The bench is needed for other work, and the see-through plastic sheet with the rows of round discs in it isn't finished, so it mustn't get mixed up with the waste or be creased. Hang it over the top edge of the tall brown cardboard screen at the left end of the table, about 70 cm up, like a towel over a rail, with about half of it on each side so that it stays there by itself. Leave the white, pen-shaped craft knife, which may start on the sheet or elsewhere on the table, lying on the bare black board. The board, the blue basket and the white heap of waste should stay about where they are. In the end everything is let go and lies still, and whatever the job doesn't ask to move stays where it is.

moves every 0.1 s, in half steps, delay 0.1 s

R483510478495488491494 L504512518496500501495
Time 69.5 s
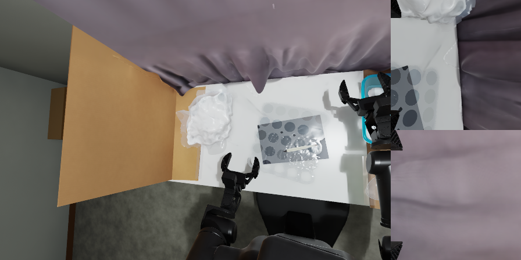C565 R556749322485527595599504515105e570711176 L447748246513557581599500484105e428681117

R465520457488476483494 L507522536492502502495
R457524444485472480490e568486476 L510520549494504502490e458552560
R457520444487472479492e572482481 L510520551494502502491e451550564
R454522443486470477490 L511524549492504502489
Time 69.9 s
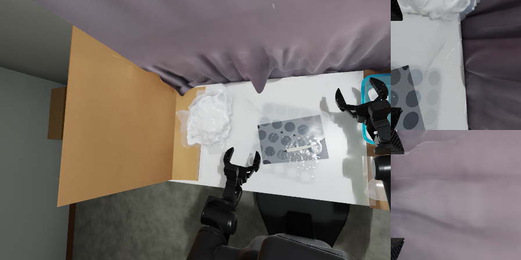C565 R549752314475535590596496529096e576710174 L448753253512562578599501483097e425687123

R500500500500500500500 L500500500500500500500
R500500500500500500504 L500500500500500500504
R496506493497496497505 L501514497494500502506
R492502496499498498505 L504500511500500500506
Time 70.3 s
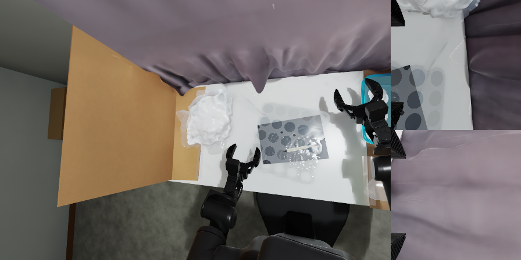C565 R548752314473537589595495531094e576709173 L448755255513563576598501483094e422691127

hold
hold
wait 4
R517490520504510507500e483504507
R549476554515528520500e450510522
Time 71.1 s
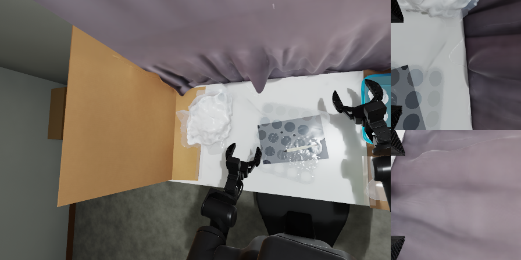C565 R548752315475536590596496529096e574710174 L449755255513563576598501483097e422691128

R561476558517532522500e443510527
R536492528508518512500e469504516
R515500508501506504500
R507500502
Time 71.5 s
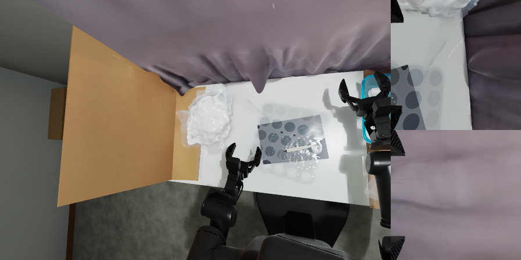C565 R555749322484526595599504515096e568711177 L449755256513563576598501483097e422691128

R505498503
R505500503
R505500503
hold
hold
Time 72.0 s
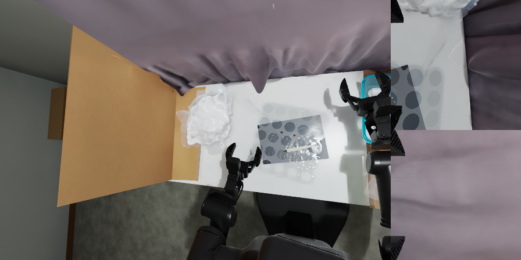C565 R556749322485526595599504515096e568711177 L449755256513563576598501483097e422692129

hold
hold
L525516498494514506460
L551532496489526510460
L565534498487532513460
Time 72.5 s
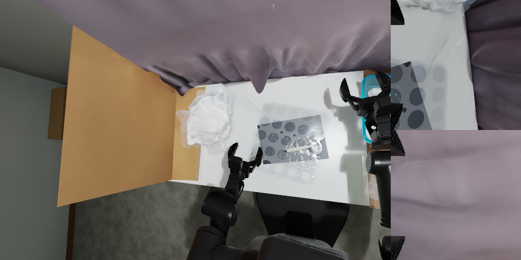C565 R556749322485526595599504515096e568711177 L453758255517567572597503474078e420694133

L565536498488532514464
L565534498488532514481
L565534498485532513490
L563532501487534513500
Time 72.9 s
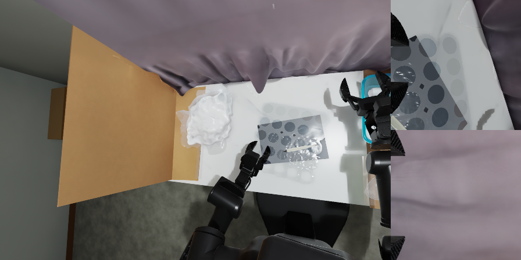C565 R556749322485526595599504515096e568711177 L467766253526576559588508452044e414699146

L561532501490534514500
L558536498488532514500
L560536498488532514500
L557534501488532514500
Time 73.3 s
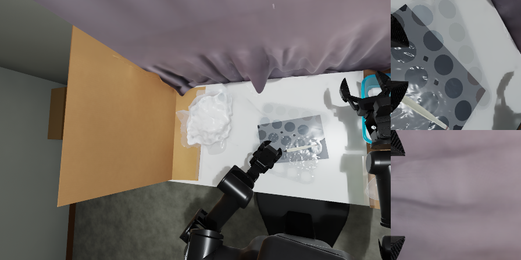C565 R556749322485526595599504515096e568711177 L479773253531584545573510433043e413704164

L554534497488532514500
L548532499488532516500
L546534498488532516500
L544532499488532514500
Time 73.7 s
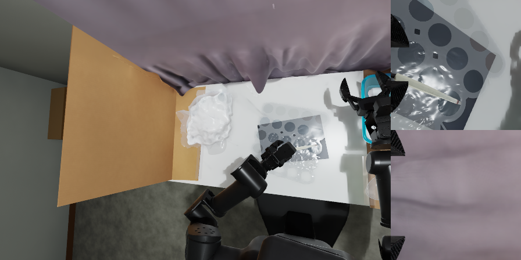C565 R556749322485526595599504515096e568711177 L490780251531591529555508417043e415706182

L537532497488530514500
L519520500494518508500
L516518497494518508500
L514522491490520509500
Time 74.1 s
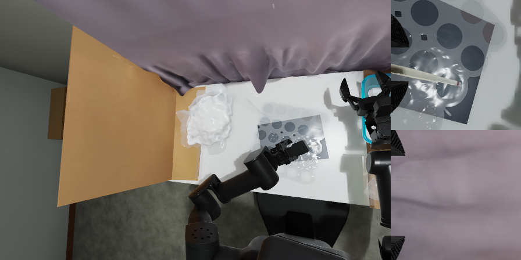C565 R556749322485526595599504515096e568711177 L496785250529594518540505408043e419705196

L516520497492518509500
L506512500498510507500
L506510498497510505493
L507512496496510506493
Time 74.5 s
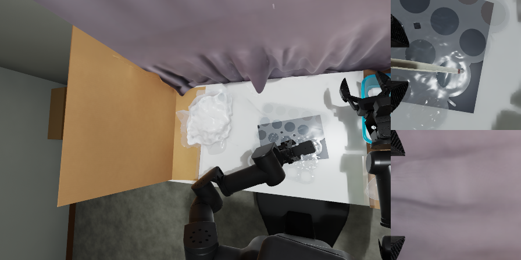C565 R556749322485526595599504515096e568711177 L499788249526596511530503405042e422704204

L508512499497510505495
L508512498496510506500
L505512496496510506500e510488532
L508510498497510505500
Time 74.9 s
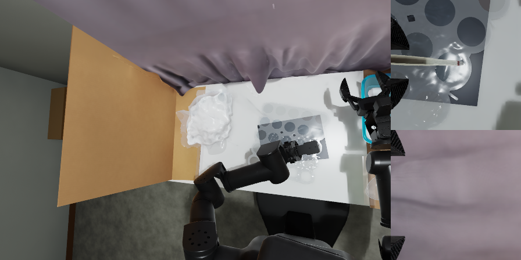C565 R556749322485526595599504515096e568711177 L501790247523597506523500403037e424702208

L501506502499506503500
hold
L496502501
L496502501
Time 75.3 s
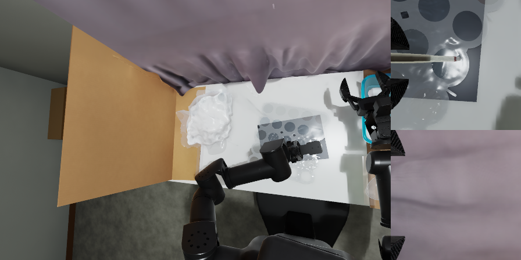C565 R556749322485526595599504515096e568711177 L502791248523597505521500402037e425701211

L496502499
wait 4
L501506502
L502512506
L502510506
L504508507
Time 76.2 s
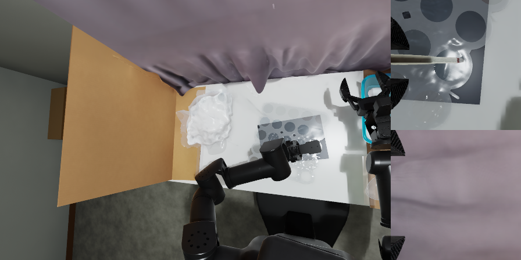C565 R556749322485526595599504515096e568711177 L501793248522597504521499402037e426701211

L505510509
L505508509
L504508507502500499495
L507510508502500499495
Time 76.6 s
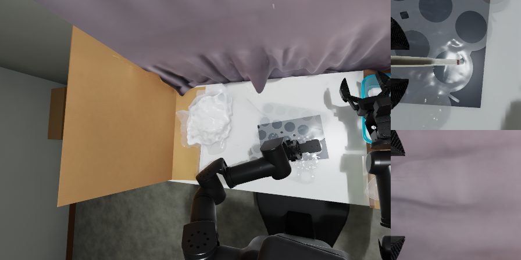C565 R556749322485526595599504515096e568711177 L501795249522597505521500402036e427701211

L506510506
L505512503
L503512503
L503510503
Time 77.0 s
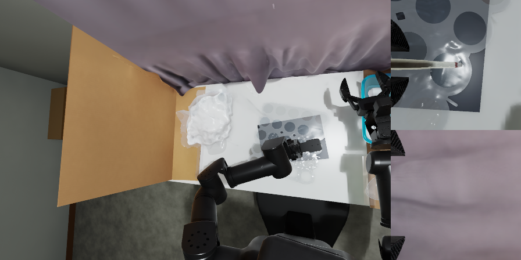C565 R556749322485526595599504515096e568711177 L502797250522597505521500402033e428702212

L503512501
L504514501
L502512499
L504512499
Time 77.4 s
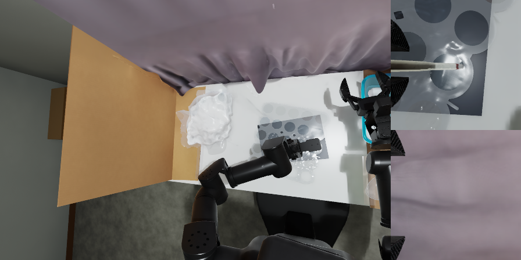C565 R556749322485526595599504515096e568711177 L502799250522597505521500402033e428702211

L502514499
L500500500
L500500500
hold
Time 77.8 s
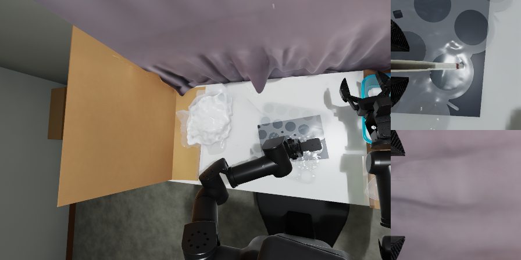C565 R556749322485526595599504515096e568711177 L502800251523597505521500402033e429702211

hold
hold
L500502500500500500468
L500502500500500500468
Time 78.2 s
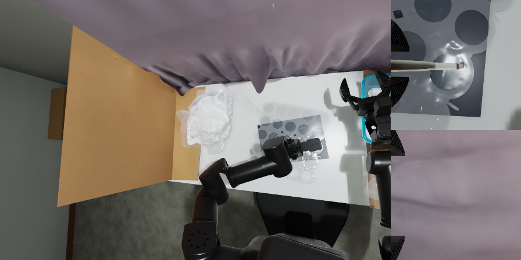C565 R556749322485526595599504515096e568711177 L503800251523597505521500402025e429702211

L500502500500500500476
L498502501500500500487
L498502501500500500487
L498502501500500500487
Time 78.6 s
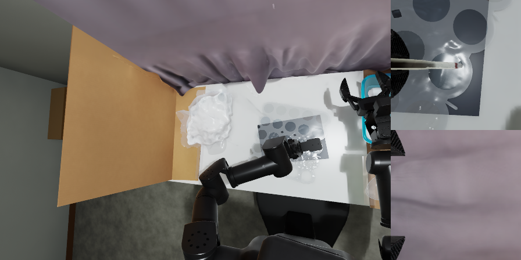C565 R556749322485526595599504515096e568711177 L502799251523597505521500402014e427702212

L491478499
L484452497
L489436499
L492432502
L497458503
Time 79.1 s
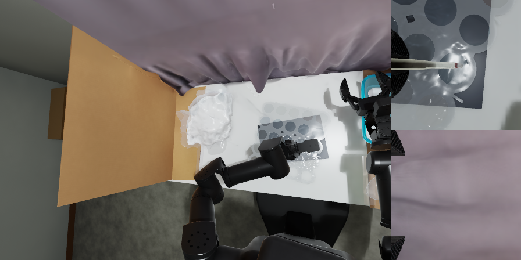C565 R556749322485526595599504515096e568711177 L499789249522597504521500402014e424701212

L502484506
hold
hold
L471498495500496500490
L443500487500494500490
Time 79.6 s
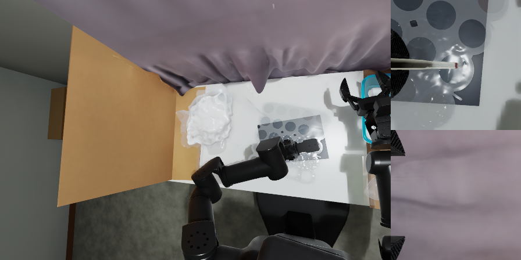C565 R556749322485526595599504515096e568711177 L498787250523597505521500402014e420699211

L429504481500492500490
L433502480500492500490
L433502480500492500490
L435502481500492500490
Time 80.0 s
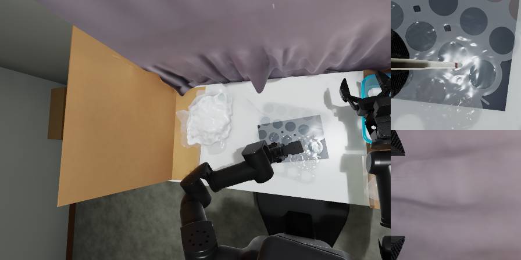C565 R556749322485526595599504515096e568711177 L483787247522597507527501404014e409698205

L433502480500492500490
L431502480500492500490
L431502480498492501490
L433502480499492498490
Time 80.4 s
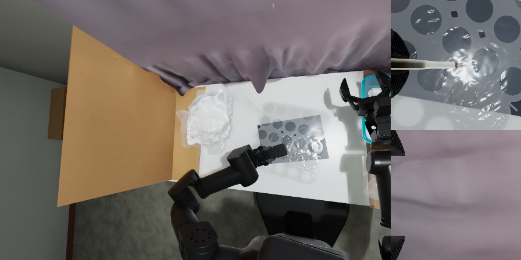C565 R556749322485526595599504515096e568711177 L469788243521597508532500405014e399694197

L431502482500492500490
L430504478498492501490
L433502482500492500490
L427502481500492500490
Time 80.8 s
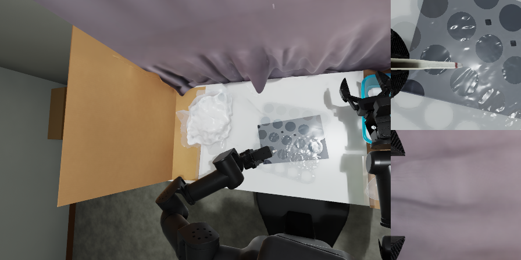C565 R556749322485526595599504515096e568711177 L455788240521597509538500407014e389687190

L431502480500492500490
L429502481501492502490
L431502480498492501490
L429502481498492501490
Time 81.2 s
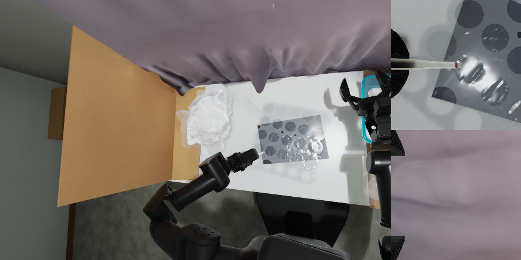C565 R556749322485526595599504515096e568711177 L441788236521597510543500410014e381679184

L427504481501492502490
L426504480501492502490
L426504480498492501490
L426508480498492501490
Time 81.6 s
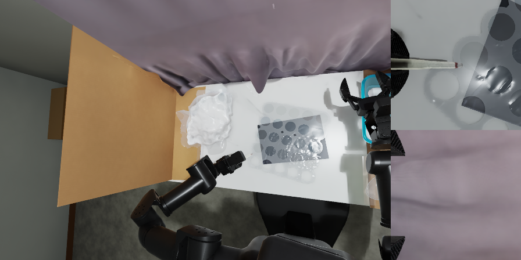C565 R556749322485526595599504515096e568711177 L427788233521597511548500412014e376669181

L424512480499492503490
L428514479499494503490
L440522483501496502490
L453530486500496500490
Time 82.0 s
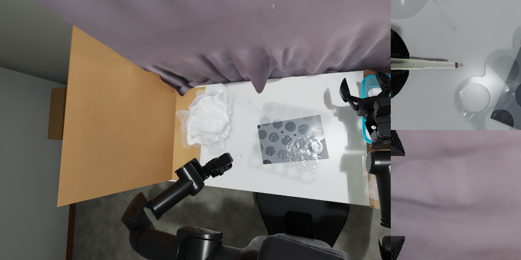C565 R556749322485526595599504515096e568711177 L414791230520597513551501414014e373662180

L466530486
L480520490
L491518492
L494520494
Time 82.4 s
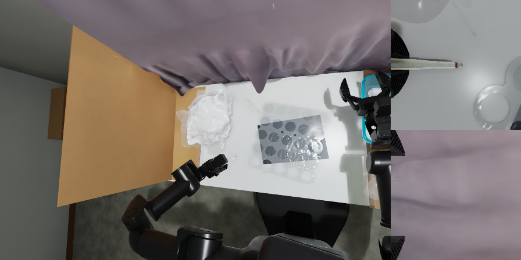C565 R556749322485526595599504515096e568711177 L409795229520597513552500415014e373663179

L494522494e508522487
L494518496e507520489
L494516496
L492516496
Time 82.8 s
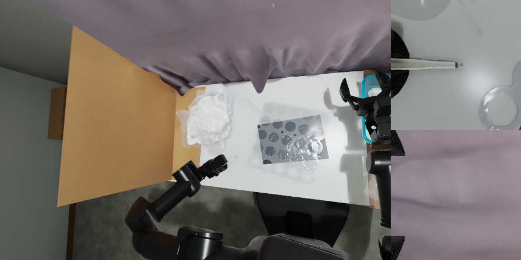C565 R556749322485526595599504515096e568711177 L407798229520597512552500415014e374666177

L496516495
L497512497
L500508500
hold
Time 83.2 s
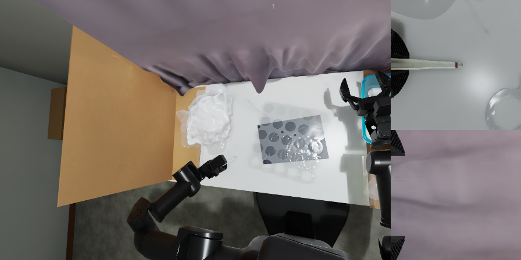C565 R556749322485526595599504515096e568711177 L406800228520597512552500415014e375667177

hold
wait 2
L501500497500500500520
L501500497500500500520
L501500497498500501518
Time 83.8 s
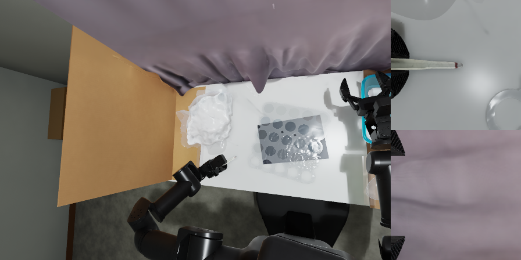C565 R556749322485526595599504515096e568711177 L406800228520597512552500415026e375668177

L499502498498500501508
hold
hold
hold
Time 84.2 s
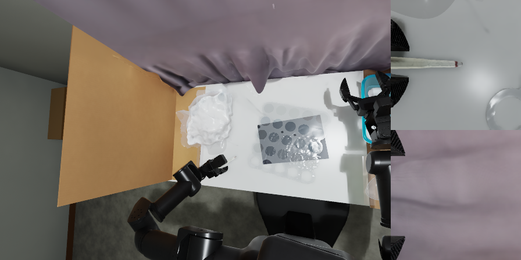C565 R556749322485526595599504515096e568711177 L406801228520597512552500415033e374665177

hold
L501454502
L503410503500498500500
L515420529504494499500
L534452542505490496500
L540466546505488496500
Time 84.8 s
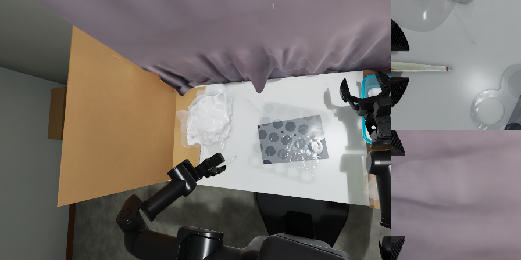C565 R556749322485526595599504515096e568711177 L409787232520597514557500418033e371658180

L542478558507486496500
L547488561507484496500
L549492562506482494500
L549490566506482494500
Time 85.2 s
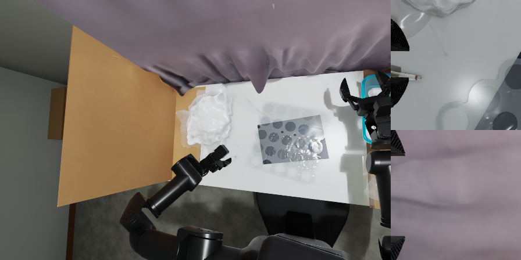C565 R556749322485526595599504515096e568711177 L418784243520596520566502425033e374665180

L544492566507482496500
L546492565507484496500
L546492565507484496505
L546492565507482496505e540562508
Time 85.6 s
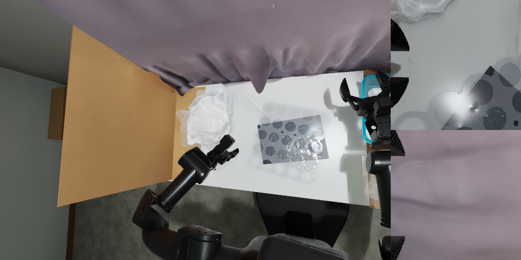C565 R556749322485526595599504515096e568711177 L427784255520594526574503433034e380677182

L545492563506482494500e543560509
L545492563506482494500
L542490564507482496500
L545490563506482494500
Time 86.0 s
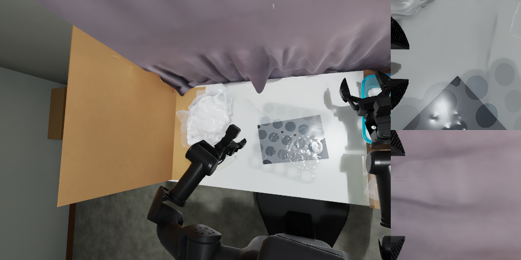C565 R556749322485526595599504515096e568711177 L436783267519592533582503443038e389688185

L545494563506482494500
L544496564507484496500
L545496561507484496500
L541498562504482494500
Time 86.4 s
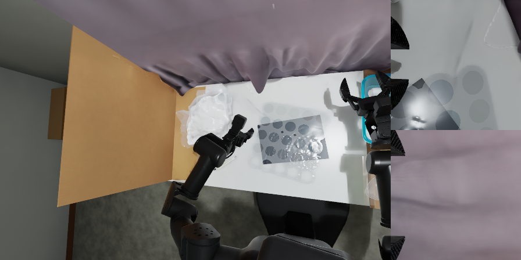C565 R556749322485526595599504515096e568711177 L446782279518590540589503454038e400696190

L541504562504482494500
L536504560505484496500
L533514559505486496500
L528520556505488496500
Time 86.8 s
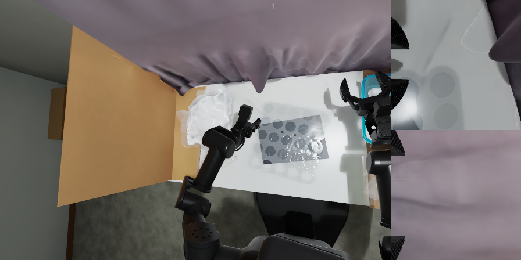C565 R556749322485526595599504515096e568711177 L453784291516588545594501465038e410702196

L523522545503490497500
L512512525502494499500
L507512521502496499500
L507516521
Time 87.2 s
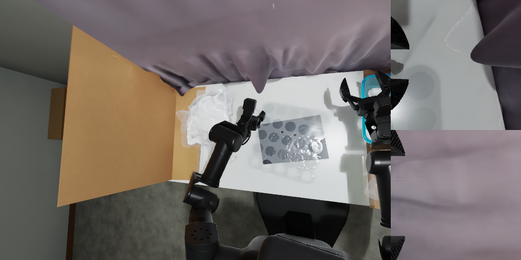C565 R556749322485526595599504515096e568711177 L456787298514587547595501470038e417703200

L508518518499496498500
L505514517
L505512515
L504508513502498499500
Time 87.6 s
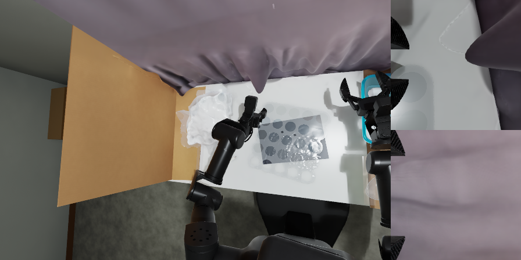C565 R556749322485526595599504515096e568711177 L458790302514587547596500471038e420703203

L504508511
L503510510500498500500
L504510511
L505504509502498499500
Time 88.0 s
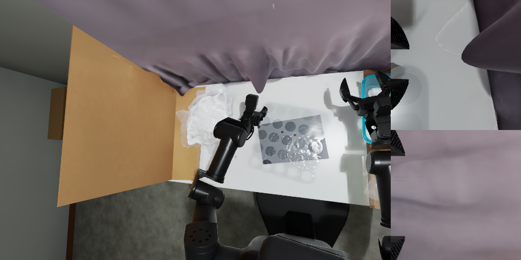C565 R556749322485526595599504515096e568711177 L459792304514587548596500473038e422703205

hold
hold
hold
hold
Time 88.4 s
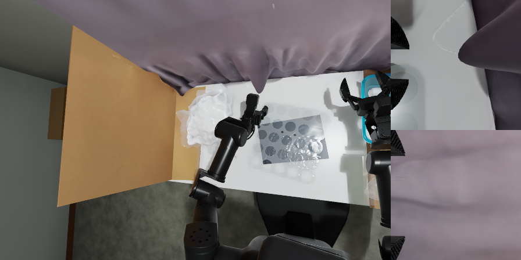C565 R556749322485526595599504515096e568711177 L459792304513586549596500473038e423703205

L499506498
L504512499
L503512497
L505512496
L504514499
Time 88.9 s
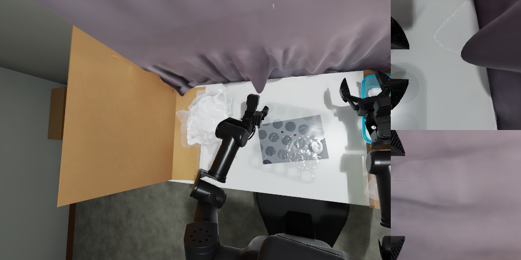C565 R556749322485526595599504515096e568711177 L459794304513586549596500473038e423704205

L503512497
L502510499
L503512501
L502510499
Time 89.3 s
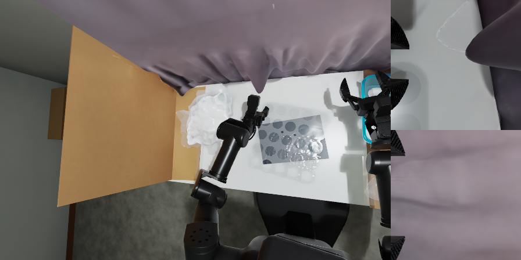C565 R556749322485526595599504515096e568711177 L460797304513586549596500473038e424704205

L503508501
L501512502
L501510502
L500510500
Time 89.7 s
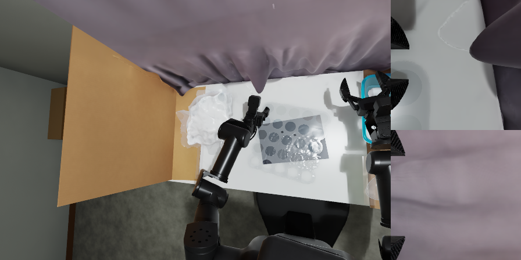C565 R556749322485526595599504515096e568711177 L460799303513586548596500473038e425704206

L501510502
L502510499e497494511
L500500500
L500500500500500500500
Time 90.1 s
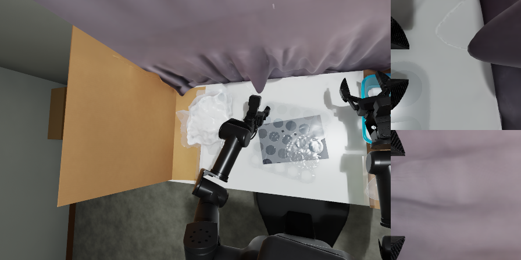C565 R556749322485526595599504515096e568711177 L461799305514586549596500473038e425703207

hold
hold
hold
hold
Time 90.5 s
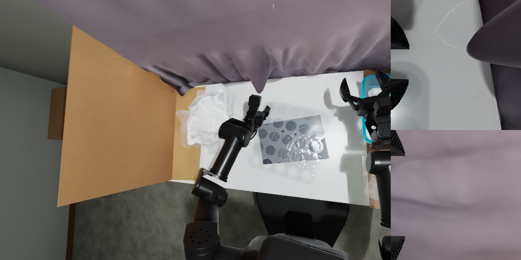C565 R556749322485526595599504515096e568711177 L461799305514586550596500474038e425703207

L499502498500500500462
L499502498500500500462
L499502498500500500471
L499502496498500501490
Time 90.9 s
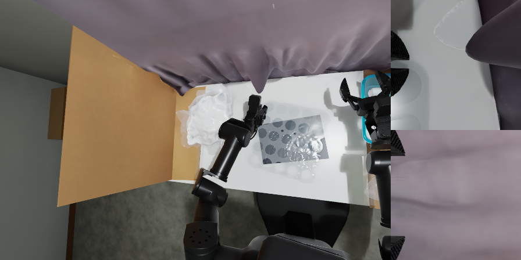C565 R556749322485526595599504515096e568711177 L461799305514585550597500474009e425703207

L499502496498500501492
L499502498500500500492
L499502498500500500492
L510458493508510512492
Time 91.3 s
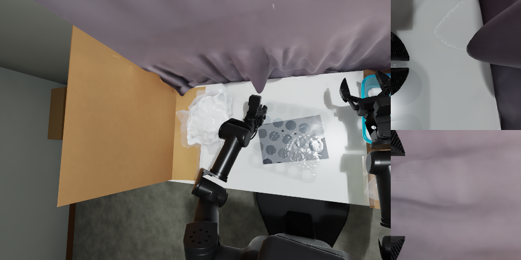C565 R556749322485526595599504515096e568711177 L461799305514585550597500474009e424703206

L520414485514518525492
L535386491521524525492
L535384491522524522492
L526388490526524521492
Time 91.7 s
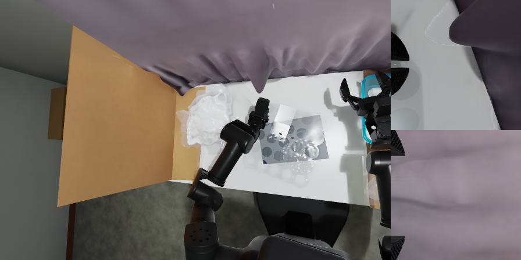C565 R556749322485526595599504515096e568711177 L464781301506582558590521462009e418703202

L526390490528524521492
L519394488529524518492
L517394488531524513492
L508398487531522513492e447480473
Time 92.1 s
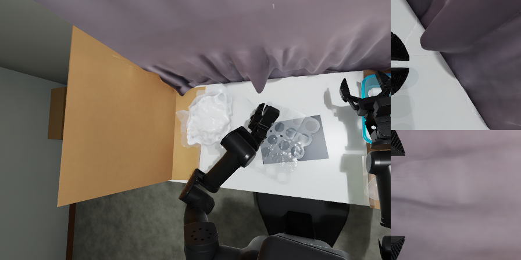C565 R556749322485526595599504515096e568711177 L467759299506569572579541454009e409700198

L510400484533522510492e447476473
L505398484533522506492
L501398483535522504492
L495394485536520501492
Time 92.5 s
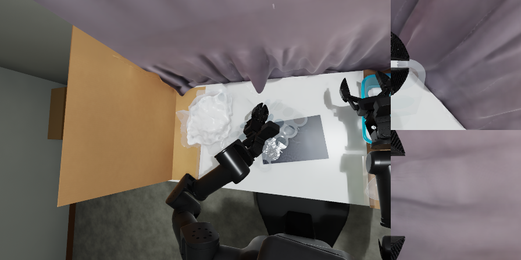C565 R556749322485526595599504515096e568711177 L467739296514550585569557455009e397693192

L493394483535520499492
L489388485536518495492
L485386486536514493492
L480382490535510491492e451438465
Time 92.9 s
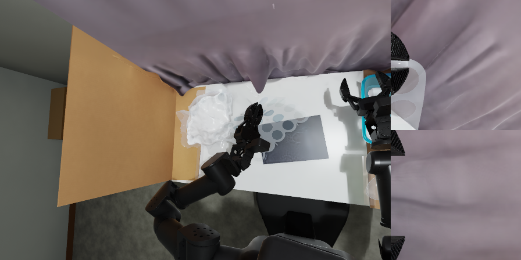C565 R556749322485526595599504515096e568711177 L465717294526527593566566463009e383680187

L480380492532510490492e457438472
L479380492530506488492
L478378497530502488492
L474380498527500491492
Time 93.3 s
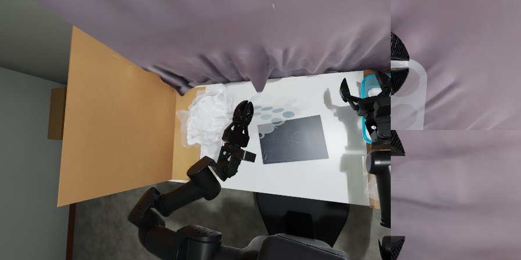C565 R556749322485526595599504515096e568711177 L460692292531503595570567475009e375666183

L468380500525498492492
L458382501524494496492
L450388501521490500492
L444394503518488503492
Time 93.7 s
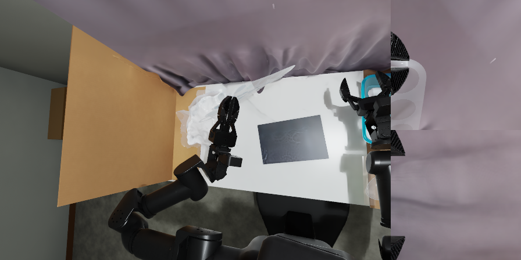C565 R556749322485526595599504515096e568711177 L448667293523486596573568492009e371640187

L442396504517488507492
L438396503517486507492e526336517
L435398502517484507492e531368492
L466440500510492505492
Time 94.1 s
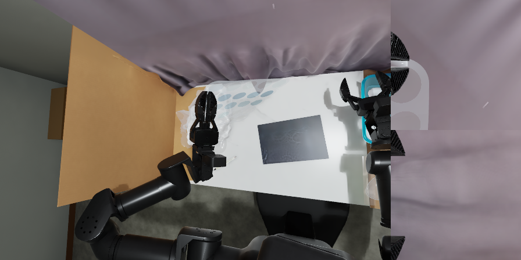C565 R556749322485526595599504515096e568711177 L436650294514477596570571506009e372617190

L494476500
L504494499
L504494499
L504496499
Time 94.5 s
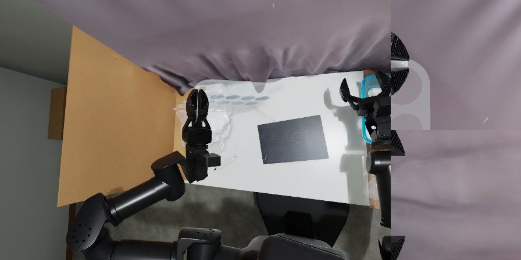C565 R556749322485526595599504515096e568711177 L435647294513476596569572508009e374611189

L504496499
L504496499
L504496499
hold
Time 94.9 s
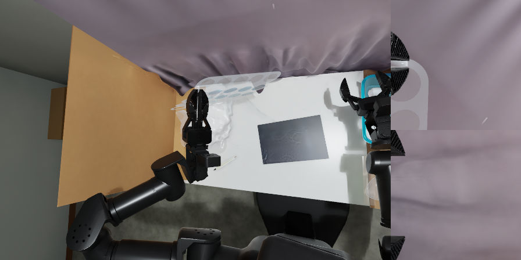C565 R556749322485526595599504515096e568711177 L435647294514476596570571508009e374611189

hold
hold
hold
hold
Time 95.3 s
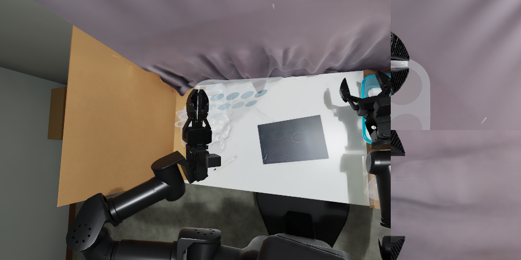C565 R556749322485526595599504515096e568711177 L435647294514476596570571508009e374611189

hold
hold
hold
hold
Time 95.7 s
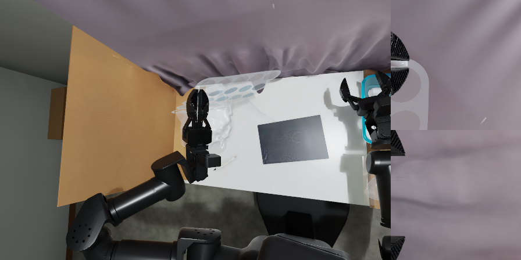C565 R556749322485526595599504515096e568711177 L435647294514476596570571508009e374611189

hold
hold
hold
hold
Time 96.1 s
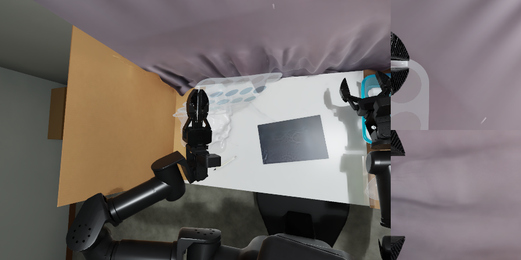C565 R556749322485526595599504515096e568711177 L435647294514476596570571508009e374611189

hold
hold
hold
hold
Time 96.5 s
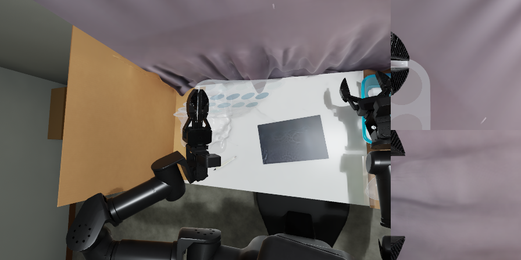C565 R556749322485526595599504515096e568711177 L435647294514476596570571508009e374611189

hold
hold
hold
hold
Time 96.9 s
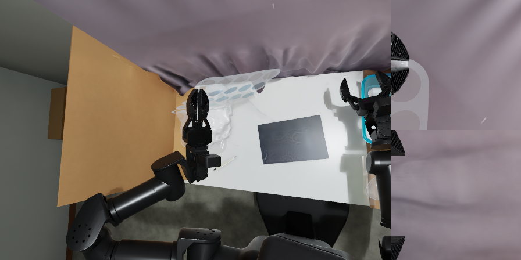C565 R556749322485526595599504515096e568711177 L435647294514476596570571508009e374611189

hold
hold
hold
hold
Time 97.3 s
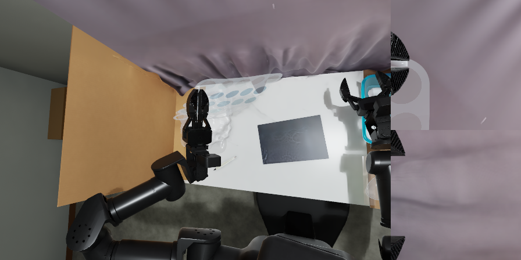C565 R556749322485526595599504515096e568711177 L435647294514476596570571508009e374611189

hold
hold
hold
hold
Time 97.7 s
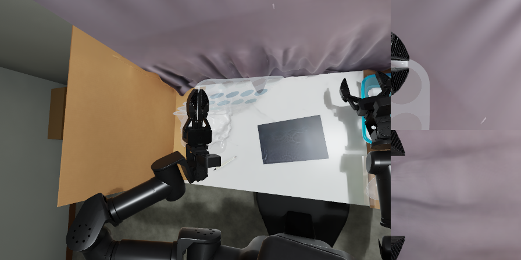C565 R556749322485526595599504515096e568711177 L435647294514476596570571508009e374610189

hold
hold
L470460499507490502492
L443418499512480505492
L434398496517476507492
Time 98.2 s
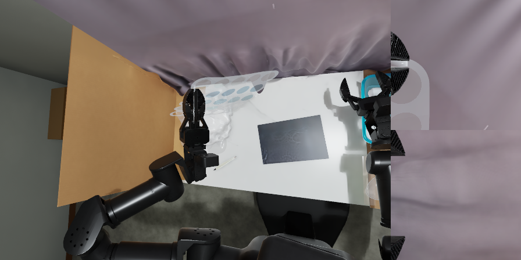C565 R556749322485526595599504515096e568711177 L429639294507472596568572516009e376606186

L435396494518474509492
L436398491518474509492e515468447
L438394490520474508492e510482446
L436394489519472507492
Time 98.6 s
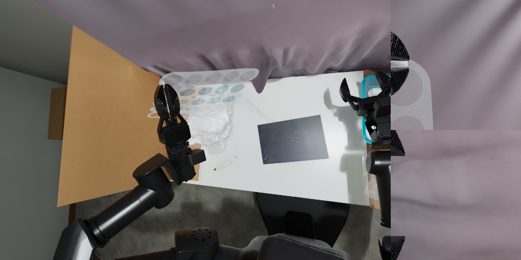C565 R556749322485526595599504515096e568711177 L416619293491461592559572536009e381596177

L438392489518472509492
L439392488516474510492
L440392483515476508492e514490451
L441392479513478506492e512494446
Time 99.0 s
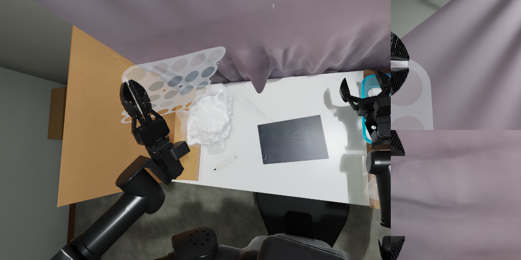C565 R556749322485526595599504515096e568711177 L403598290477451584546571554009e385590168

L440392475510478505492
L439390473508478506492
L441392473508478506492
L440390471510478505492e521492462
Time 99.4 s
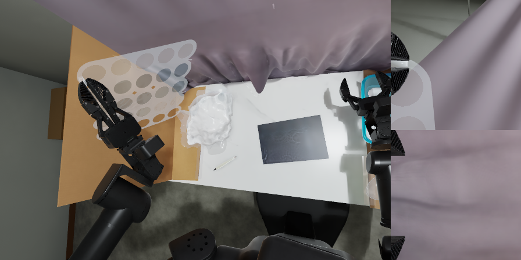C565 R556749322485526595599504515096e568711177 L390578285465446577534569563009e389588158

L440392471508480506492e517494469
L438392471508480504492
L438392471508478504492
L441394473508478504492
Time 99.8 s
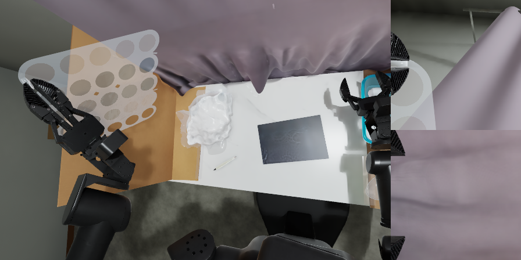C565 R556749322485526595599504515096e568711177 L378557280456442569522567571009e395584153

L441396473506478504492
L441396475503480503492
L444394476503480501492e520482508
L444394476502478499492e520478517
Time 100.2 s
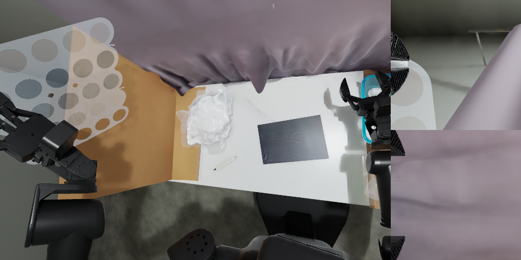C565 R556749322485526595599504515096e568711177 L366535275448440560510566574009e401579153

L446394477502478499492
L446394477500478500492
L445396478499480498492
L440398477499478498492
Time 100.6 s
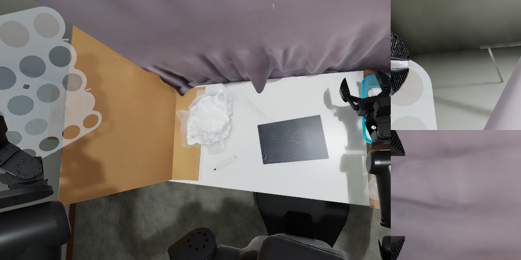C565 R556749322485526595599504515096e568711177 L354514270439441552500566575009e406574158

L436402476500476500492
L433430482500478500492e509484554
L432460486499480498492e497494549
L430474491499482496492
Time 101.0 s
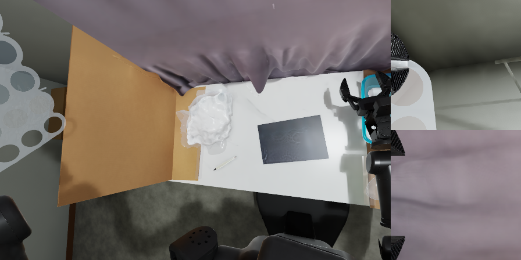C565 R556749322485526595599504515096e568711177 L341499265431442543489567574009e411570166

L453482496499486498492
L448494494499486498492
L435498494499484496492
L422500492499480496492
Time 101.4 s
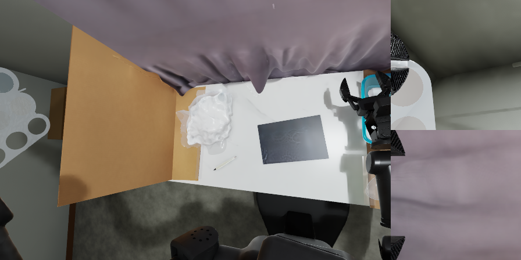C565 R556749322485526595599504515096e568711177 L330496264426443535483567572009e410569174

L444504497499486498492
L446516496499488496492
L435524494498486494492
L424530493496484495492
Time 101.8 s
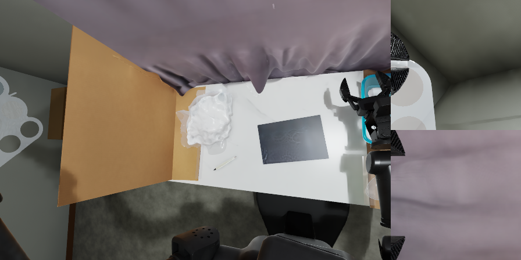C565 R556749322485526595599504515096e568711177 L317498262420446527478568570009e408570182

L449522498497488497492
L472540498498496494492
L485562499499500492492
L482578497499502490492
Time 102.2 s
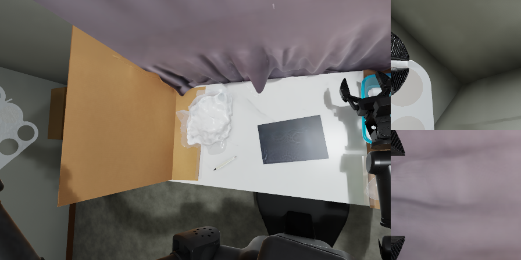C565 R556749322485526595599504515096e568711177 L312506262418449525478569569009e406572183

L487552498e472516473
L496552499498502494492e471518469
L507564502500506494492
L509574503499508492492
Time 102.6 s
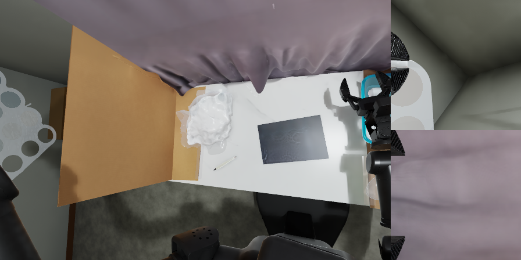C565 R556749322485526595599504515096e568711177 L311518262416453527482571568009e401575176

L504554499500506494492
L510552499501504496492
L516564499498504494492
L518576505498506492492
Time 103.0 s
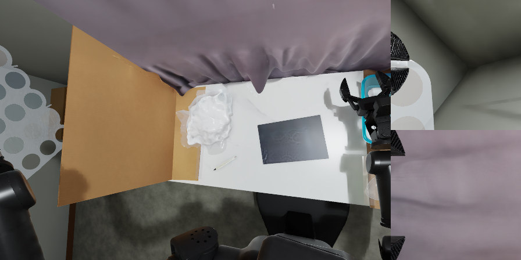C565 R556749322485526595599504515096e568711177 L314530262416456531488572569009e397578169

L513550500499504496492
L518550503496504495492
L527558500498504494492
L532568502496506495492e476528476
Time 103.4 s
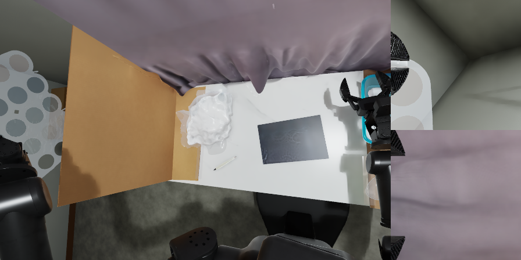C565 R556749322485526595599504515096e568711177 L319540262415459534492573568009e394581164

L521550502e478524484
L525544505497504497492
L533554506496504495492
L538564509494504496492
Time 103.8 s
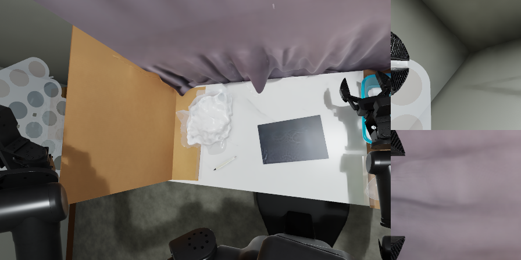C565 R556749322485526595599504515096e568711177 L325551263415462537496574567009e392584161

L525546507495502497492
L524544517489502497492
L529552526482502497492
L537556536478504497492
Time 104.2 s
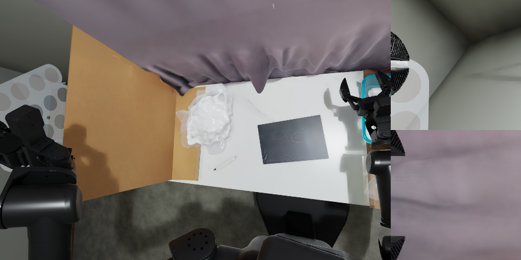C565 R556749322485526595599504515096e568711177 L331561266415468541499579561009e391584161

L522534522487502498492
L519526534479500500492
L520532550469500502492
L518524543475502502492e515480533
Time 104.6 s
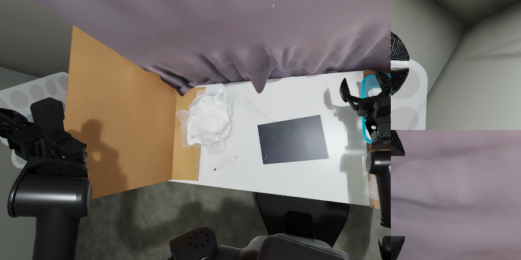C565 R556749322485526595599504515096e568711177 L336569273415476547501588547009e395581165

L515526541475500500492
L520534550466500498492
L516524537477500501492
L515524535477500501492
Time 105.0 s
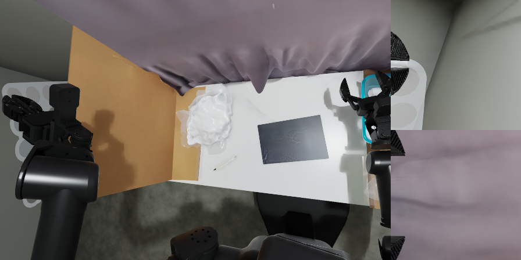C565 R556749322485526595599504515096e568711177 L340574281415485551502595530009e400575173

L518540544465500496492
L533546544465502496492
L537550536471502495492
L535546531477500495492
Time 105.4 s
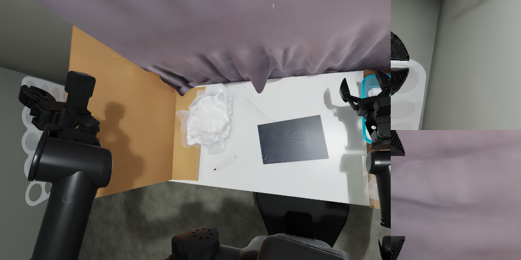C565 R556749322485526595599504515096e568711177 L345584289416501554506600507009e406571180

L538546521486500494492
L544554513491500492492
L549556508493500492492
L534538508494502494492
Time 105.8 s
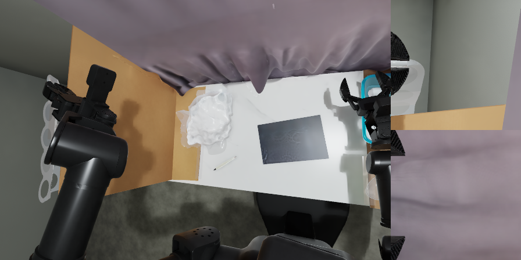C565 R556749322485526595599504515096e568711177 L354594292416510553512599500009e410570185

L527542506496502493492
L528556502497500490492
L532568502496500489492
L522548503497500490492
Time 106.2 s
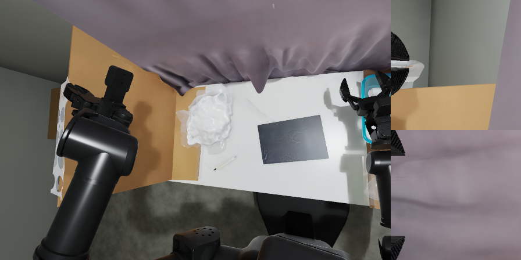C565 R556749322485526595599504515096e568711177 L361605292417518553519598498009e411570187

L514542504498500492492
L509540501499500492492
L508542499499500492492
L504534501
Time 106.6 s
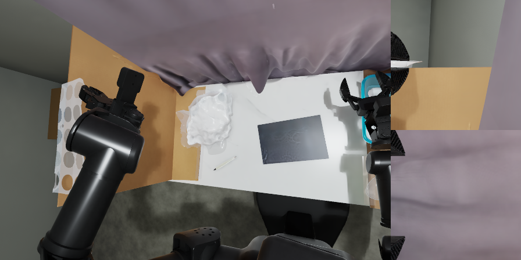C565 R556749322485526595599504515096e568711177 L363611292418522553524597498009e410570189

L503528501499500496492
L502524499
L502520499499500496492
L502522499
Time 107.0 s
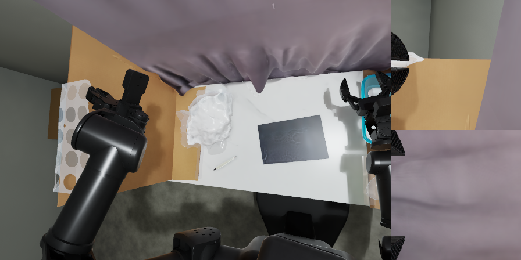C565 R556749322485526595599504515096e568711177 L364615292419523553526597497009e409571189

L502520499499500496492
L502520499
L500516500499498496492
L498512501e489508506
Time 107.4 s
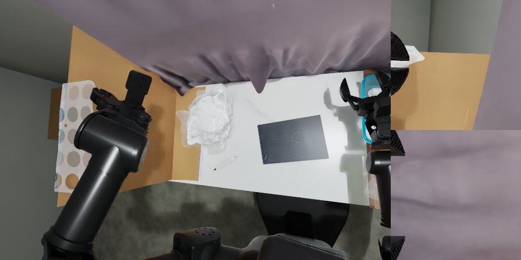C565 R556749322485526595599504515096e568711177 L365618292419526553528596497009e409571190

L496504501e489506504
hold
hold
hold
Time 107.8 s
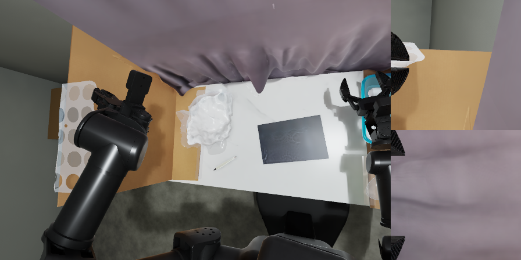C565 R556749322485526595599504515096e568711177 L365618292419526552528596497009e408572190

hold
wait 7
L492528501501500497492
L485558500500500494492
L480574498498500492492
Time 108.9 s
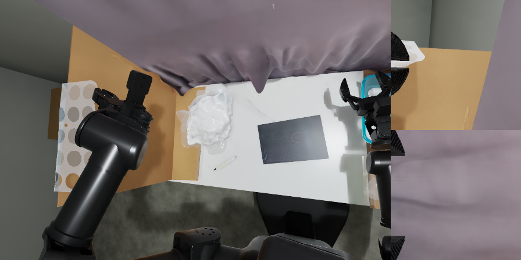C565 R556749322485526595599504515096e568711177 L363624293419527553530595497009e405574191

L476570497499500492492
L470570497499500492492
L468566498498500492492
L460560500498500492492
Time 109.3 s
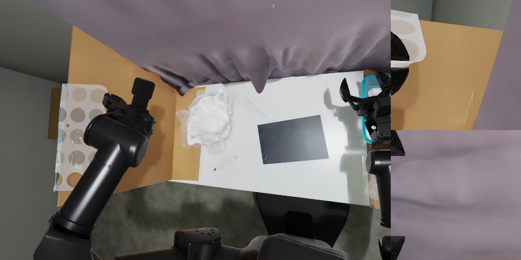C565 R556749322485526595599504515096e568711177 L356638293421532553536593497009e397580192

L454554500499500492492
L453548498499498492492
L470528497
L475518500
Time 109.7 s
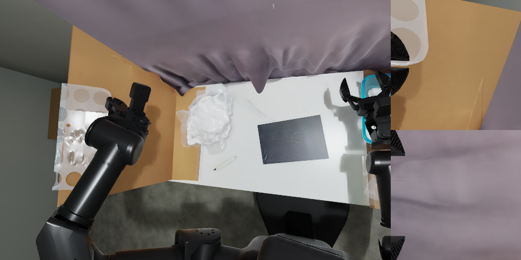C565 R556749322485526595599504515096e568711177 L349646293422535552539592497009e391585192

L475520500501500496492
L474522498e479520494
L479514498
L483512499499500498492
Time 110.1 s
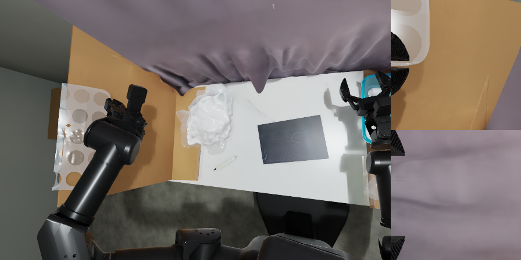C565 R556749322485526595599504515096e568711177 L344650293423536552541591497009e389587191

L485508500
L487506500501500497492
L487508500
L487508500
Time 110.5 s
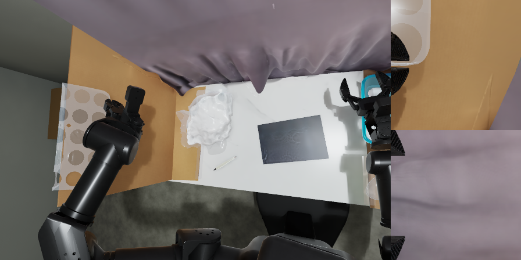C565 R556749322485526595599504515096e568711177 L341652293423537552542591496009e387589191

L490508501499500498492
L496504499
hold
hold
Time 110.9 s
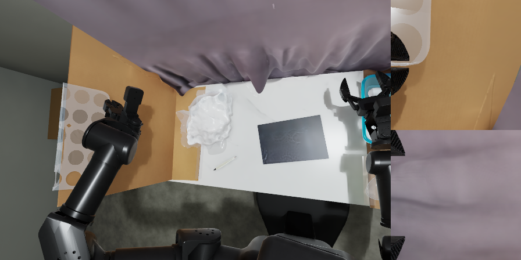C565 R556749322485526595599504515096e568711177 L340652293424538552542591496009e386590191

hold
hold
L500500500501500497527
L500500500501500497527
L500498500500500500523
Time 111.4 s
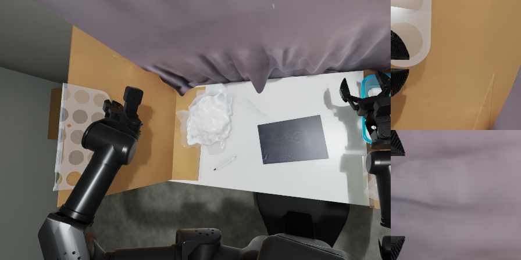C565 R556749322485526595599504515096e568711177 L340652293424538552543590496025e386590191

L500500500500500500510
hold
hold
hold
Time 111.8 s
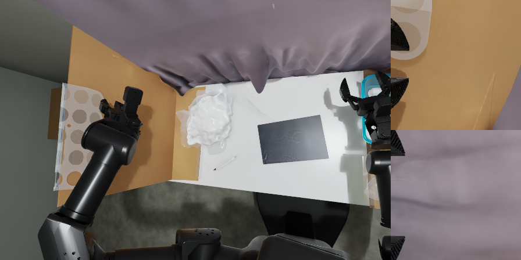C565 R556749322485526595599504515096e568711177 L340652293424538552543590496035e386590190

hold
L529496493501500502500
L558494484
L570492484501500502500
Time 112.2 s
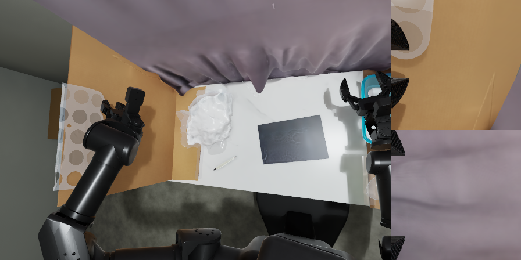C565 R556749322485526595599504515096e568711177 L346652291423538552543590497035e387589191

L570490484501500504500
L572494483
L570496482499502504500
L570494482
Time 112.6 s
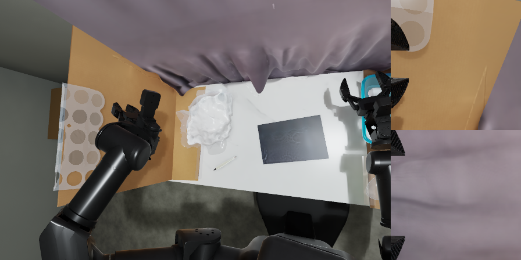C565 R556749322485526595599504515096e568711177 L360650287422535552540592498035e391585191

L570496482
L565494486501500504500
L541496491
L535500491
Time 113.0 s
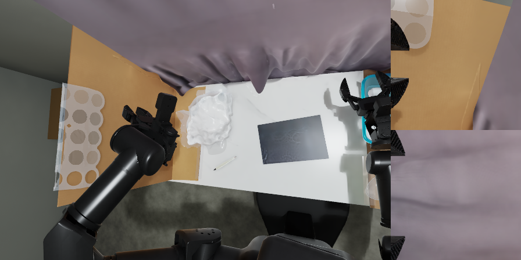C565 R556749322485526595599504515096e568711177 L372650283421534552539592499035e397580193

L535498491
L534496493
L525498494e537474503
L522498495e540472502
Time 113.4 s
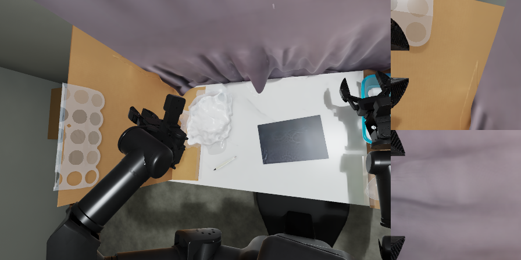C565 R556749322485526595599504515096e568711177 L378649282422534552539592499035e401577194

L515496493499500504500
L513498494
L515500495
L515500495e532482500
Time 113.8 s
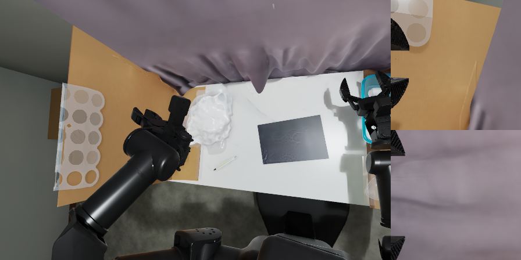C565 R556749322485526595599504515096e568711177 L381649281421533552537593499035e405574194

L514500498e535478499
L505498496
hold
hold
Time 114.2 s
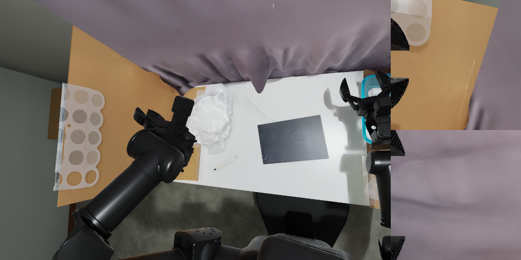C565 R556749322485526595599504515096e568711177 L382649281421532552537593498035e408572194

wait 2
L506526487496504495500
L513554475491508490500
L515570468486508488500
L510544480491504490500
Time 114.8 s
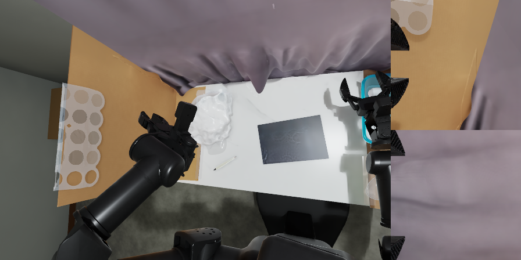C565 R556749322485526595599504515096e568711177 L384657276425540553542590491035e406574193

L508542480491506490500
L513556475488508489500
L515568468486508488500e475516500
L508544480491506492500
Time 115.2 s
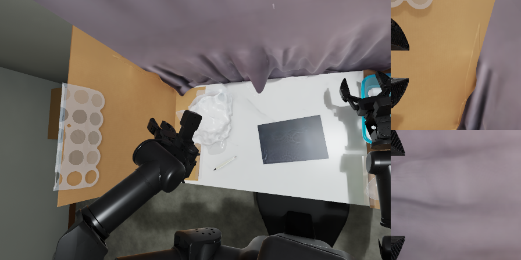C565 R556749322485526595599504515096e568711177 L387668272431549553548586482035e401577192

L508544479491506492500
L513558475488508489500
L515568468486508488500
L510544478491506492500
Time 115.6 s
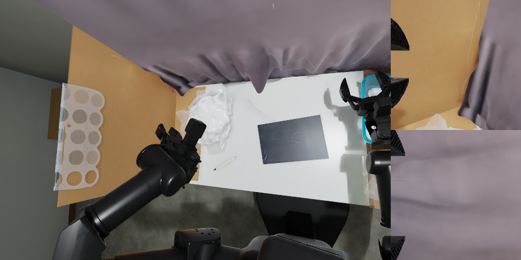C565 R556749322485526595599504515096e568711177 L389678267437558553552581474035e397580192

L510546478489506491500
L513558475488508489500
L515568468486508488500
L511548475489504491500
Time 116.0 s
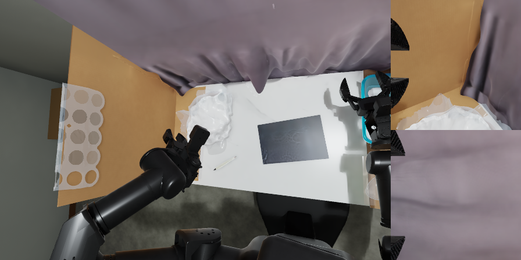C565 R556749322485526595599504515096e568711177 L392689262445566551556575464035e392584193

L510546478489506493500
L513558475488508489500
L514570464486508488500e463544501
L507546477491506492500e473534500
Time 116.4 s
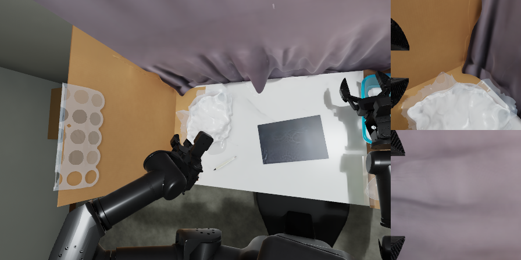C565 R556749322485526595599504515096e568711177 L394700258452573548559568456035e388589193

L509548476489506491500
L513558475488506489500
L515570468486506488500
L509548476489506493500
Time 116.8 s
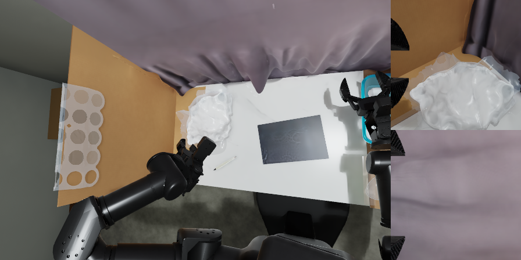C565 R556749322485526595599504515096e568711177 L397711253460580544561560448035e383596194

L507546477489506493500
L511560475488508489500e475544502
L511572469486506488500e472552503
L506546479491502492500
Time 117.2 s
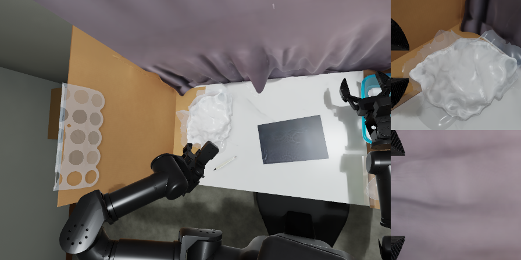C565 R556749322485526595599504515096e568711177 L399722248467586540562551441035e379603195

L506546479491504492500
L508560479489508491500
L509572470486506490500
L506548479491504492500
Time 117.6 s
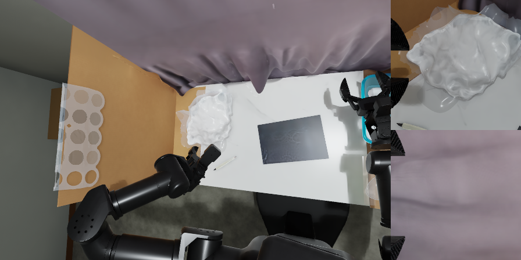C565 R556749322485526595599504515096e568711177 L401732245475590535562543435035e376610196

L504548480491504492500
L506560479489506491500
L507572470486506490500
L505548482492504494500
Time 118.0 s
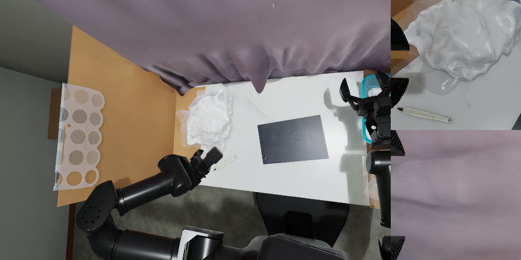C565 R556749322485526595599504515096e568711177 L402744240482594529562534429035e374617196

L503548484492504494500
L505562484491506490500
L505572475489506491500
L503548484492504494500
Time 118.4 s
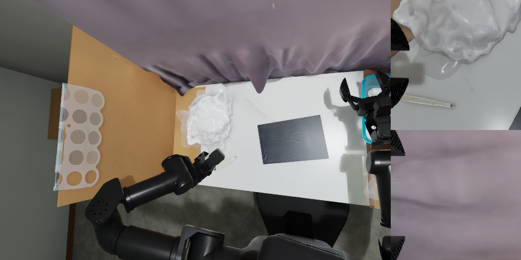C565 R556749322485526595599504515096e568711177 L403755237489596524560526424035e372626196

L501548485492504494500
L502562487491506492500
L503574476489504491500e491574473
L501548483492502494500e497546484
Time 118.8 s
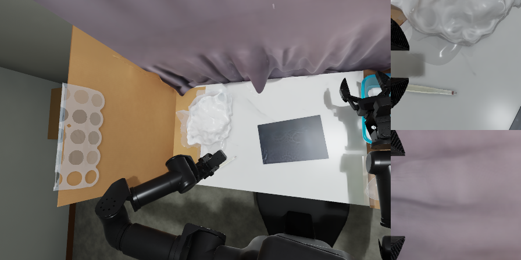C565 R556749322485526595599504515096e568711177 L405767235495598518558518420035e371635196

L499548484492502494500
L502562487491506492500
L497570478489506493500
L497550478491504497500
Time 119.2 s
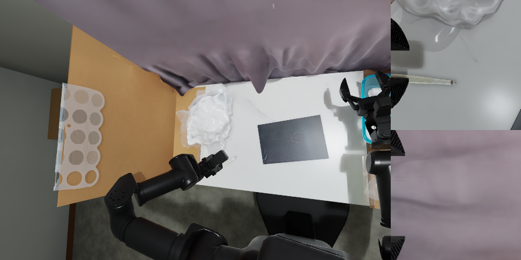C565 R556749322485526595599504515096e568711177 L405779231501599512556509418035e373640202

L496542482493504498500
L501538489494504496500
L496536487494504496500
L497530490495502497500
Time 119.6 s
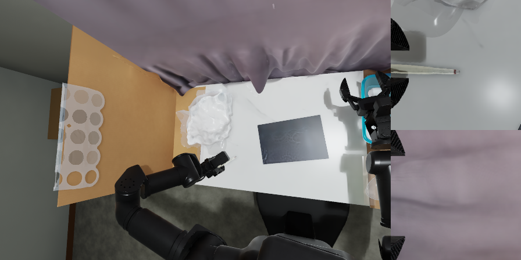C565 R556749322485526595599504515096e568711177 L406785229505600508554504416035e375643208

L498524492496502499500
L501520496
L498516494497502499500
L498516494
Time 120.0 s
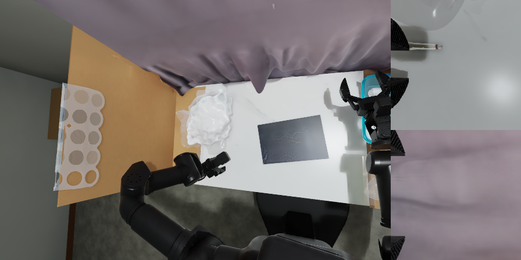C565 R556749322485526595599504515096e568711177 L406789228506600506554502416035e377646211

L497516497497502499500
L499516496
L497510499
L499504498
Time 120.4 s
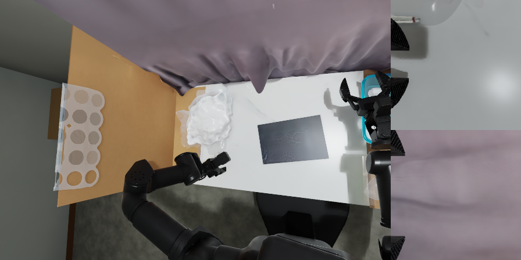C565 R556749322485526595599504515096e568711177 L406792227507600505553500415035e378647212

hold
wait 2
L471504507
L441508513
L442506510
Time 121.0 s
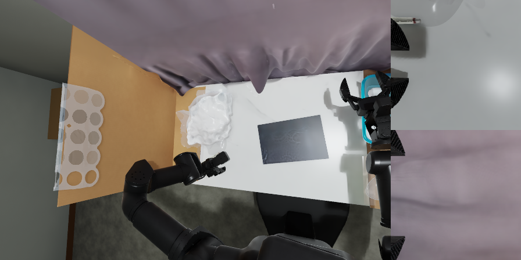C565 R556749322485526595599504515096e568711177 L401793229507600504552500415035e378647212

L447504511
L448504515499498498500
L443506512
L464504507
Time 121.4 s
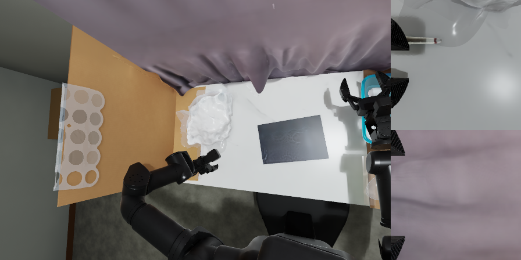C565 R556749322485526595599504515096e568711177 L391793231508600504553499415035e377647209

L473504500
L473504502
L469504502
L475502500
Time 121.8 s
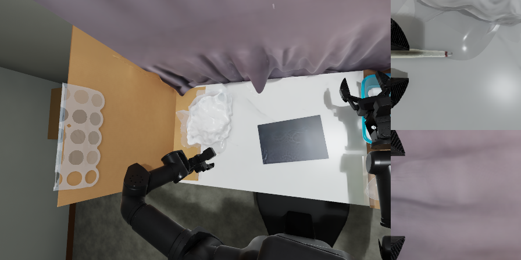C565 R556749322485526595599504515096e568711177 L387794232508600504553500415035e376647209

L479502498
L481502500
L481502500
L483502499
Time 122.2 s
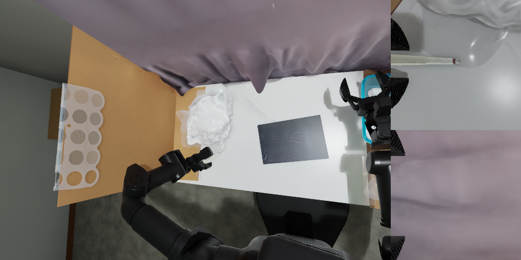C565 R556749322485526595599504515096e568711177 L383794233508600504553499415035e376648208

L485502499
L491502499
L495502497
hold
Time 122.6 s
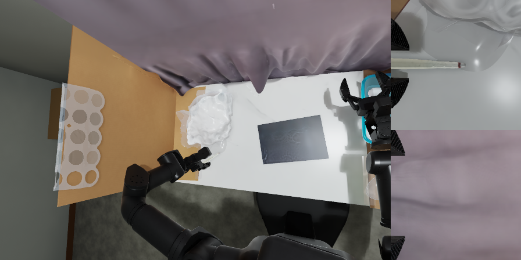C565 R556749322485526595599504515096e568711177 L382795233508600504553499415035e376648208

hold
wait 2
L496506501
L496512501501502502500
L498510501
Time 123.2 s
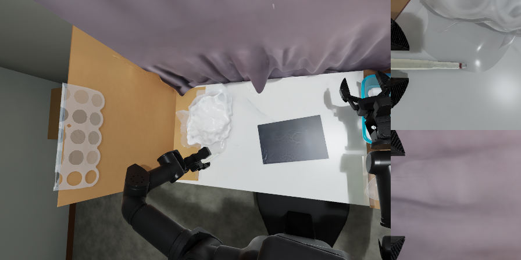C565 R556749322485526595599504515096e568711177 L381796233507600504553500415035e377649209

L502510499500502500500
L500514500
L500512500
L498512501
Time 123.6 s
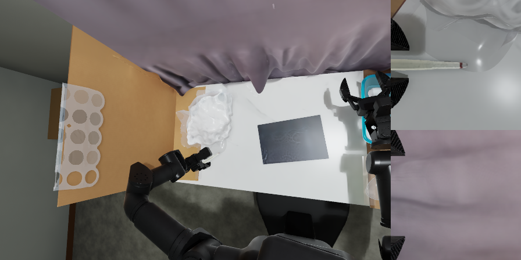C565 R556749322485526595599504515096e568711177 L381798233507600504552500415035e378651210

L500514500500502500500
L500512500
L500512500
L500514500
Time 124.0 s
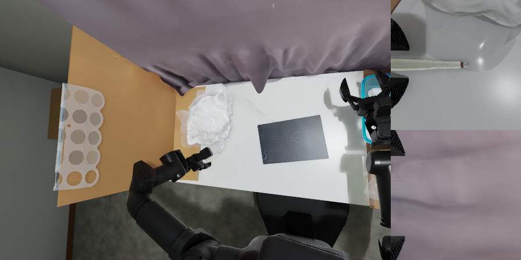C565 R556749322485526595599504515096e568711177 L381800233507600504551500414035e379653211

L502512499
L500500500
L500500500
hold
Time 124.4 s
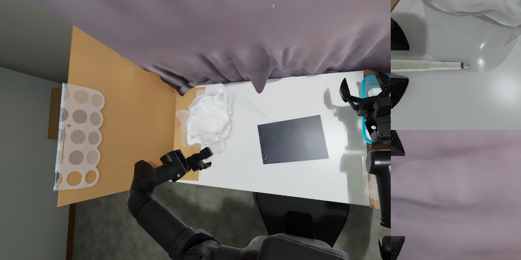C565 R556749322485526595599504515096e568711177 L381801233507600504551500414036e379653212

hold
hold
L497500499500500500465
L500500500500500500465
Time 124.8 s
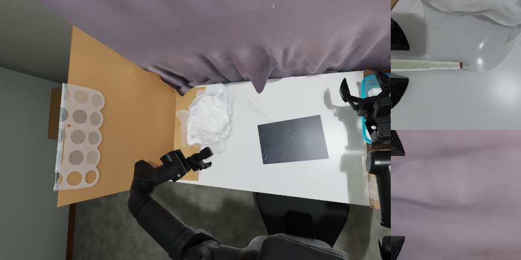C565 R556749322485526595599504515096e568711177 L381801233507600504551500414027e379653212

L500500500500500500474
L500500500500500500487
L500500500500500500487
L500500500500500500487
L506464498
L511426496
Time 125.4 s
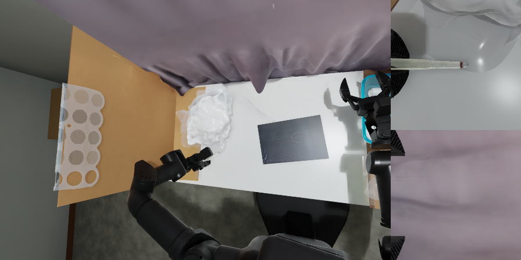C565 R556749322485526595599504515096e568711177 L381798232507600504551500414014e378651211

L541438510501502497490
L568464522503504497490
L567478520501506497490
L566488517499506498490
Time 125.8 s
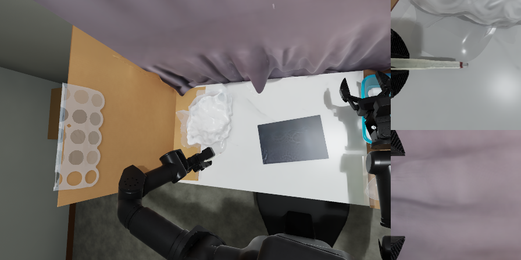C565 R556749322485526595599504515096e568711177 L391789234508600504549500413014e376644209

L570496522500508500490
L578498521500508500490
L576500515500508500490
L576500515499508498490
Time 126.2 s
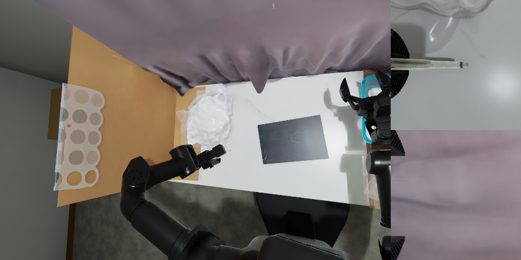C565 R556749322485526595599504515096e568711177 L404788238507600504545501411014e380644216

L574500516499508498490
L574500516500508500490
L576502515499508498490
L576502515499508498490e529518533
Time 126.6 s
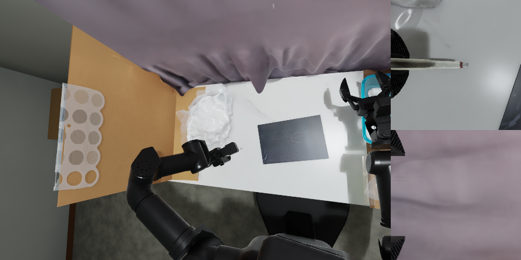C565 R556749322485526595599504515096e568711177 L419788242508600504541500409015e386646224

L574500516500506500490
L578500515499506498490
L577500517499508498490
L573502517500508500490
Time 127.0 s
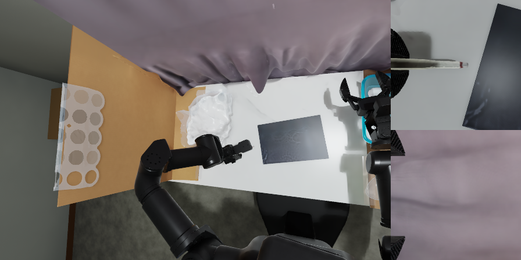C565 R556749322485526595599504515096e568711177 L433788245508600503537500407015e394649231

L575500518500508500490
L574500516499508498490
L573500519499506498490
L573502517500506500490
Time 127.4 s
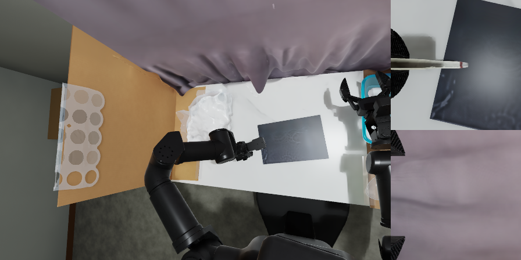C565 R556749322485526595599504515096e568711177 L448788249508600502532499405015e403652238

L575502518502508499490
L575500518500508500490
L574500516500506500490
L577500517499506498490
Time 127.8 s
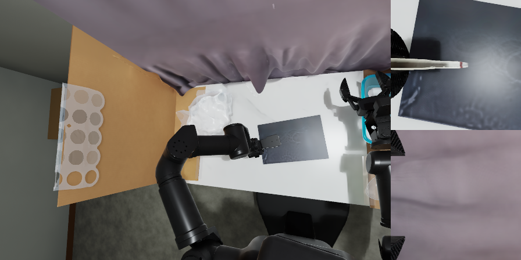C565 R556749322485526595599504515096e568711177 L464788253508600502527500404015e416655244

L574502516500508500490
L573502519500508500490
L574502516499506498490
L545502509
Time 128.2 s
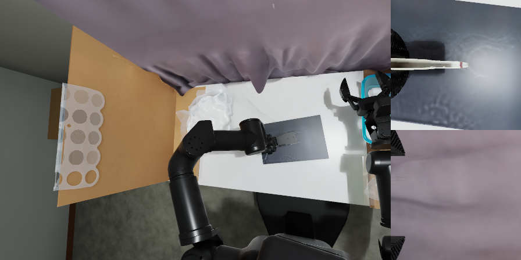C565 R556749322485526595599504515096e568711177 L478788256509600502522500403015e426657246

L535514505
L531526505500502500490e528534495
L539526504e529536493
L527518500
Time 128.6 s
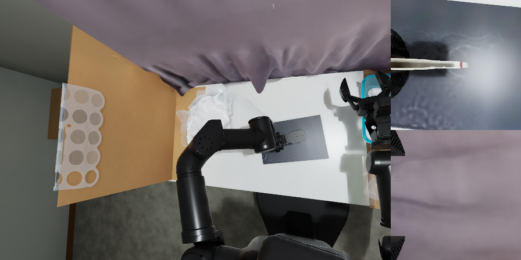C565 R556749322485526595599504515096e568711177 L483792258509600502521500402015e431661247

L519518500
L508520499
L508520498
L506518498
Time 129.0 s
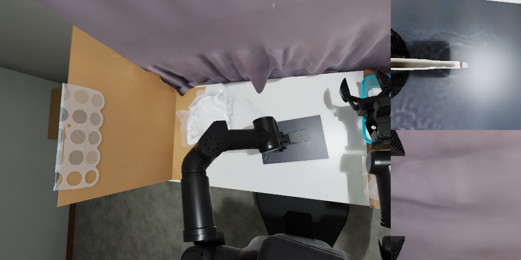C565 R556749322485526595599504515096e568711177 L485795258509600502521500402015e433665246

L508516498e501526489
L506516498e498528488
L507516496
L506512498
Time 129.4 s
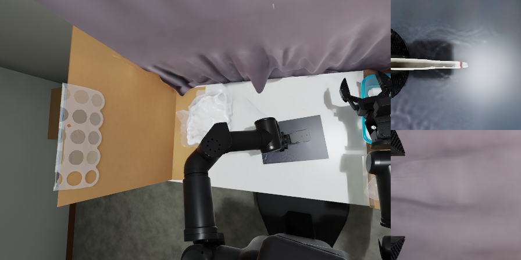C565 R556749322485526595599504515096e568711177 L485799258509600502521500402015e434668244

L506506498
L506502498
L506502498
L506502498
L505500496
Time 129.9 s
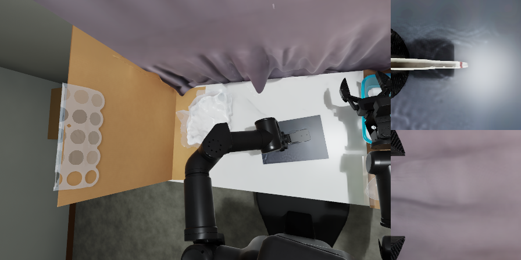C565 R556749322485526595599504515096e568711177 L486799258509600502521500402015e434669244

hold
hold
hold
L500500500500502500518
L500500500500502500518
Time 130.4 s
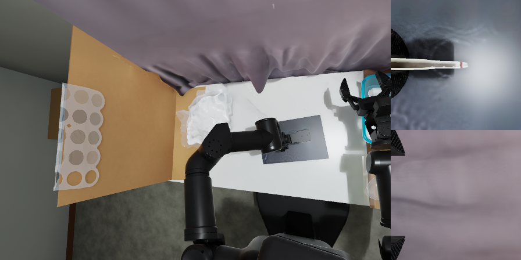C565 R556749322485526595599504515096e568711177 L486799258509600502521500402020e435669244

L500500500500500500516
L500500500500500500507
hold
hold
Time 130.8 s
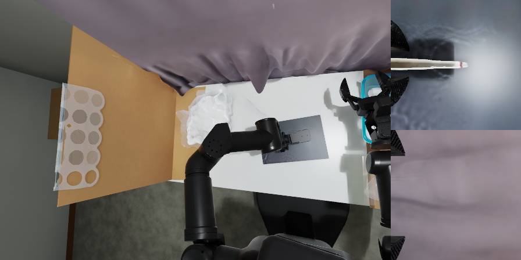C565 R556749322485526595599504515096e568711177 L486799258509600502521500402031e434668244

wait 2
L500452500
L500406500
L503380510
L503380510
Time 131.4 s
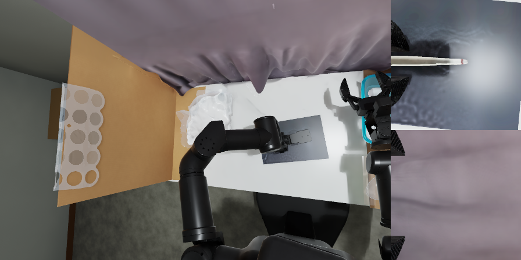C565 R556749322485526595599504515096e568711177 L486785257509600501521499402031e430661246

L502428508
L501474510
L496498501
L496500501
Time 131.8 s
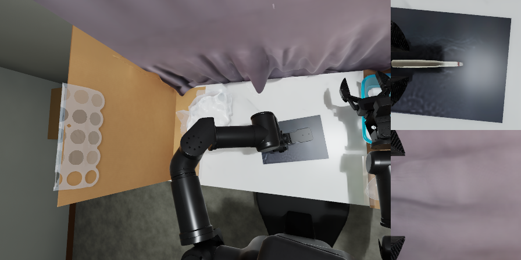C565 R556749322485526595599504515096e568711177 L487776258509600502520500402031e427654248

hold
hold
hold
hold
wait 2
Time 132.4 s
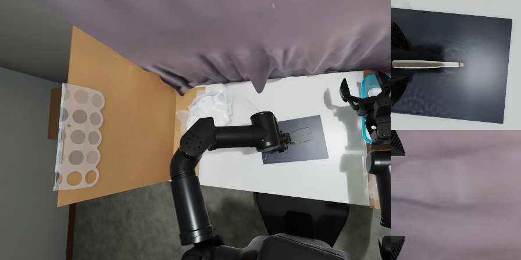C565 R556749322485526595599504515096e568711177 L486776258509600502521500402031e426654248

hold
hold
hold
hold
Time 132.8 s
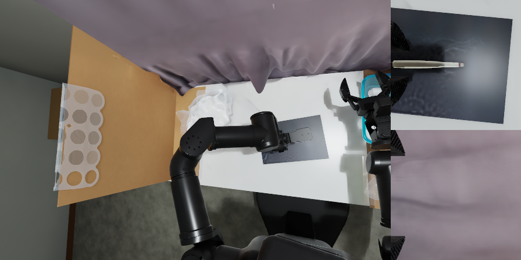C565 R556749322485526595599504515096e568711177 L486776258509600502521500402031e426654248

hold
hold
hold
hold
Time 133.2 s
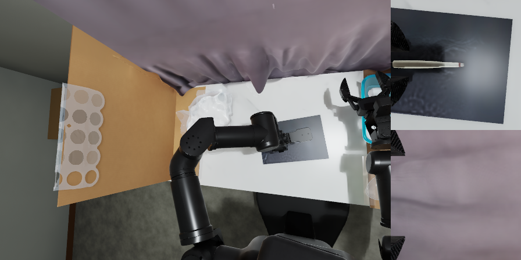C565 R556749322485526595599504515096e568711177 L486776258509600502521500402031e426654248

done
